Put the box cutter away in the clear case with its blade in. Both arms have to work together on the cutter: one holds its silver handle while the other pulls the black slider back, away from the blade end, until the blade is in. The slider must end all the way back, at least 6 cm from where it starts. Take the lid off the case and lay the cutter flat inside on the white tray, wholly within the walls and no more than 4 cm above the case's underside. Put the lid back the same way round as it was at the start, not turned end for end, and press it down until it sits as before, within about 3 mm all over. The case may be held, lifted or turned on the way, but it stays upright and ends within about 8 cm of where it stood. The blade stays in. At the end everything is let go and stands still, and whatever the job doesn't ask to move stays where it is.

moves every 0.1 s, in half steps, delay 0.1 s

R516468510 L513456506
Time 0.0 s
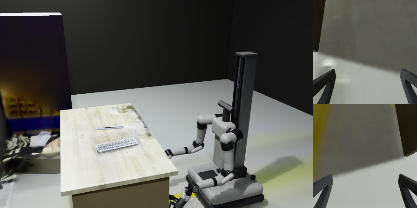C520 R477849778425565486465480592089e592798809 L523853650434566465470519594089e631798697

R528430518 L519408519
R533412528 L521380518
R535420535 L528388516
R538422530 L531396521
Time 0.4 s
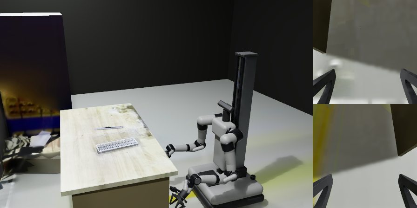C520 R482836781425564485466481592089e597799814 L527835653434566466470519594089e636799696

R539424528 L529394520e509504503
R538420526e523502520 L525390519e499502502
R538420526e517500518 L525390519
R538420524 L520388522
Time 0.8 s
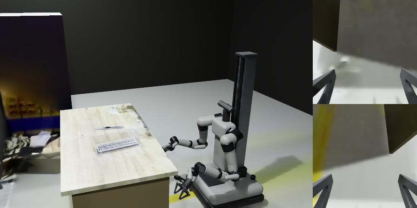C520 R490820786425565486466481592089e601800819 L535814656435567464470520593089e639799695

R538420526 L515380518
R536418519 L507376515
R534418518 L502376511
R526414511499502502500 L500374500494506511500
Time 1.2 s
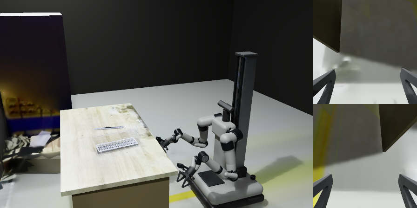C520 R498804791425565485466482592089e603798823 L538793660434567466470517594089e635795690

R511436512 L499416497497502503500
R501468504 L496456507501498496500
R509454503500502500500 L496438507500502500500
R513460506e517444499 L497442508503500497500
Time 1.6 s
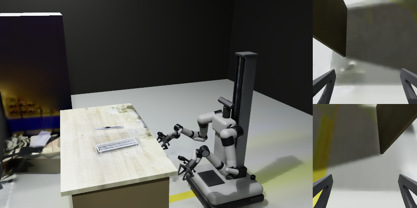C520 R501795792425564486467482593089e603787831 L539780659433565465470520593089e634785686

R506428500499504502500 L495414502500504506500
R505446498 L497434503499500502500
R503466497 L498456506501498496500
R506446496497502501500 L496434507499502502500
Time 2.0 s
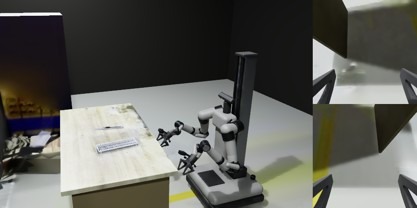C520 R502787792424564487469483594089e605778830 L539769659433565465471520593089e634775686

R506456500e515452482 L496442505503498499500
R503430497497506501500e505448480 L494416504501502504500
R504446495 L496434505503498499500
R506428489497504501500 L495412502498504506500
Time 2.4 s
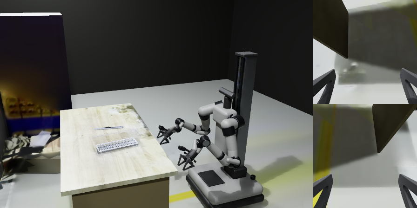C520 R503780792424565489472484595089e608770828 L539760659433566465471519594089e634765687

R502444494 L497432503499502502500
R503466499 L497456508501498496500
R504444495499504504500 L496434505500500500500
R506456500e517446482 L497442508503498497500
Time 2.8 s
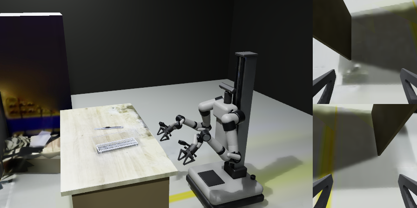C520 R504772791424564489474485595089e609761827 L539750659433565465471520593089e634755686

R506430494497504501500 L495414502501502504500
R506446494 L496430505501498498500
R501426492496504501500 L495412503499502504500
R504444495497504501500 L496432505500502500500
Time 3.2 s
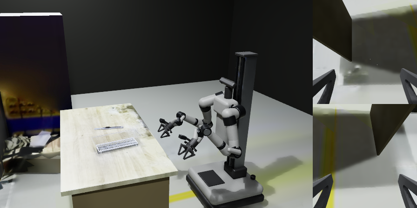C520 R505764791424564490476487596089e611753824 L539740659432565465471519594089e634745686

R503466499 L498456506502496494500
R506444496499504502500 L497432501500500500500
R506454500e518444479 L497442508503498497500
R504428495497506503500 L496414501498502506500
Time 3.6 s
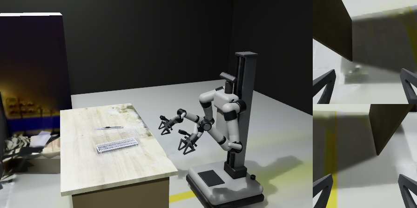C520 R506757790424564492479488597089e613744822 L539731659433566465471520594089e634735686

R504446493 L496432505499500502500
R502466494 L497456509503498497500
R506446496499504502500 L496432505502502501500
R508456503e520444471 L497442508503500497500
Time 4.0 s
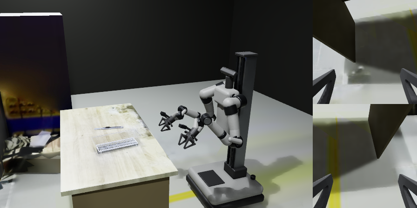C520 R506749789423563492482490598089e615735819 L539721659433566465471520593089e634725686

R505428491497504501500e513446462 L495414503499502504500
R504446493 L496432505501498498500
R504426493496504501500 L495412503498502506500
R504444495e512438483 L497432503499500502500
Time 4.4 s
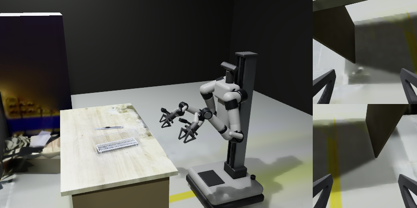C520 R507740789423563494485491598089e618727815 L539710659433566466471520594089e634715686

R501468496 L497456508501496496500
R504448493497504501500 L497434503500500500500
R505454497 L497442508503500497500
R506428496499506504500e516442459 L496414501499502504500
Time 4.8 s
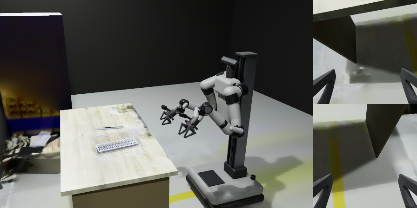C520 R508733788423563494487493599089e620718812 L539701659434566465471520594089e634706687

R503444499e520442458 L497430503501498498500
R508430488494504500500 L495412503499502504500
R504448495 L497432503499500502500
R501468498e520436471 L496456505501496496500
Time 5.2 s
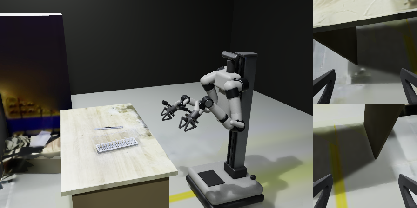C520 R509723787422562496490494599089e623708806 L539690659433565465471520594089e634695686

R504448495499504502500e520438454 L497432503500500500500
R508456494496504499500 L497442509503500497500
R504428493496506501500 L495414503499502504500
R502444501 L496432505501498498500
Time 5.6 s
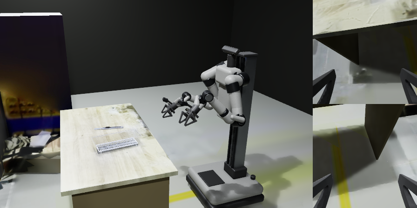C520 R510717786422562496492496600089e626699801 L539681659434566465471520594089e634685686

R505430497497506501500e512434464 L495412503501502504500
R504448499e517434463 L497432503502500501500
R501466496 L498456506502496494500
R500484500e509454505 L498476506502496494500e498462512
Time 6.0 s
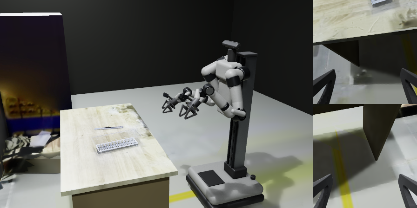C520 R511708786421562498495497600089e628689796 L539670659433565465471521593089e634675686

R507456498501504498500 L496444505501502503500
R504452501e503452499 L496442505500500500500
R499464497e500470506 L496458507e496470501
R502446494497504501500e499468497 L494436504500504506500
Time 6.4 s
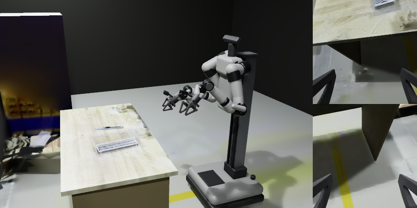C520 R511703786422562499497497600089e629680795 L539664659435567464470521593089e634667687

R505456497e503464497 L494444504501504504500e497460495
R499470496 L496460507501498498500
R498486499e504466508 L496482507e497470509
R508456496498504499500 L496444505501504504500
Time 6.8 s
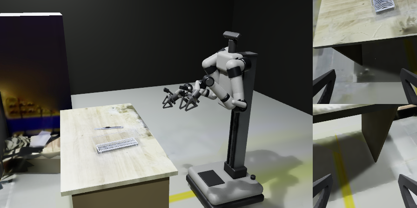C520 R512698785421562500499499600089e630673795 L539657659435567464470522593089e634660687

R504454501 L496446505502500501500
R501468498e502464507 L496460505e497464503
R501486498e496482518 L496482505e497482503
R504454499498502499500e496478505 L494444504500506506500
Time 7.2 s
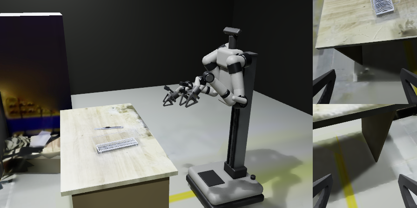C520 R512693784421562500501500600089e631666795 L539651658435567464470522593089e634653687

R501456503e501466490 L496448507502502501500
R497468501 L496462505
R498486499 L496480505
R502496501e498500499 L496488505e498500499
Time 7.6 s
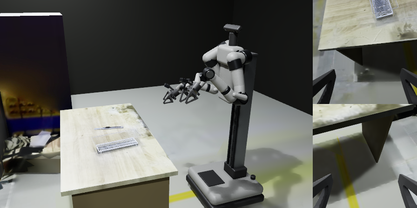C520 R513688784421562500501501600089e631661795 L539646659435567464471521593089e634648686

R499492502e496510501 L496494505e498510499
R497496501e496514501 L496498505e498512499
R497496501e496514499 L498498506e498512499
Re496514499 L499496504e499512497
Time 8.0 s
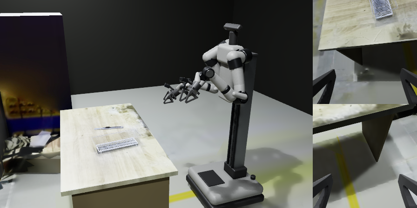C520 R513688784421562501501501600089e631660795 L539645659435567464471521593089e634647687

Re496514499 L499496504e499512497
Re496514499 Le499512497
Re496516499 Le499512496
Re496516499 Le499512496
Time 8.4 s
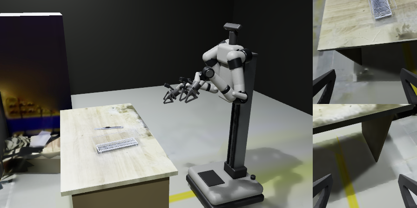C520 R513688784421562501501501600089e631660795 L538645659435568465471521593089e633647687

B505501501
B510503502
B514504503
B517505504
B518505504
B518506505
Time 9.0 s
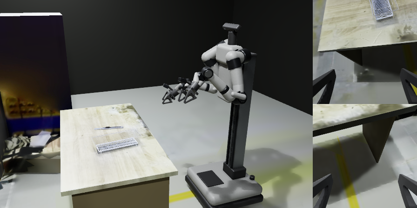C520 R510688782421562500501501600089e629660793 L536645657435568464470521593089e631647685

B519506505
B519506505
B519506505
B518506505
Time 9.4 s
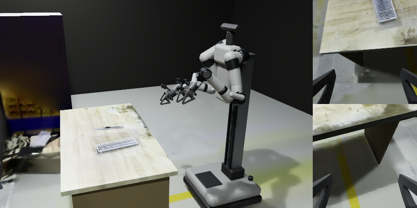C520 R506688778421562500500501600089e624660791 L533645653436568464469521593089e628647683

B518506505
B518506505
B518506505
B519506504
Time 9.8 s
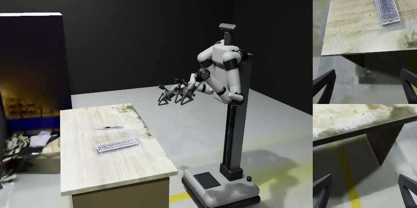C520 R502688774421562499499501600089e620660788 L531645650436568463468521593089e625647680

B519506504
B519506505
B518506505
B518506505
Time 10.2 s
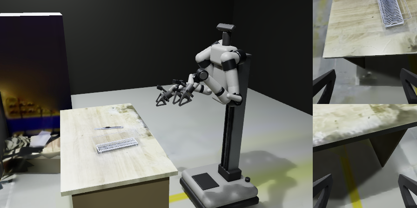C520 R498688770421562498498501600089e616660785 L528645646437568463468521592089e622647677

B518506505
B518506505
B518506505
B518506505
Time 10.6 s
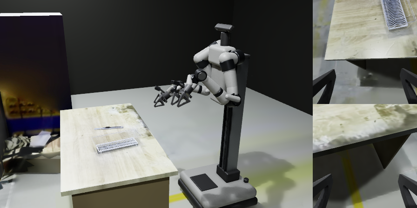C520 R494688765421562497497501600089e612660781 L525645642437568462467521592089e619647674

B519506504
B519506504
B519505505
B519505505
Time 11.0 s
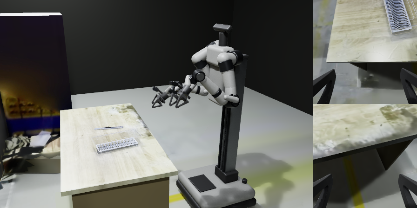C520 R490688761421562497496501600089e608660778 L522645638437568461466521592089e616647671

B518506505
B518506505
B518506505
B518506505
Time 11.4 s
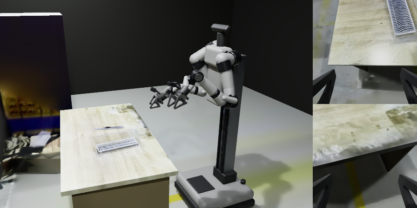C520 R486688757421562496495501600089e603660775 L519645634438568461465521591089e613647668

B518506505
B518506505
B519506504
B519506504
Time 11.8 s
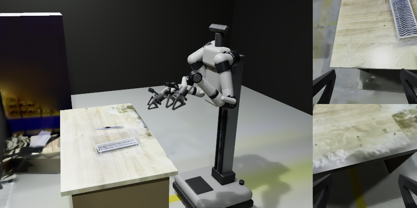C520 R482688752421562495494501600089e599660772 L517645630438568460464521591089e610647664

B519506505
B519506505
B518506505
B518506505
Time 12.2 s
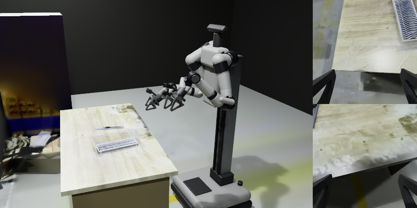C520 R478688748422562494493501600089e595660769 L514645626438568459463521591089e607647661

B518506505
B518505505
B519505505
B519505504
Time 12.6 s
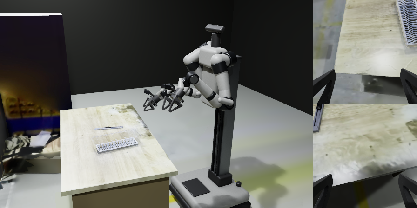C520 R474688743422562493492501600089e591660765 L512645622439568459462521590089e604647658

B519506504
B518506505
B518506505
B518506505
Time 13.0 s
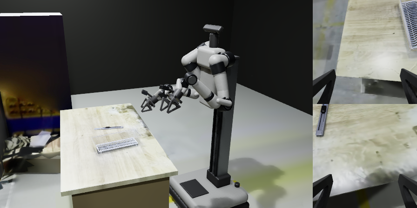C520 R470688739422562493491501600089e587660762 L509645618439568458461521590089e601647655

B518506505
B519506505
B519506505
B519506505
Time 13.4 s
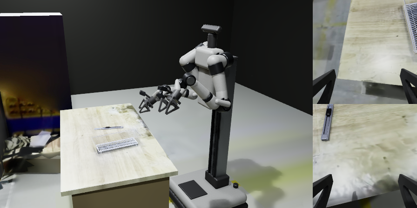C520 R467688735422562492490501600089e583660759 L507645613440568458460521589089e598647652

B519506505
B518506505
B518506505
B518506504
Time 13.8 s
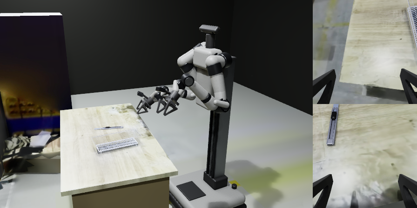C520 R463688730422562491489501599089e579660755 L504645609440568457459521589089e595647648

B518506504
B519506505
B519506505
B519506505
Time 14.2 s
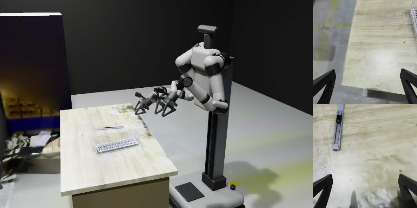C520 R460688725422562490488501599089e576660752 L502645605441568456459521589089e592647645

B519505505
B518505505
B518505505
B518506504
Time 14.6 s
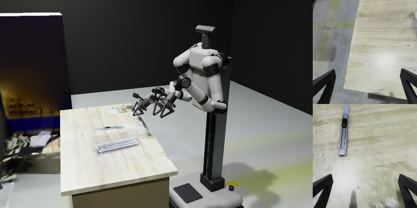C520 R456688721422562489487501599089e572660748 L499645601441568456458521588089e590647642

B518506504
B519506505
B519506505
B519506505
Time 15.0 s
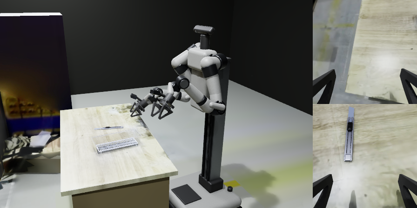C520 R452688716422562489486501599089e568660745 L497645597441568455457521588089e587647639

B519506505
B518506505
B518506505
B518506505
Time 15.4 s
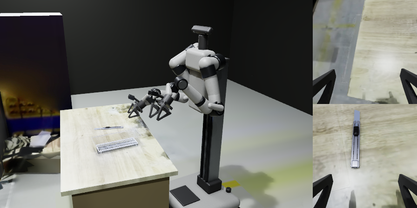C520 R449688711422562488485501599089e564660741 L495645592442568455456521587089e584647635

B519506505
B519506505
B514504503
B509503502
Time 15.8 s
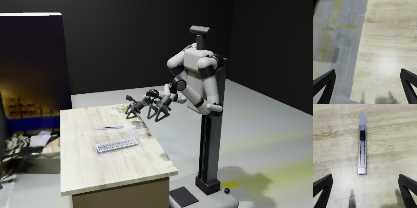C520 R446688706422562487484501599089e561660738 L492645588442568454455521587089e582647632

hold
hold
hold
hold
R490522497500500500473 L485508524500506500493
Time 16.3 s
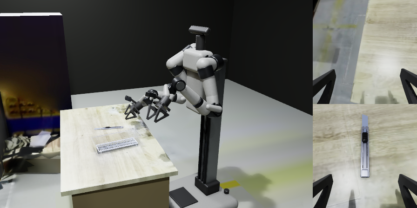C520 R445688705422562487484501599089e559660737 L492645587442568454455521587089e581647631

R490524497500500500473e488498505 L485510524500506500493e499500506
R486538497501500498486 L478516536503510499500
R481526497 L480514528503510499500
R481538497503500499480 L470520545504514500493
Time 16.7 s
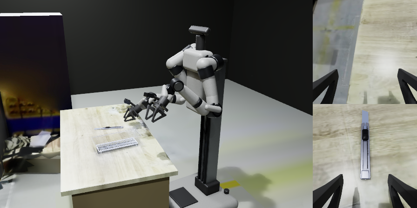C520 R442694705422562487484500599061e557660737 L488647592440568457459521589082e580647632

R481538494500500500480 L466524550505516498493e493504512
R482532495498500499490 L471522544504514497500
R486520497 L473518540504512500493
R489518496 L468524551504516500493
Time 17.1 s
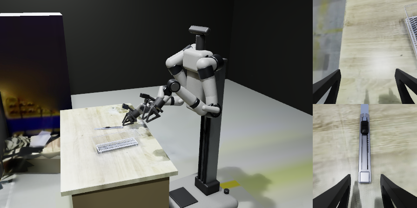C520 R439703704423563488484500599040e554660736 L482651601436569465469518593073e579648633

R493516496 L473522540504512497500
R494510499 L473518536503512499493
R492508498 L466520545503516499493
R494506499 L472520542503514499500e488500509
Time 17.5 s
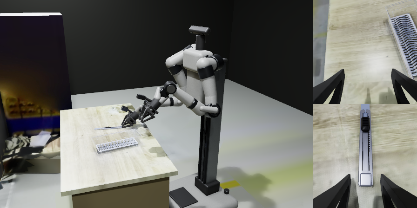C520 R438706704423563488484500599040e553660735 L476656611433570474478515596062e578648634

R496502498500500500496 L473518536501512498493e487502511
R498498499 L468522551504514500493
R498498499 L470522550505514498500
R500498500500500500480 L470516538503512499494
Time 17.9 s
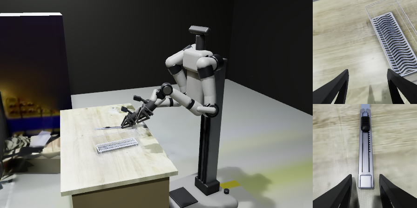C520 R438707704423562488484500599037e552660735 L470661621432571482488514598053e576648635

R500498500500500500480 L462516548504516500493
R500496500500500500491 L471518544504514500500
R500496500500500500480 L472516539503514499493
R500498500500500500480 L466520550503516499493
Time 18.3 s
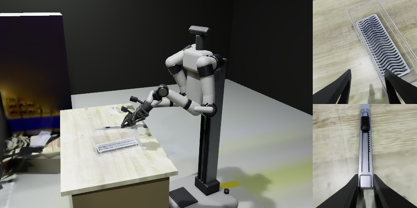C520 R438707704423562488484500599021e552660735 L464665629431571490497511599044e573647634

R500498500500500500481 L470516543503514499500
L469514540503514499493
R501496498500496500490 L465518547503516499493e476492507
R501496498 L471516544504514500500e479496509
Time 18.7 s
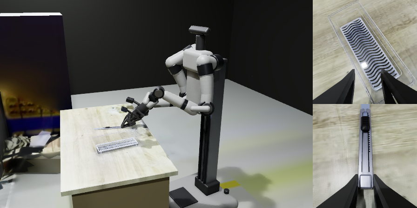C520 R437707703423562487484500599021e552660735 L458669638431572498508510599033e569645634

R504494502502488501490e510498508 L469516544504512500493
R508494502502478501490 L463520550504516500493
R506492506500482500490 L470516545504514500500
R509494505500478500490 L471512541502514501493
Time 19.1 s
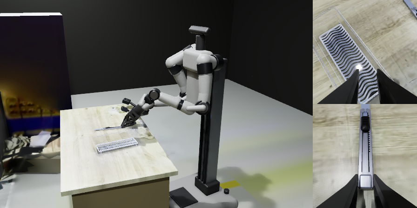C520 R438707703424562480475500597021e553660737 L452674648431572508518506598024e564644635

R509492500499470502490 L466518550503516499493
R508494502502476501490e503496536 L472516546503514499500
R510496503502476501490e501494535 L468512542502514501493
R510492499500470500490 L463518550504516500493
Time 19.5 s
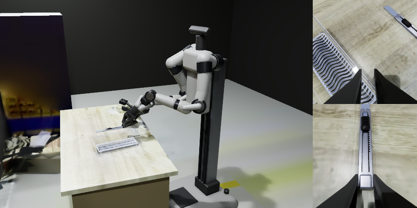C520 R440707704429562468459500591021e553660746 L446678657432572515527505596015e559642637

R506492506500476500490 L471516544504514500500
R506492501499476502490 L470514543503514499500
R512492495499468502490 L464520549503516499500
R508492502501474503490 L471516544503512499500
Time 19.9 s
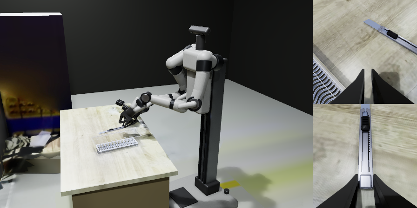C520 R442707704436562455442500582021e552658753 L440683666435572524536502593009e553640639

R506492501499476502490 L472520535502508501491
R510494494498474499490 L469528526502506501491
R509496500500476500490 L476534528503506499500
R504496500500488500490 L486514517
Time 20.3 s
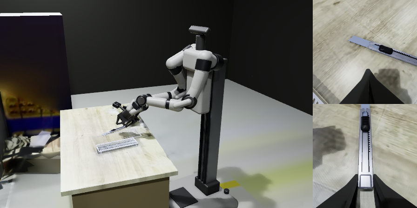C520 R443707704445562445429500571021e550656761 L434689673436571528541501591000e547638643

R504498497500490500490 L487508511
R504498497498488499490 L484514507
R503496499498488499490 L487520507
R502494501499492502490 L489514503
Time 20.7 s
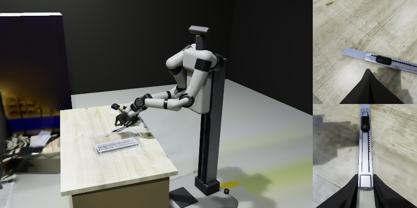C520 R444707704449562440424500565021e549655764 L431693676436571530543501590000e544637646

R502496496499492502490 L488510500
R504498497500494500490 L490508501
R503498499500494500490 L490508501
R503496499498492499490 L490508501
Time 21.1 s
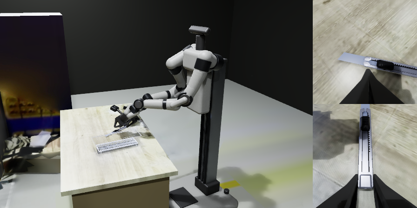C520 R445707704451562439421500562021e548655765 L430695677436571530543501590000e542636648

R503498499498494499490 L493506501
L496502498
R501496498 L497498496
R501496498 L498498495
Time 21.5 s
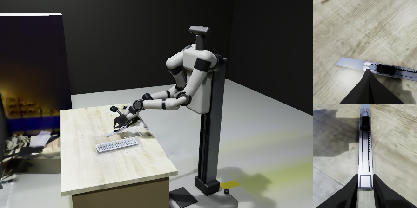C520 R445707704453562437420500560021e547654766 L429697677436571530543501590000e540635650

R501496498 L497500496
R501496498 L497498496
hold
hold
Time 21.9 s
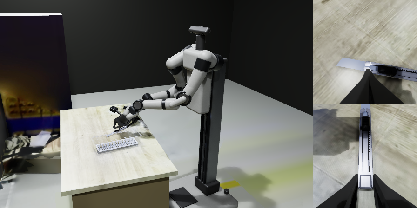C520 R445707704453562437420500560021e547654766 L429697677436571530543501590000e540635650

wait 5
L494514503
L484530507500502500500
L487536511
L486526513
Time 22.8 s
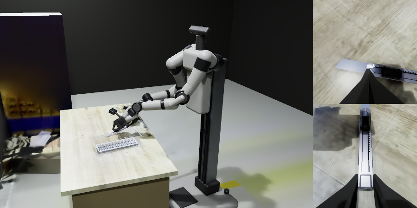C520 R445707704454562437420501559021e547654766 L427702677437571530543501590000e537633652

L487518511
L493516508
L501512510
L507512513
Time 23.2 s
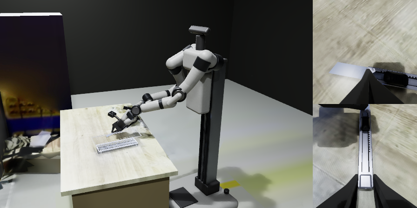C520 R445707704454562437420500559021e547654766 L425706678436571530543501590000e533631656

L517510523
L530510537
L534508542
L537514532
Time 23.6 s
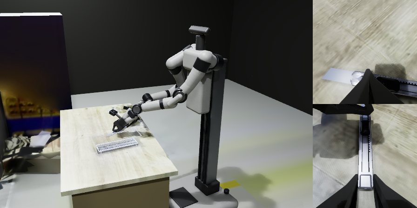C520 R445707704454562437420500559021e547654766 L426705684435570531544501590000e535633656

L539514533
L539516533
L530516521
L526514519
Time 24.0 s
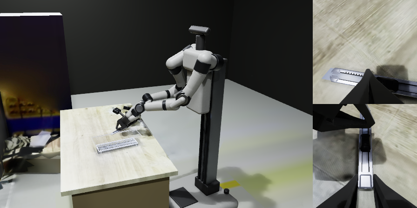C520 R445707704454562437420500559021e547654766 L431705690435569531544501590000e540638657

L528514520
L527516522
L524514518
L521514512
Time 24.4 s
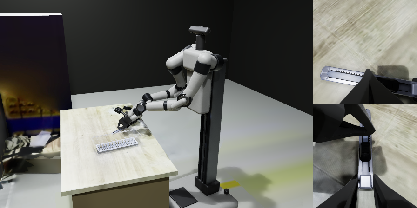C520 R445707704454562437420500559021e547654766 L433705693435569531544501590000e542639657

L521514512
L521512512
L524512515
L522512514
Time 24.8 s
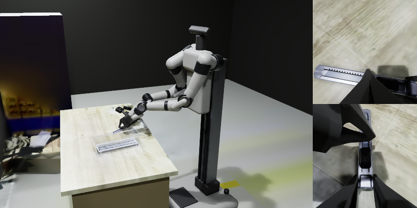C520 R445707704454562437420500559021e547654766 L435705695435569531544501590000e543640657

L518512510
L517514507
L515512506
L515512506
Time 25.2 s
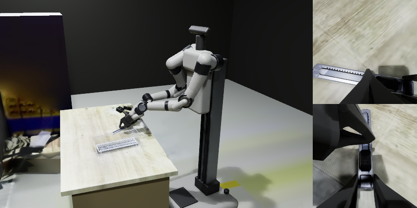C520 R445707704454562437420500559021e547654766 L435705695435569530543501590000e544641658

L515512506
L515514506
L512512507
L512512507
L511510506
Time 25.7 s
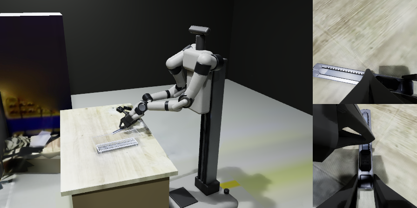C520 R445707704454562437420501559021e547654766 L436704695435569530543502590000e544641657

L511510506
L511510506
L511510506
L511510506
L511510504
L511510506
L511510506
L511510506
L511510506
L505488496
L501464487504500497500
R500496500500500500517 L500458475511492504514
R500496500500500500517 L496454466518482512506
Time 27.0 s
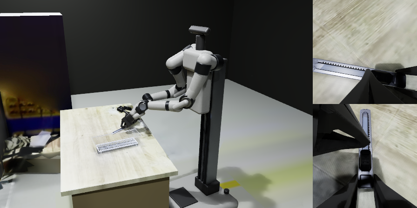C520 R445707704454562437420500559021e547654766 L438703696437570532543497590001e547642656

R502482501500500500519 L503464465525476514500
R503466504500500500507 L510474465525474512500
R504456505 L512472466525474512506
R510460503501496498500 L509466466526472514506
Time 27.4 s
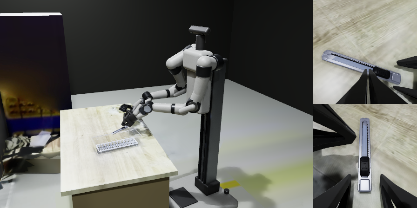C520 R444702704453561436420500559039e548654767 L441697691428560534531483594003e556648655

R518470496496492498500 L508466465526472514505
R517474494495490502500 L510472465525472512500
R527484485492486502494 L510470462525472512500
R529486477489484503494 L510468462525472514500
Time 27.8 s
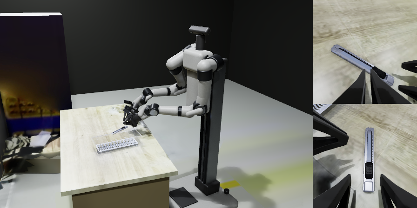C520 R446696703456558432416501555038e549653769 L444693687418548532516466593007e567654659

R531490476486482504491 L511468463525472514505
R531490476486482504495 L512470461525472512505
R530494478487482502493 L512470458525472512500
R519502490494488499495e499490513 L504478468514482508500e519504515
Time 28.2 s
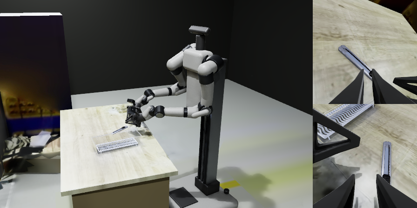C520 R452692697463549421410502543028e551652771 L448688683410536525504449586011e575657665

R520502488493488501500e497490514 L505478471514482508500
R516502491495492502495e500492509 L499478472510486508500e510500503
R522500485493488501495 L505476466513480509500
R518502492496492500500e503496504 L500480470508484507500e510498499
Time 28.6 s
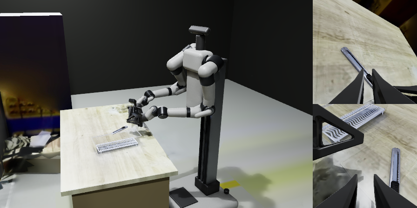C520 R454691694468544416407502537020e550651772 L450686681407530520498439579011e580658668

R511506497e502496501 L498488478503492504500e502496485
R517502489496492500500 L500480470508486507500
R516500491496492500495e501496503 L498476474508486507506e506498494
R511504497498496499495e501496503 L497484480503492504506e501496482
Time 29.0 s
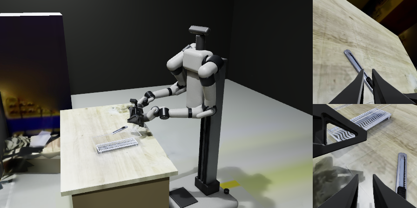C520 R457690692472540413405502532018e550651773 L452685678405526515494433574012e582658668

R516500491496490500500 L501480473508488507500
R516502491496490500500e499496502 L498478474508486507500e505498498
R511504497e502498501 L497484480503492504500e500496488
R515500490495492502500 L501480473508486507500
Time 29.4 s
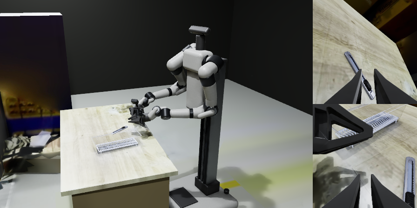C520 R459690690476538411404503527014e550651773 L453683677403523512491429570016e584658668

R515498490495492502500e500498500 L498478474507486508500e505498496
R509504496e499498502 L497484480503492504500e499496481
R515498490494492499500 L503482474509486505500
R515498490496492500500e497498501 L500480470508486507500e505498498
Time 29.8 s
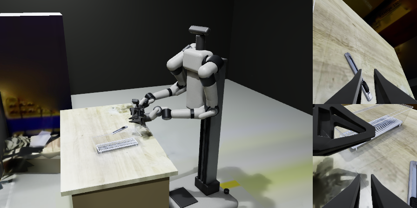C520 R461689689479534408403502523014e550651773 L454682675402520508490424565016e586658666

R509502496e499498502 L499486481503492504500e501496487
R515498490495492502500 L504480472508486507500
R515498490495492502493e496498500 L501480473508486507500e504498500
R509504496498496499493e497498501 L499486481503492504500e498496487
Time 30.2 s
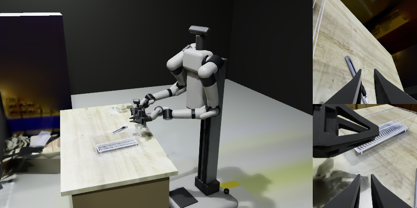C520 R463689687483530406402502518012e549651773 L455681673402517503488420558016e587658666

R513500489496490500500 L506486473510486508500
R513498489496492500500e495498497 L503484474508488507500e505498498
R507500495e498498499 L501488482503492504500e499496486
R515498490495492502500 L505482471510486508500
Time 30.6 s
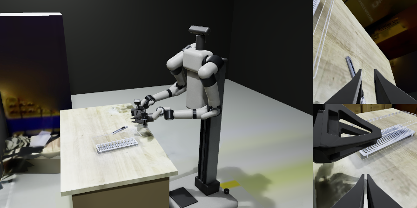C520 R464688685487528405401502514003e549651772 L457681672401516499486416552016e589658666

R515498490495492502496e496500498 L501484473508488507500e503498499
R507502495e498498499 L499488481503492504500e498496487
R509502489496494500500 L507488472510486508500
R509502489496494498500e497500494 L506488473508488507500e505498498
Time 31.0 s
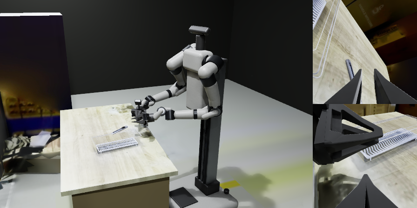C520 R466688683490525404400500510000e548651772 L459680670401513493486412546016e590658665

R507502495e500500496 L502490483501492503500e500496488
R509498487497496501500 L507488472508486507500
R509500487e497500494 L503486474510488508500e502498496
R507502492e497500496 L501490482503492504500e497496485
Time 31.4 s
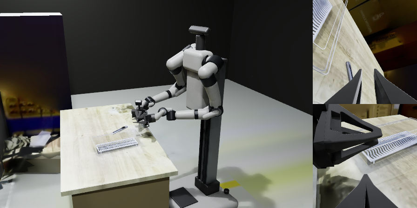C520 R468688681493522403400500507000e547652771 L461681668401511488485409538016e592658664

R505508487500498500500 L509490471508486507500
R505508487e496502491 L506490473508488507500e504498497
R504504493e498500495 L503492481503492504500e499496486
R504508489500498500500 L509492471510486508500
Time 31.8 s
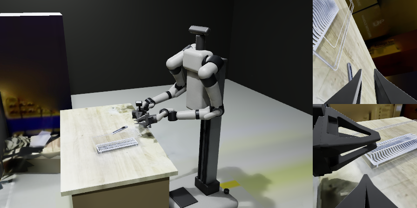C520 R469688678495521402400501505000e546652770 L463681666402510483485406532016e593658664

R504508489e496502491 L506490473508488507500e502498496
R505510478 L517498468514482508500
R502508485e497502489 L509492471510486508500e504498497
R502504492e498500495 L503492481503492504500e497496485
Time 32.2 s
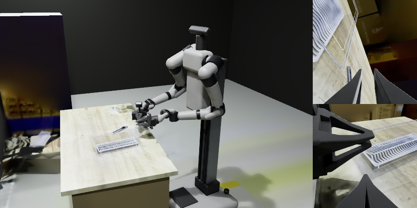C520 R469690676496521402400500504000e546653768 L466683663403509477486403522016e595658664

R501510487 L507490470508488507500
R500510488e496502491 L507490472508488507500e500496496
R502504492e498500495 L503490481503492504500e495496484
R501506487 L506498476508488507500
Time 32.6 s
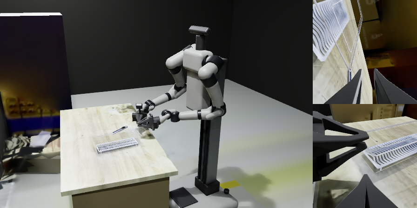C520 R469691673496521402400501504000e545654767 L469684661404508472487402515016e596657664

R500508488e498502492 L502496476506488506500e495498497
R502504492 L499496481501492503500
L494486485
L492484486
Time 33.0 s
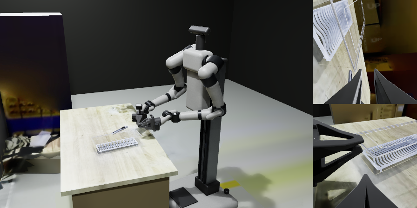C520 R469691672496520402400501504000e544654766 L470685660405508469488401511016e596657663

L492484486
L492484486
L495488488
L498492492
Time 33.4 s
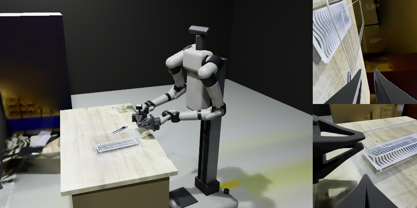C520 R469692672496521402400500504000e544654766 L470684659405507468489401511016e595657662

L498494495
L499496497
L499496497
L499496497
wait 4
Re500498500 Le497496489
R500502491 L504508497506494501500
R500502491e497500494 L504508502506496501500e496496495
R501498494e497500496 L508514507e497494485
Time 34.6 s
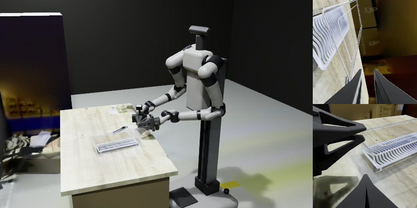C520 R469693671496521402400501505000e544654765 L469684657406506465490401510016e594657661

R498498492 L506510506508498502500
R499498493e497500494 L505508498506496501500e497496494
R501498489 L508516502506496501500
R500498491 L504510505
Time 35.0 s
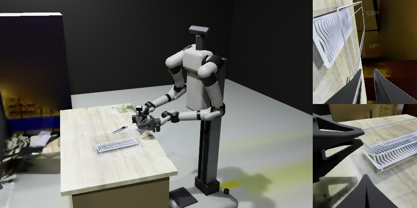C520 R469693670496521402400501505000e544654764 L470685657407506463491401506016e594657660

R501496494e497498496 L504508505e497496496
R499496493 L505510503507496499500
R500496496e497498496 L504506505504498500500e494496494
R500498491 L504510505506496501500
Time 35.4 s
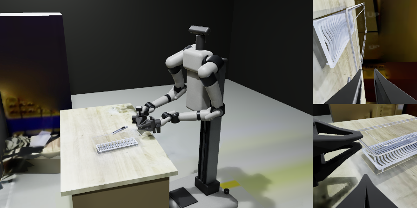C520 R469694669496521402400501505000e544655764 L471687656408507461491400504016e594657660

R501500489 L504510505508496502500
R500496491e497500494 L506512501504496500500e498498499
R500496491 L506512501506496501500
R498496495e497498496 L504508505e496496491
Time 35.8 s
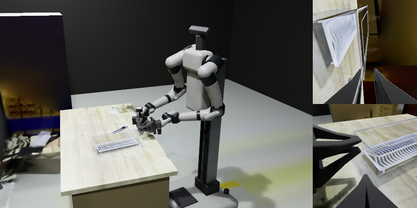C520 R470695668496521402400501505000e544655763 L471689656409507459492400500016e593657660

R500498491 L505508503506498501500
R501496494 L503504504
R501494494 L503504504
R499494497 L503504504
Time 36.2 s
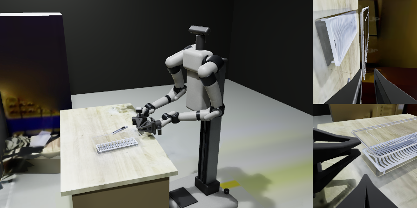C520 R470695667496521402400501505000e543655762 L471689656409507458494400497016e593657660

R499494497 L503504504
R501494498 L503504504
R501496498 L503502504
R501496498
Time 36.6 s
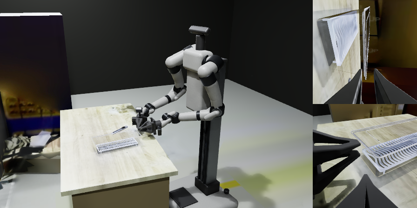C520 R470695667496521402400501505000e543655762 L472690656409507458493400497016e593657660

R500496500
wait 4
R499498490 L492504489
R497500480 L485508478
R496502475 L482504479
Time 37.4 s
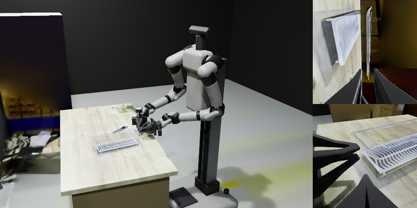C520 R470695666496521402400500504000e543655761 L472692656410509458492400496016e592657660

R495504477 L479488484
R495504477 L482490495
R497502476 L486496492
R496502477 L489496494
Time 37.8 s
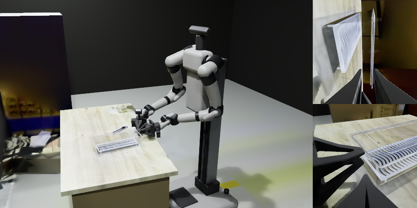C520 R469696661496521402400500504000e541656758 L470693654410508458492400497016e591657659

R495502479 L491492495
R497500485 L491492495
R497500485 L491492495499500502493
R497502485 L494492494499500502492
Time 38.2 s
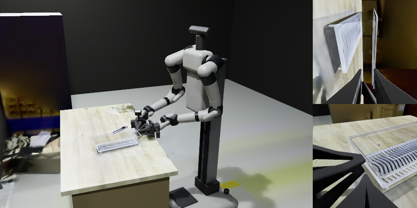C520 R468696657496521402400500504000e540657755 L469693653410508458492400497015e590657659

R499502486 L494494494
R499500490 L497498496
R498500495 L496498498
hold
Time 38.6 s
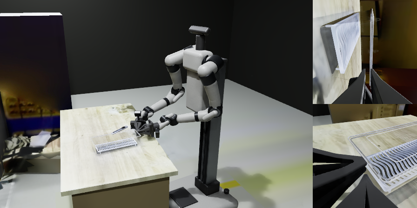C520 R468697655496521402400500504000e539657754 L468692653409507458494400497007e589657659

L498498499501498498493
L498498499501500498493
hold
hold
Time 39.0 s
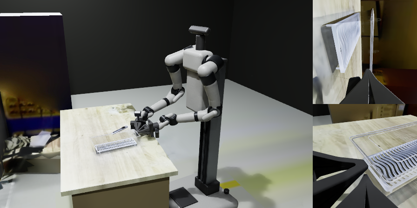C520 R468697655496521402400500504000e539657753 L468692653410508458493400497000e589657659

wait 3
R499496513 L503496499498500499514
R500494525 L504494500498498499507
R499494531 L505492503499500502505
R501494528 L504492505
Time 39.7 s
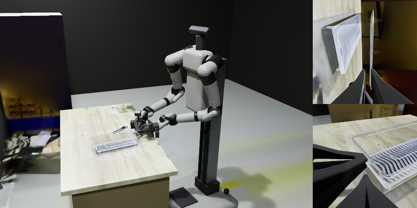C520 R468697657495521402400500505000e539657754 L468692652410508457493400497006e589657659

R503492520 L504496505
R501492514 L504496505
R500494512 L504496505500500500517
R501494507 L503498506500500500517
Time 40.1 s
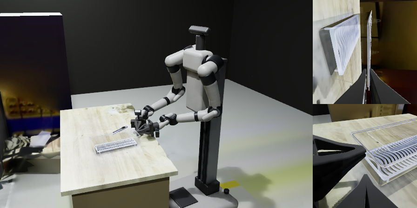C520 R468697660495522402400500505000e540656757 L468691652410508457493400497008e589657659

R500492504 L503498506500500500510
R500492504 L503498504
R500492504
R498496504
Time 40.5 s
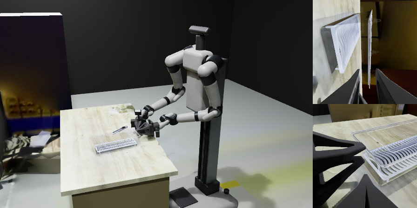C520 R468697660495521402400500505000e540656757 L468692653410508457493400497021e590657659

L499496502
L497496501
L496498498
L493498496
L489498494
L490500492
L486496492
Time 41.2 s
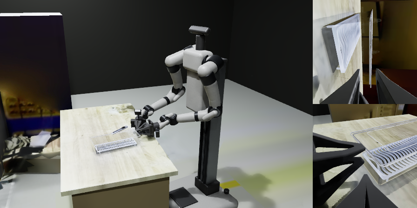C520 R468696660496521402400500505000e540656757 L468692653410508457492400497021e589657659

L488496493
L492496493
L495498493
L497498494
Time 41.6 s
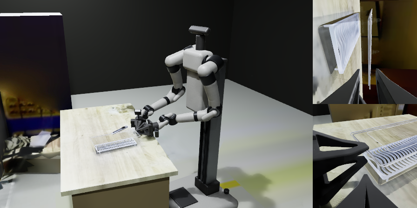C520 R468696660496521402400500505000e540656757 L467692653410508457493400497021e588657659

L497498494
L497498494
L496498495
L497498496
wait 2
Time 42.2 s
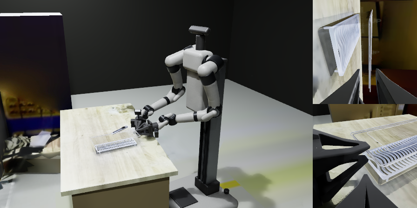C520 R468696660496521402400500505000e540656757 L467692652410508457493400497021e588657659

hold
L498498499500500500495
L496498498500500500495
L496500498500500500493
hold
L498496499500500500495
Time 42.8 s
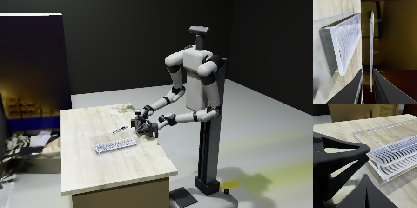C520 R468696660496521402400500505000e540656757 L466692652410508457492400497013e588657659

L498496499
R499498490 L497496501
R496500482 L497498501
R497500485
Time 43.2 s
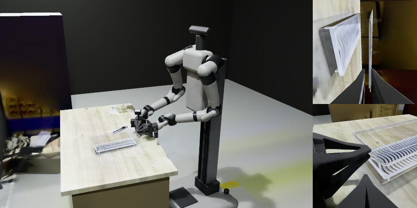C520 R468696660496521402400500505000e540656757 L466692652410508457493400497009e587657659

R498500483 L498498499500500500492
R498502483 L498498499500500500492
R499500481 L500500500500500500495
R497500480 L500500500500500500495
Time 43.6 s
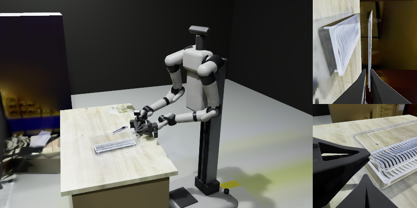C520 R467696658496521402400500504000e539656755 L466692652410508457493400497006e587657659

R497502480 L501500498500500500495
R497500480
R499500486
R500502491
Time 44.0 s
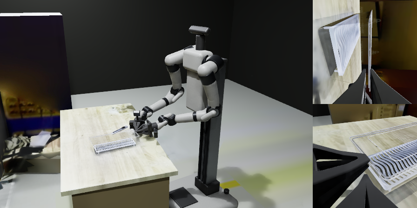C520 R466696655496521402400500504000e537657753 L466692651410507457493400497006e587657659

R501502494
R503500495
R503500495
R503500495
R502500496
hold
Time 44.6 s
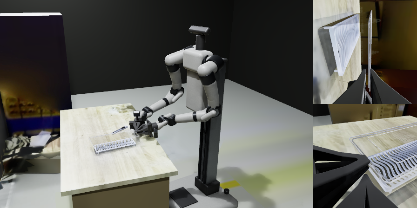C520 R466697654496521402400500504000e537657752 L466692651410507457493400497006e587657659

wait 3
R485496494
R472494489
R463488484
R460486485 L499496502
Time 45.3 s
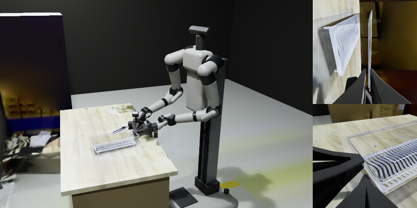C520 R464698653497521402400501503000e535657751 L465692650410507457493400497006e587657659

R464486494 L500494509
R467486502500508504500 L502496517
R468490505500508504500 L503492520502504496495
R466492504500508504500 L503486520503504495495
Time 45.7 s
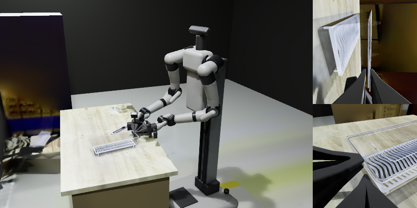C520 R464698650500521402400502501000e533656749 L465692648411507455493400497006e586657659

R466494504500508504500 L504482523503504495495
R468494505500508504500 L505480523500504496495
R465496506501508503500 L504478525500506496495
R462496507501508503500 L502478526502506496495
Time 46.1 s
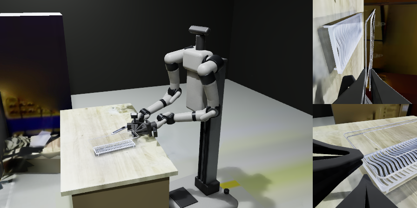C520 R463699650499520402400502501000e532656748 L465690648412513455488401495006e586657657

R468488505500508504500 L503490524502506496495
R476484503498506504500 L507504520
R477486504498506504500 L507506520
R477486504498506504500 L507506520
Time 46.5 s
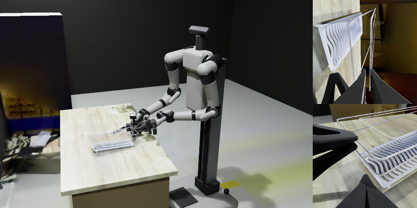C520 R462700650498521402400502502000e532656747 L464686648411512456489401495006e586656656

R485482515498506504500 L508508518
R493480526498506504500 L507508520
R499482531 L508500518
R497482526 L504490509
R497484521 L501482503
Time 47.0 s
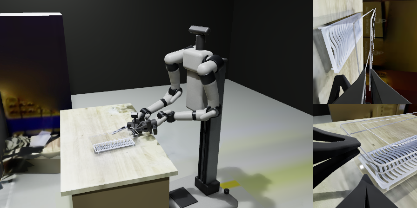C520 R463699654497521402400501504000e534657750 L465688651411515458486401494006e587656656

R494486515 L498482499
R496490516 L496480498
R500490516 L497478496
R499488518 L497476496
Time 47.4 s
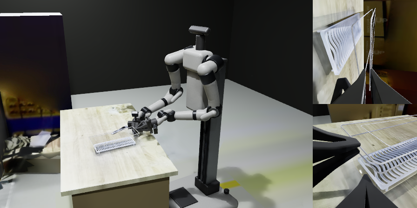C520 R464697656496521402400500504000e536657752 L466687652411516458485401494006e587656656

R502490517 L496474495
R503494515 L495476497
R500496512 L493478496
R498496508 L493480496
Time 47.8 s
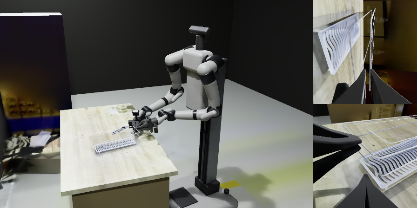C520 R464697658495520402400500505000e537656754 L466686652411516458485401493006e588656656

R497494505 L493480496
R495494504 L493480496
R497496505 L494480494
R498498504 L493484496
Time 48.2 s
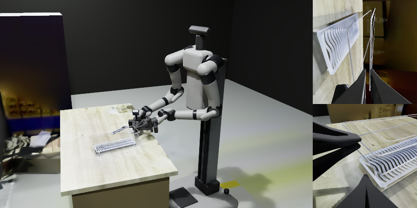C520 R464696658495520402400500505000e537656754 L466685652411516458485401494006e588656656

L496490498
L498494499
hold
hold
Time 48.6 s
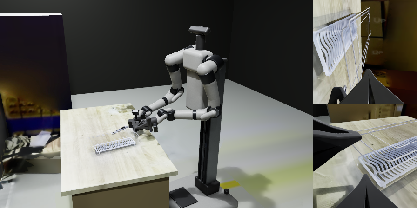C520 R464696659495520402400500505000e537656754 L465684651411515458486401494000e587656655

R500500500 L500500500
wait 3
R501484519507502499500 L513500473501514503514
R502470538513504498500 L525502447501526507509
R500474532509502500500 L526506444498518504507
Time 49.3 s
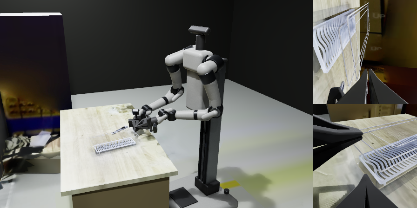C520 R464695661494523403400501506000e538656756 L466684650407513464489401493006e590655652

R496482523512502500500 L525508454499520502506
R495480522515504497500 L521498457504530509507
R491476516509504500500 L523500446497518505500
R472484501512504500500 L524508452496518503509
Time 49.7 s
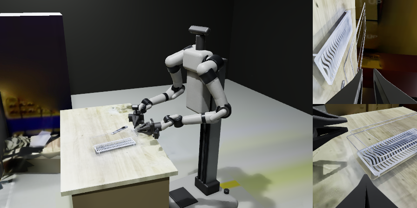C520 R463690666492531405400501509000e539654762 L471684638403509479492400495015e598650639

R460488489517504498500 L520502463503526506508
R466480488512502502500 L520502452498516504504
R467480482509502505500 L510508474497508501500e507490488
R471496482511502501500 L502510501502508501500e500502504
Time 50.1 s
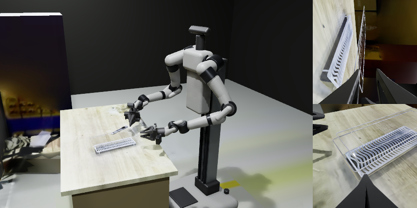C520 R456688665490539409401501512000e534654761 L475685631401506492494400497023e602644630

R472498480512502500500 L501512498502504501500
R470492484509502500500 L502510496502504501500
R481494485 L499504497
R489502487504502500500 L498506495500502500500
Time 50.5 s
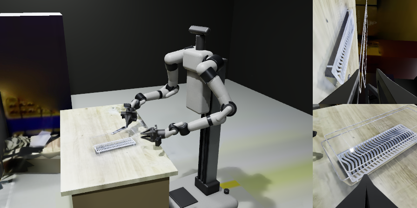C520 R451687662489545411401500513000e528653759 L475688632400506496495400496023e602644631

R494506485 L497504494499502502500
R495506484 L496506495501504503500
R490502485 L497506496
R494500483 L496504495
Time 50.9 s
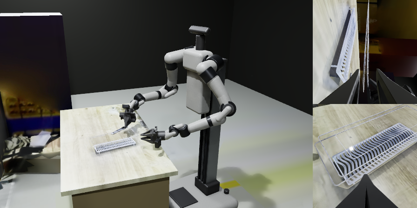C520 R449689660489547412401501513000e526653757 L475690631400505499495400496023e601645631

R496500486 L496500495499502502500
R498500492 L497498496
R498498495 L497496496
R500498496 L499498497
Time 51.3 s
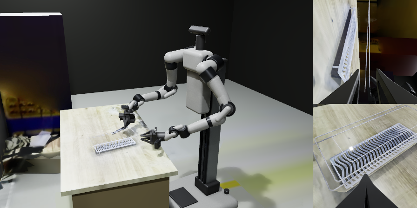C520 R448689659488547412401501514000e525653755 L475691631400504499496400495023e600645630

R500498496 L499498497
R502498496 L499498497
R502498496 L497496496
R502496496 L499496497
R501496498
hold
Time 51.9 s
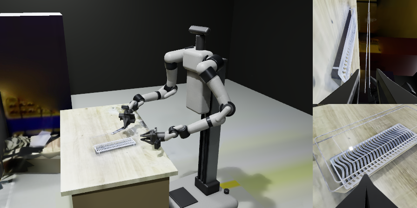C520 R448689658488547412401501514000e525653755 L475691631400504499496400496023e600645630

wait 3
R502494492
R502492483
R504492480 L493498501
R504494484 L486498501
R506498489 L478498502
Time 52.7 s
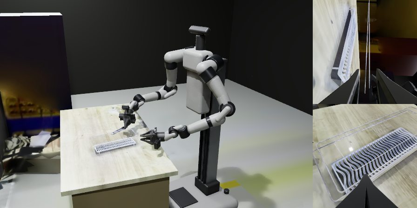C520 R449688655488546412401500513000e525653753 L474691631400504499496400496023e599645631

R507500488 L479498505
R507500488 L482500504
R507498488 L484500505
R504498493 L487502507
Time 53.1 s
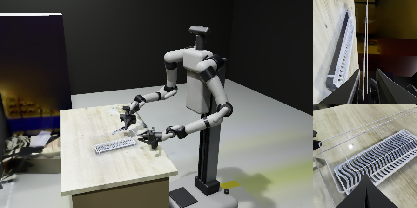C520 R451688652488546412401500513000e525653752 L470690630400503499497400496023e596646631

R498498504 L488502509
R491498511 L486504508
R493498512 L487502507
R494498511 L493500508
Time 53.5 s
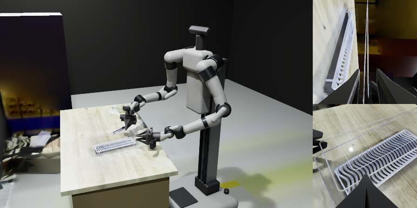C520 R451688652488546412401500514000e525653752 L468690630400503499497400496023e594646632

R498500508 L498502508
R499498506 L500504509
R499500506 L500504509
R499498506 L501502507
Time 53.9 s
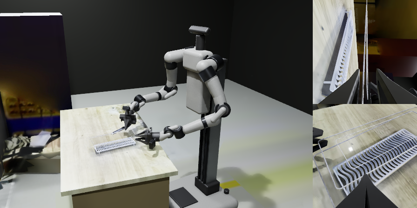C520 R450689652488547412401500514000e525653752 L467690630400503499497400496023e593646632

R499498506 L500502504
R498496504
hold
hold
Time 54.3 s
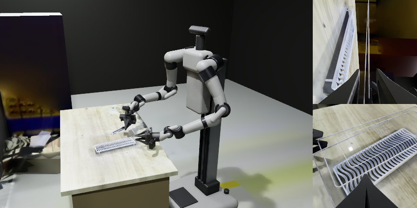C520 R450689653488547412401500514000e525653753 L467691630400504499496400496023e593646632

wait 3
R501486523512508495500 L499498502500500500495
R502474547525518491500 L496498503500500500495
R492480560530522491514 L496498503500500500493
R484502562528522490508
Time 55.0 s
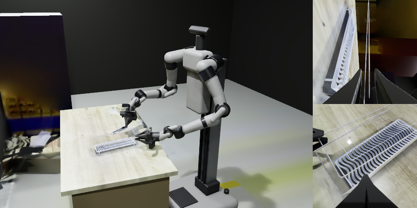C520 R450685659485557419402503521001e525652756 L467691631400504499496400496017e593647632

R476518569531524490513 L500498500500500500494
R471518569530522491507
R478504540517512498505
R474506543518514496510
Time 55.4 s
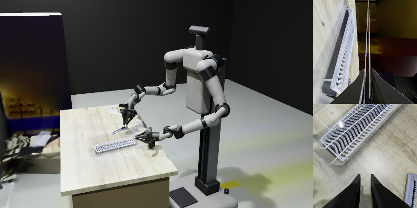C520 R447689672480573434407507536014e523651758 L467691631400504499496400496009e593647632

R474516554525520491510
R478510540520514497506
R479508539517512498510 L500498500500500500491
R479516546519514495509 L500498500500500500491
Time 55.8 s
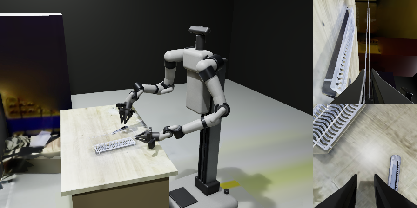C520 R444690680477581446411505546025e519649758 L467691631400504499496400496008e593647632

R480518548522514494506 L500498500500500500494
R485506526513508498500 L500498500500500500494
R487504520510506499510 L500498500500500500494
R490510522511508497509
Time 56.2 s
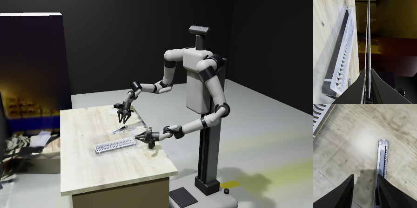C520 R441693687477587456415504552033e516647757 L467691631400504499496400496007e593647632

R489510524513508498505
R492508518510506499500
R494506515507504499500
R493506517507504499500
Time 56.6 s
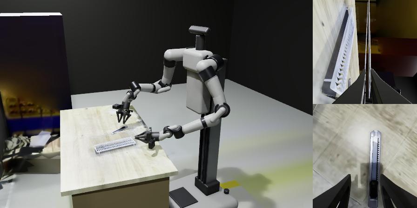C520 R439694690477590462417503556039e514646757 L466691631400504499496400496007e593647632

R492508518510506499500
R491508520510506499500
R494504511505504498500
R497502505
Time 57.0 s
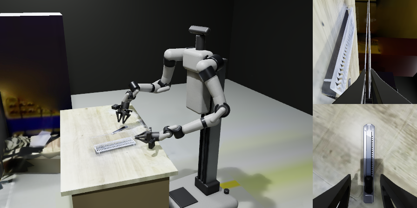C520 R438695693478592467419502559039e513646756 L466691631400504499497400496007e593647632

hold
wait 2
R497526501 L500492500
R495542502 L500486500
R497540496 L500484500
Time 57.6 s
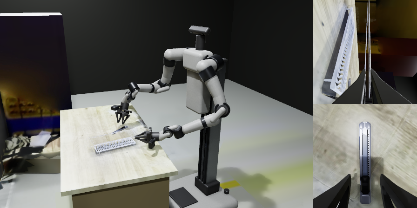C520 R437698694477592468420501560039e513646756 L466690631400504499496400496007e593647632

R500534496 L500482500501500503494
R500528496 L502484496
R502524496499498502500 L499482497
R502516496 L499486497
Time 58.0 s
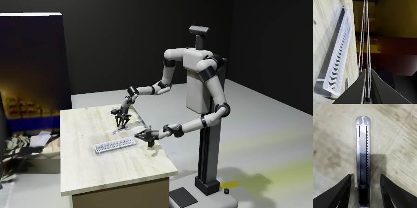C520 R437704694477592468420501560039e514647754 L466688632400503500497400496006e593646632

R502512496 L502486496
R500510496 L502480496499498502494
R502512496 L502480496
R502508496 L501482498
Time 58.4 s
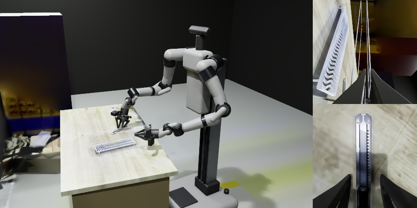C520 R437707694477592468420501560039e515648754 L466685632400502500498400496006e594646631

R502504496 L501482498501500503494
L502482496
R500500496502500501461 L502488496
R501500498502500501461 L501492498
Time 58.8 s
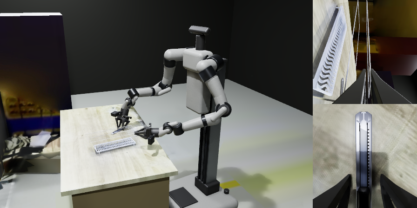C520 R437708694477592468420501560032e515648753 L466684632400502500498400496007e594646631

R502500496500500500476 L499492497
R501500498500500500481 L499492497
R500498500500500500481 L500492496
R500498500500500500481 L501492498
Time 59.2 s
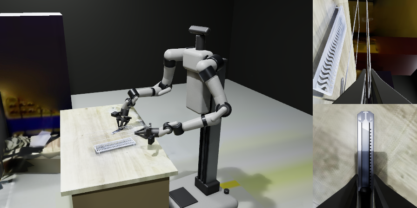C520 R437708694477592469420500560020e515648753 L466684632400502500498400496007e595646631

L501494498
L499496497
L499498497
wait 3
R501468494 L515498481500498500494
R504440489 L529498464498496499494
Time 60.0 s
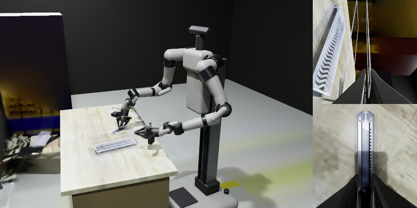C520 R437708694477592469420500560020e515648753 L466683631400501499499400496007e595645630

R502442488 L525500471
R494436485 L525500475
R504432484 L532496467499498502494
R504444484 L524496472
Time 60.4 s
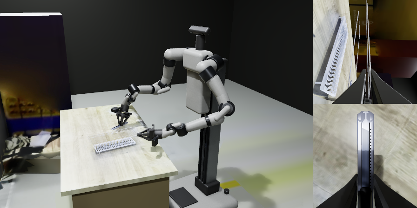C520 R438698692477593470420500560020e513646754 L471683624400502497498400497007e599643628

R498446474 L529502473
R505448466498502499490 L535500465500498500494
R507452442495504497490 L539496455e532492500
R500452425494506499490 L539500458500498500494e531496506
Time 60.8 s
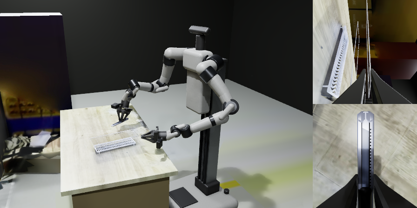C520 R439689687478593470421501561020e509645751 L477683616400501495499400498007e604640626

R501472448 L526504482
R505486450496504498490 L525506488501500498494
R502492442497508496490 L525498475
R505488437494506494490 L524496470497498501494
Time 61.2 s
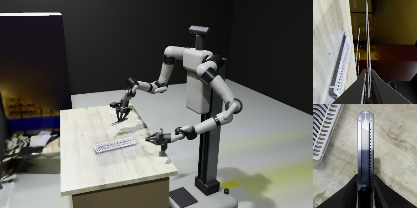C520 R439685675477592469423502564020e507644741 L483683610400502493499400497007e608640626

R500482434495506497490 L514498487e513506514
R501488432496508498490 L506502501e508514523
R508490431494506494490 L500502509
R506486430495506497490 L499498511
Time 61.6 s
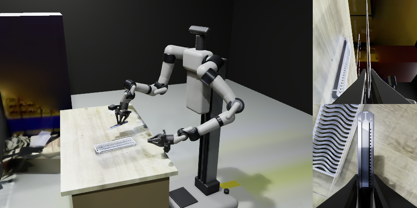C520 R441685662479592467426507567020e507643729 L486683606400501492499400499007e610640627

R499488431496508498490 L499498506
R503488433495506497490 L499498506
R498488433494508499490 L500498504e502512517
R497494432494510499490 L500498504e501514519
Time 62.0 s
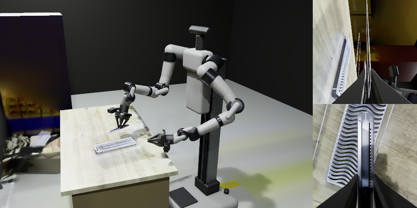C520 R442685649480592467430510570020e508641716 L486683607400501493499400499007e610640628

R501496448495506497490
R500508463e497482476
R492526473499504502490
R498542483
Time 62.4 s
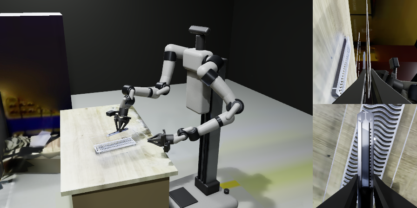C520 R442687639479591466432511573020e509638708 L486683607400501493499400498007e610642630

R500538491
R496534503 Le499512518
R495520504 Le499512518
R498516503
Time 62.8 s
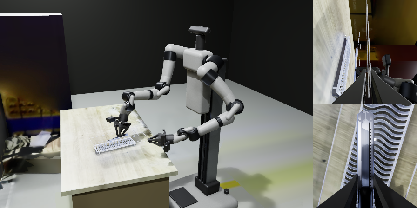C520 R442695637479591466433512573020e509637706 L486683607400501493499400499007e610643631

R495516504
R495516504
R495514504
R495508504
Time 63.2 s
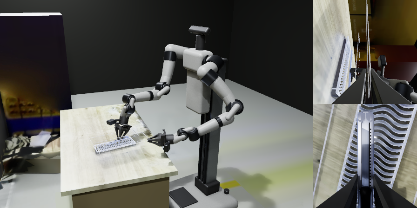C520 R443699637479592466433512573020e509637706 L486683607400501493499400499007e610643632

R495508504 Le498508515
R495510502 Le498508515
R496514503
R495504502
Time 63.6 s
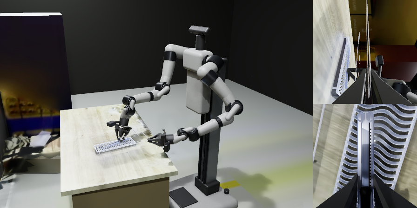C520 R443702638479592466433512573020e509637706 L486683607400501493499400498007e610645633

R497498501
R496498503
R496498503
R496498503
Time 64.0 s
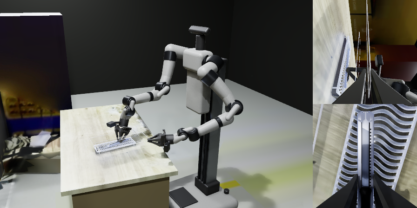C520 R442702638479591466433512573020e509637706 L486683607400501493499400498007e610645633

R496498503
hold
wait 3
R499500502500500500514
R500500500500500500508
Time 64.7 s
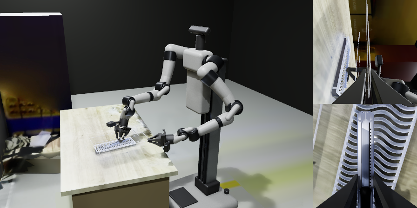C520 R442702638479591465433512573021e509637706 L486683607400501493499400498007e610645633

R500500500500500500509
hold
hold
hold
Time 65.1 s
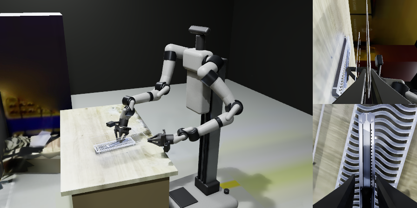C520 R442702637479591465433512573029e509637706 L486683607400501493499400498007e610645633

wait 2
R501476503
R503452504
R502432505
R506428501
R503434502496494503500
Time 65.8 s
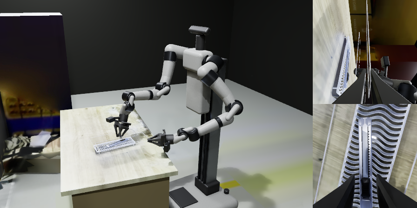C520 R442693639478591466433512574029e509638708 L486683607400501493499400498007e610645634

R503448504495490504500 Le499506511
R499462506492484507496 L495498509e497508514
R497468505488478509500 L489498519
R489478508486474513492 L480498537498500499494
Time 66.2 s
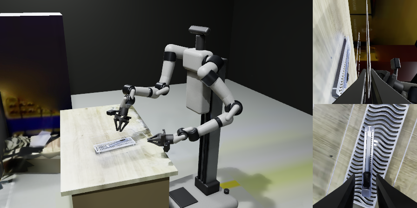C520 R442684640479589459427513567027e508639713 L486683608400501493499400499007e610646635

R484484507484472516494 L475500550
R488486509487472516492 L469498560498500499494
R491486509488472514495 L466496561497500498494
R494486503490480510500 L473496545
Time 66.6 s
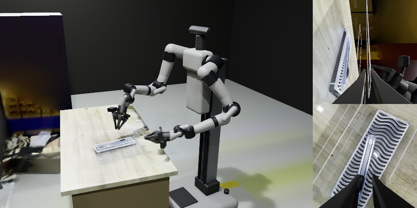C520 R439682641479582446415512551016e503640726 L481684618400503493497400501007e608649639

R496486503490480510500 L471492544497500501494
R501486498487476511500 L468494546494498499494
R499488502491480509495 L471494548
R496490503492482507493e485482535 L476494535
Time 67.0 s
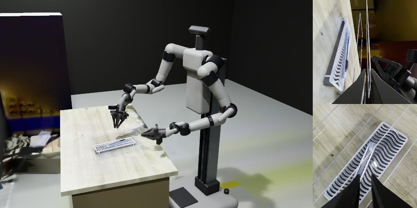C520 R437681642481576437408508538014e501638735 L475684629400504493496400503007e605651643

R502488497491482509500 L480494528497500501494
R499490502492484507500 L481496531
R501496503495488504500 L486502522496500498494e488508521
R504498500496490503500 L488500514e489506519
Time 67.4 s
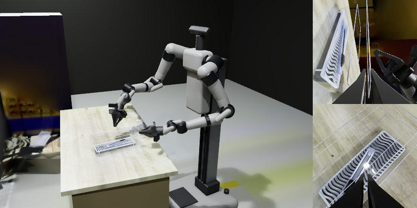C520 R435678642484570431404505527005e499636740 L472684635400503493496400505007e602653646

R504496500494486506495 L491502513
R499494502491482509495 L495508513
R497498505491482509500 L494510515499500497494
R499500506495488504500 L495506513
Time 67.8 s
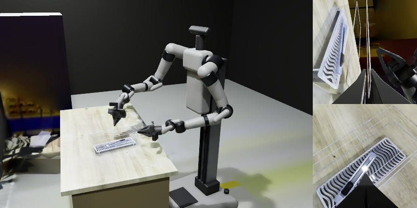C520 R435677642488565425402502517000e498635743 L470684637400503493496400506007e601654648

L496510507
L497512505498500499494
R503496499 L499510506
R503496499 L495498504
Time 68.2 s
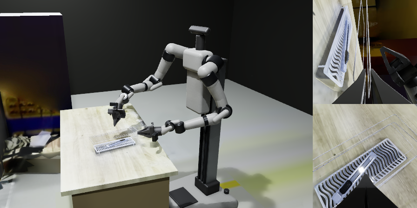C520 R435678643490564424401501514000e498635745 L470687638400505493494400507007e600655649

R503496499 L497496501
R501496498 L497496501
R501496498 L497496501
R501496498 L497496501
L499496502
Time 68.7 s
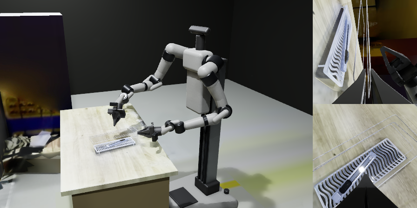C520 R435678643490564424401501514000e498635745 L470687638400505493495400507007e600655650

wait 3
R497504496 L495500504
R495510493 L493502508499500502494
R493516492 L494504506
R494514490 L497504501
R495510488 L499504497
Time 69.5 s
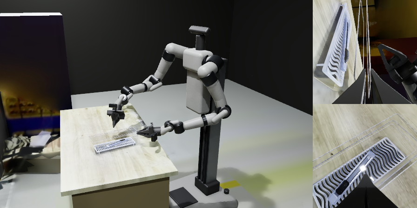C520 R434680642490564424401501514000e498635743 L469687640400504493496400507007e599655650

R494510490 L500502500
R496506491 L500502500
R496508491500498500500 L500502500
R494508490 L500504500
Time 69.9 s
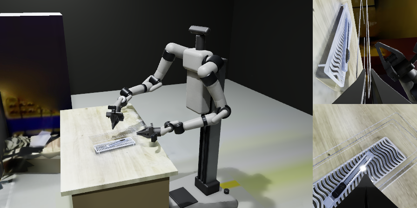C520 R432682641490564424401501513000e497635741 L469688640400504493496400507007e599655650

R496506491
R498502495
hold
hold
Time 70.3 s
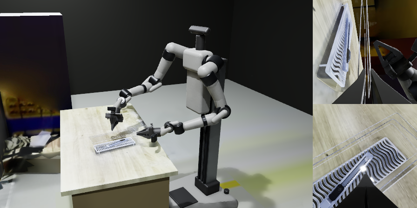C520 R432684640490564424401500513000e497634739 L469689639400504493496400507007e598655650

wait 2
R501504498 L501500498498498499494
R501508498 L501500498496498498494
R501508498 L503500499
R501510498
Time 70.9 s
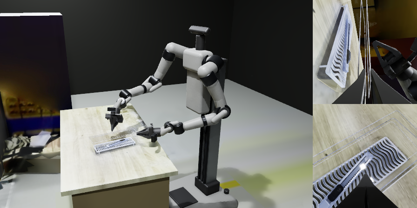C520 R431685640490564424401500513000e497634739 L468689639400503492496400508007e598655650

R501512498 L504498497497500496494
R502508501 L504498497
hold
hold
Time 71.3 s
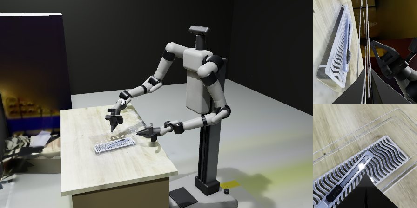C520 R431686639490564424401500513000e497635738 L468688639400504492495400509007e598655650

hold
hold
hold
hold
hold
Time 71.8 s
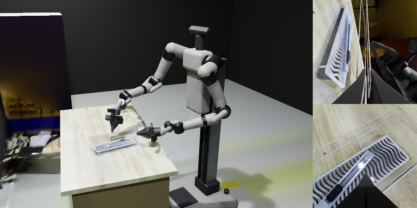C520 R432687639490564424401500513000e497635738 L468688639400504492495401509007e598655650

hold
R500504500
R498510499
R498514499 L502500501
R501514498
R500510500 L502498501500500500514
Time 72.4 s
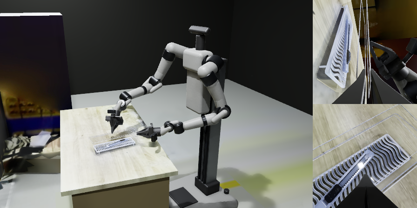C520 R431688639490564424401500512000e497635737 L469688639400504492495401509007e598655650

R501512503 L501496503500500500510
R502514505 L504496502500500500507
R502512505 L505494503
R502512505 L510498503
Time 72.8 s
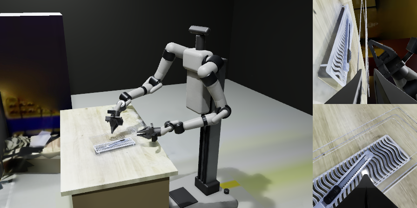C520 R431688639490563423401499512000e498635737 L469688639400505491494401509016e599655650

R502512505 L512500500
R503512506 L514502499
R503512506 L516504500
R502512508 L516504500
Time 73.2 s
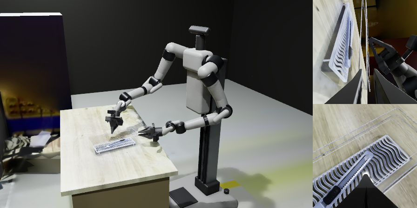C520 R431688638490563423401499512000e498635737 L471689640400505492494401509015e601655651

R501512507 L515502497
R502510505 L510494494
R502510505 L511490492
R502510505 L513492493
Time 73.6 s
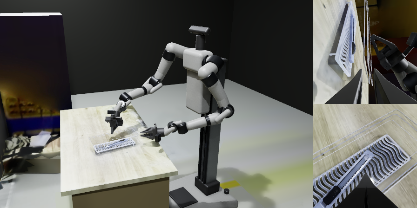C520 R431689638490563423401500512000e498635736 L474690641400506492493401509015e604654651

R503510506 L513494493
R502506505 L506494494
R502506505 L499492493
R502506505 L498492492
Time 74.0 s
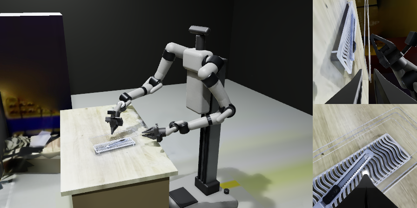C520 R431689638490563423401500512000e498635736 L477690641400506492493401509015e606654651

R502506505 L498492492
R503504504 L498492492
R503504504 L498494495
R503504504 L497494496
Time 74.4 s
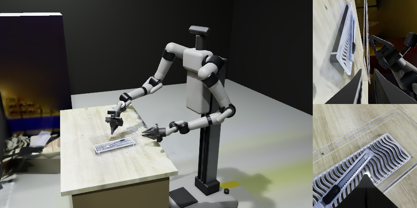C520 R431690639490563423401500513000e498635736 L476690641400505492494401509015e606654651

L499496497
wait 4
R501486498
R501470494502498501500
R511472472
R513474452
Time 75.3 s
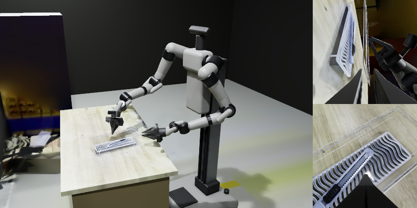C520 R432690639490565425401500513000e498635736 L476690640400505492494401509015e606654651

R517476441495496502500
R520476443494496499500
R512476461495498502500
R507484474
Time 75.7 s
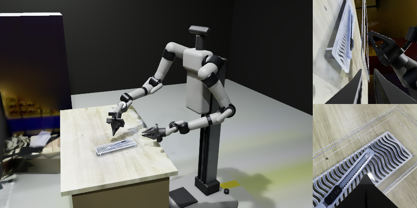C520 R434690634491565425401501513000e498635733 L476690641400505492494401509015e606654651

R505490482
R505490482
R506494485
R507500488
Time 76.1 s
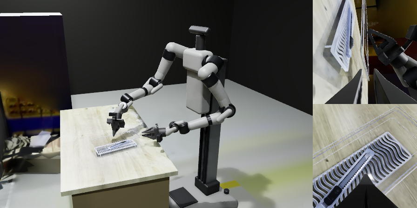C520 R435690633490565424401500512000e498635732 L476690641400505492494401509015e606654651

R508502490
R509508491
R510514494
R510514494
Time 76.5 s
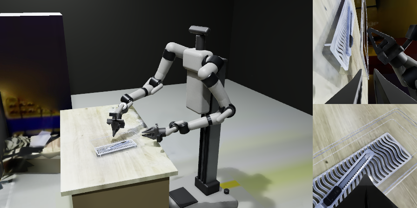C520 R435690632490563423401498512000e498635732 L476690641400505492494401509015e606654651

R510514499
R512514500
R511514501
R512514500
R511514501
R511514501
R511514501
R511514501
R511514501
R511514501
R512512500
R511514501
R511514501
R511512501
R511514501
R509498500 L507490492500500500508
R505482498 L517482482500500500508
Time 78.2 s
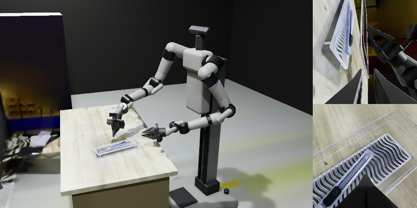C520 R434690631489563423401498512000e498635732 L476689640400505492494401509017e606654651

R504466500 L523480479500500500512
R500452500 L525488484501502498509
R500430512496498500518 L526490487500502496513
R501410519494496503518 L525486484499502497509
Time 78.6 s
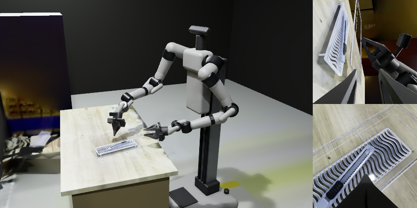C520 R436689635491567426401501513002e498635735 L480684635400503491496401509032e610652648

R501408523493496505533 L523488487501502498512
R502420522494498503521 L519492490501502498509
R502432517494498503511 L516494493499502497505
R498446504494498503500 L510498499
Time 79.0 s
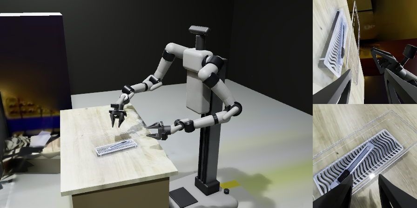C520 R437678642491567426401501513035e497634744 L484681631400503491496401510046e613650646

R497446496494498503519 L509498500502502496508
R500444496492496502519 L510498499502502496508
R497440496491496504511 L509498496499502497505
R496446498493498505500 L509500500
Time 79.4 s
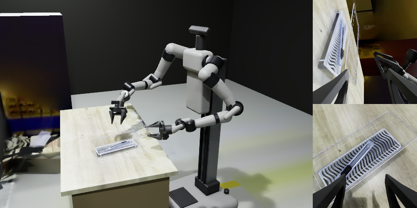C520 R438675645492567426401501513053e497633748 L485680630400503491496401510053e615649645

R501452494494498503500 L508500502
R500452491491498504500 L506500501
R498450492491498504500 L507502499
R498450492493498505500 L507500499
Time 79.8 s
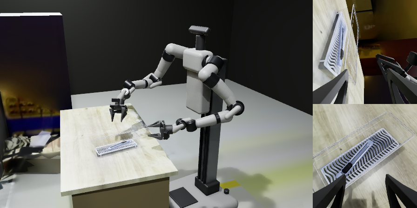C520 R438672648492567426401502513054e498633750 L486679629400503491496401510054e616648644

R497452489493498505500 L506500501
R497456485493496505500 L503502504
R498462483494498503500 L502504505
R498462483494498503500 L502504505
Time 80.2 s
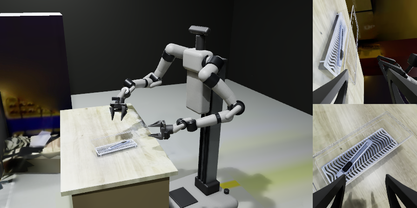C520 R438671649491567426401501513054e498633752 L486679628400503491496401510054e617648644

R497460480491496504500 L502504505
R498460478491496504500 L502504505
R497468485494498503500 L503502504
R499478490 L503502504
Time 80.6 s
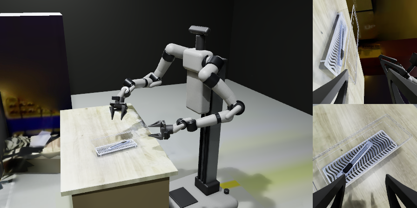C520 R438669648491566425401501512054e497633752 L487679629400504491495401510054e617648644

R499488493
R499494497
R499494497
hold
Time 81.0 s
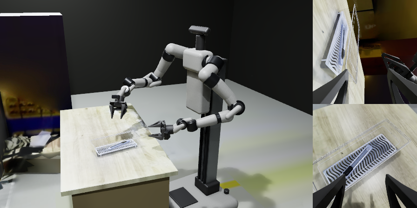C520 R438667647491565424401500512054e497632751 L487679629400504492495401510054e617648644

hold
hold
hold
hold
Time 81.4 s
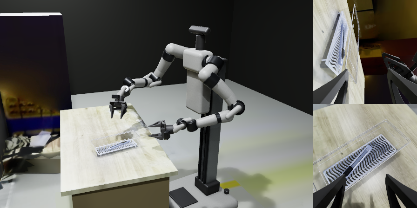C520 R438667647491565424401500512054e497632751 L487679629400504492495401510054e617648644

hold
hold
hold
hold
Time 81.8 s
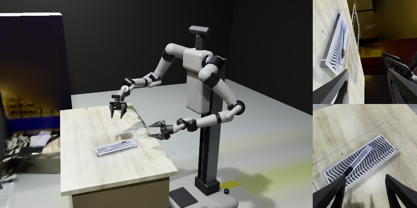C520 R438667647491565424401500512054e497632751 L487679629400504492495401510054e617648644

hold
hold
hold
hold
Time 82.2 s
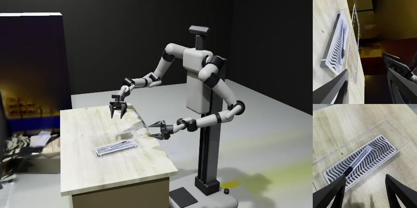C520 R438667647491565424401500512054e497632751 L487679629400504492495401510054e617648644

done
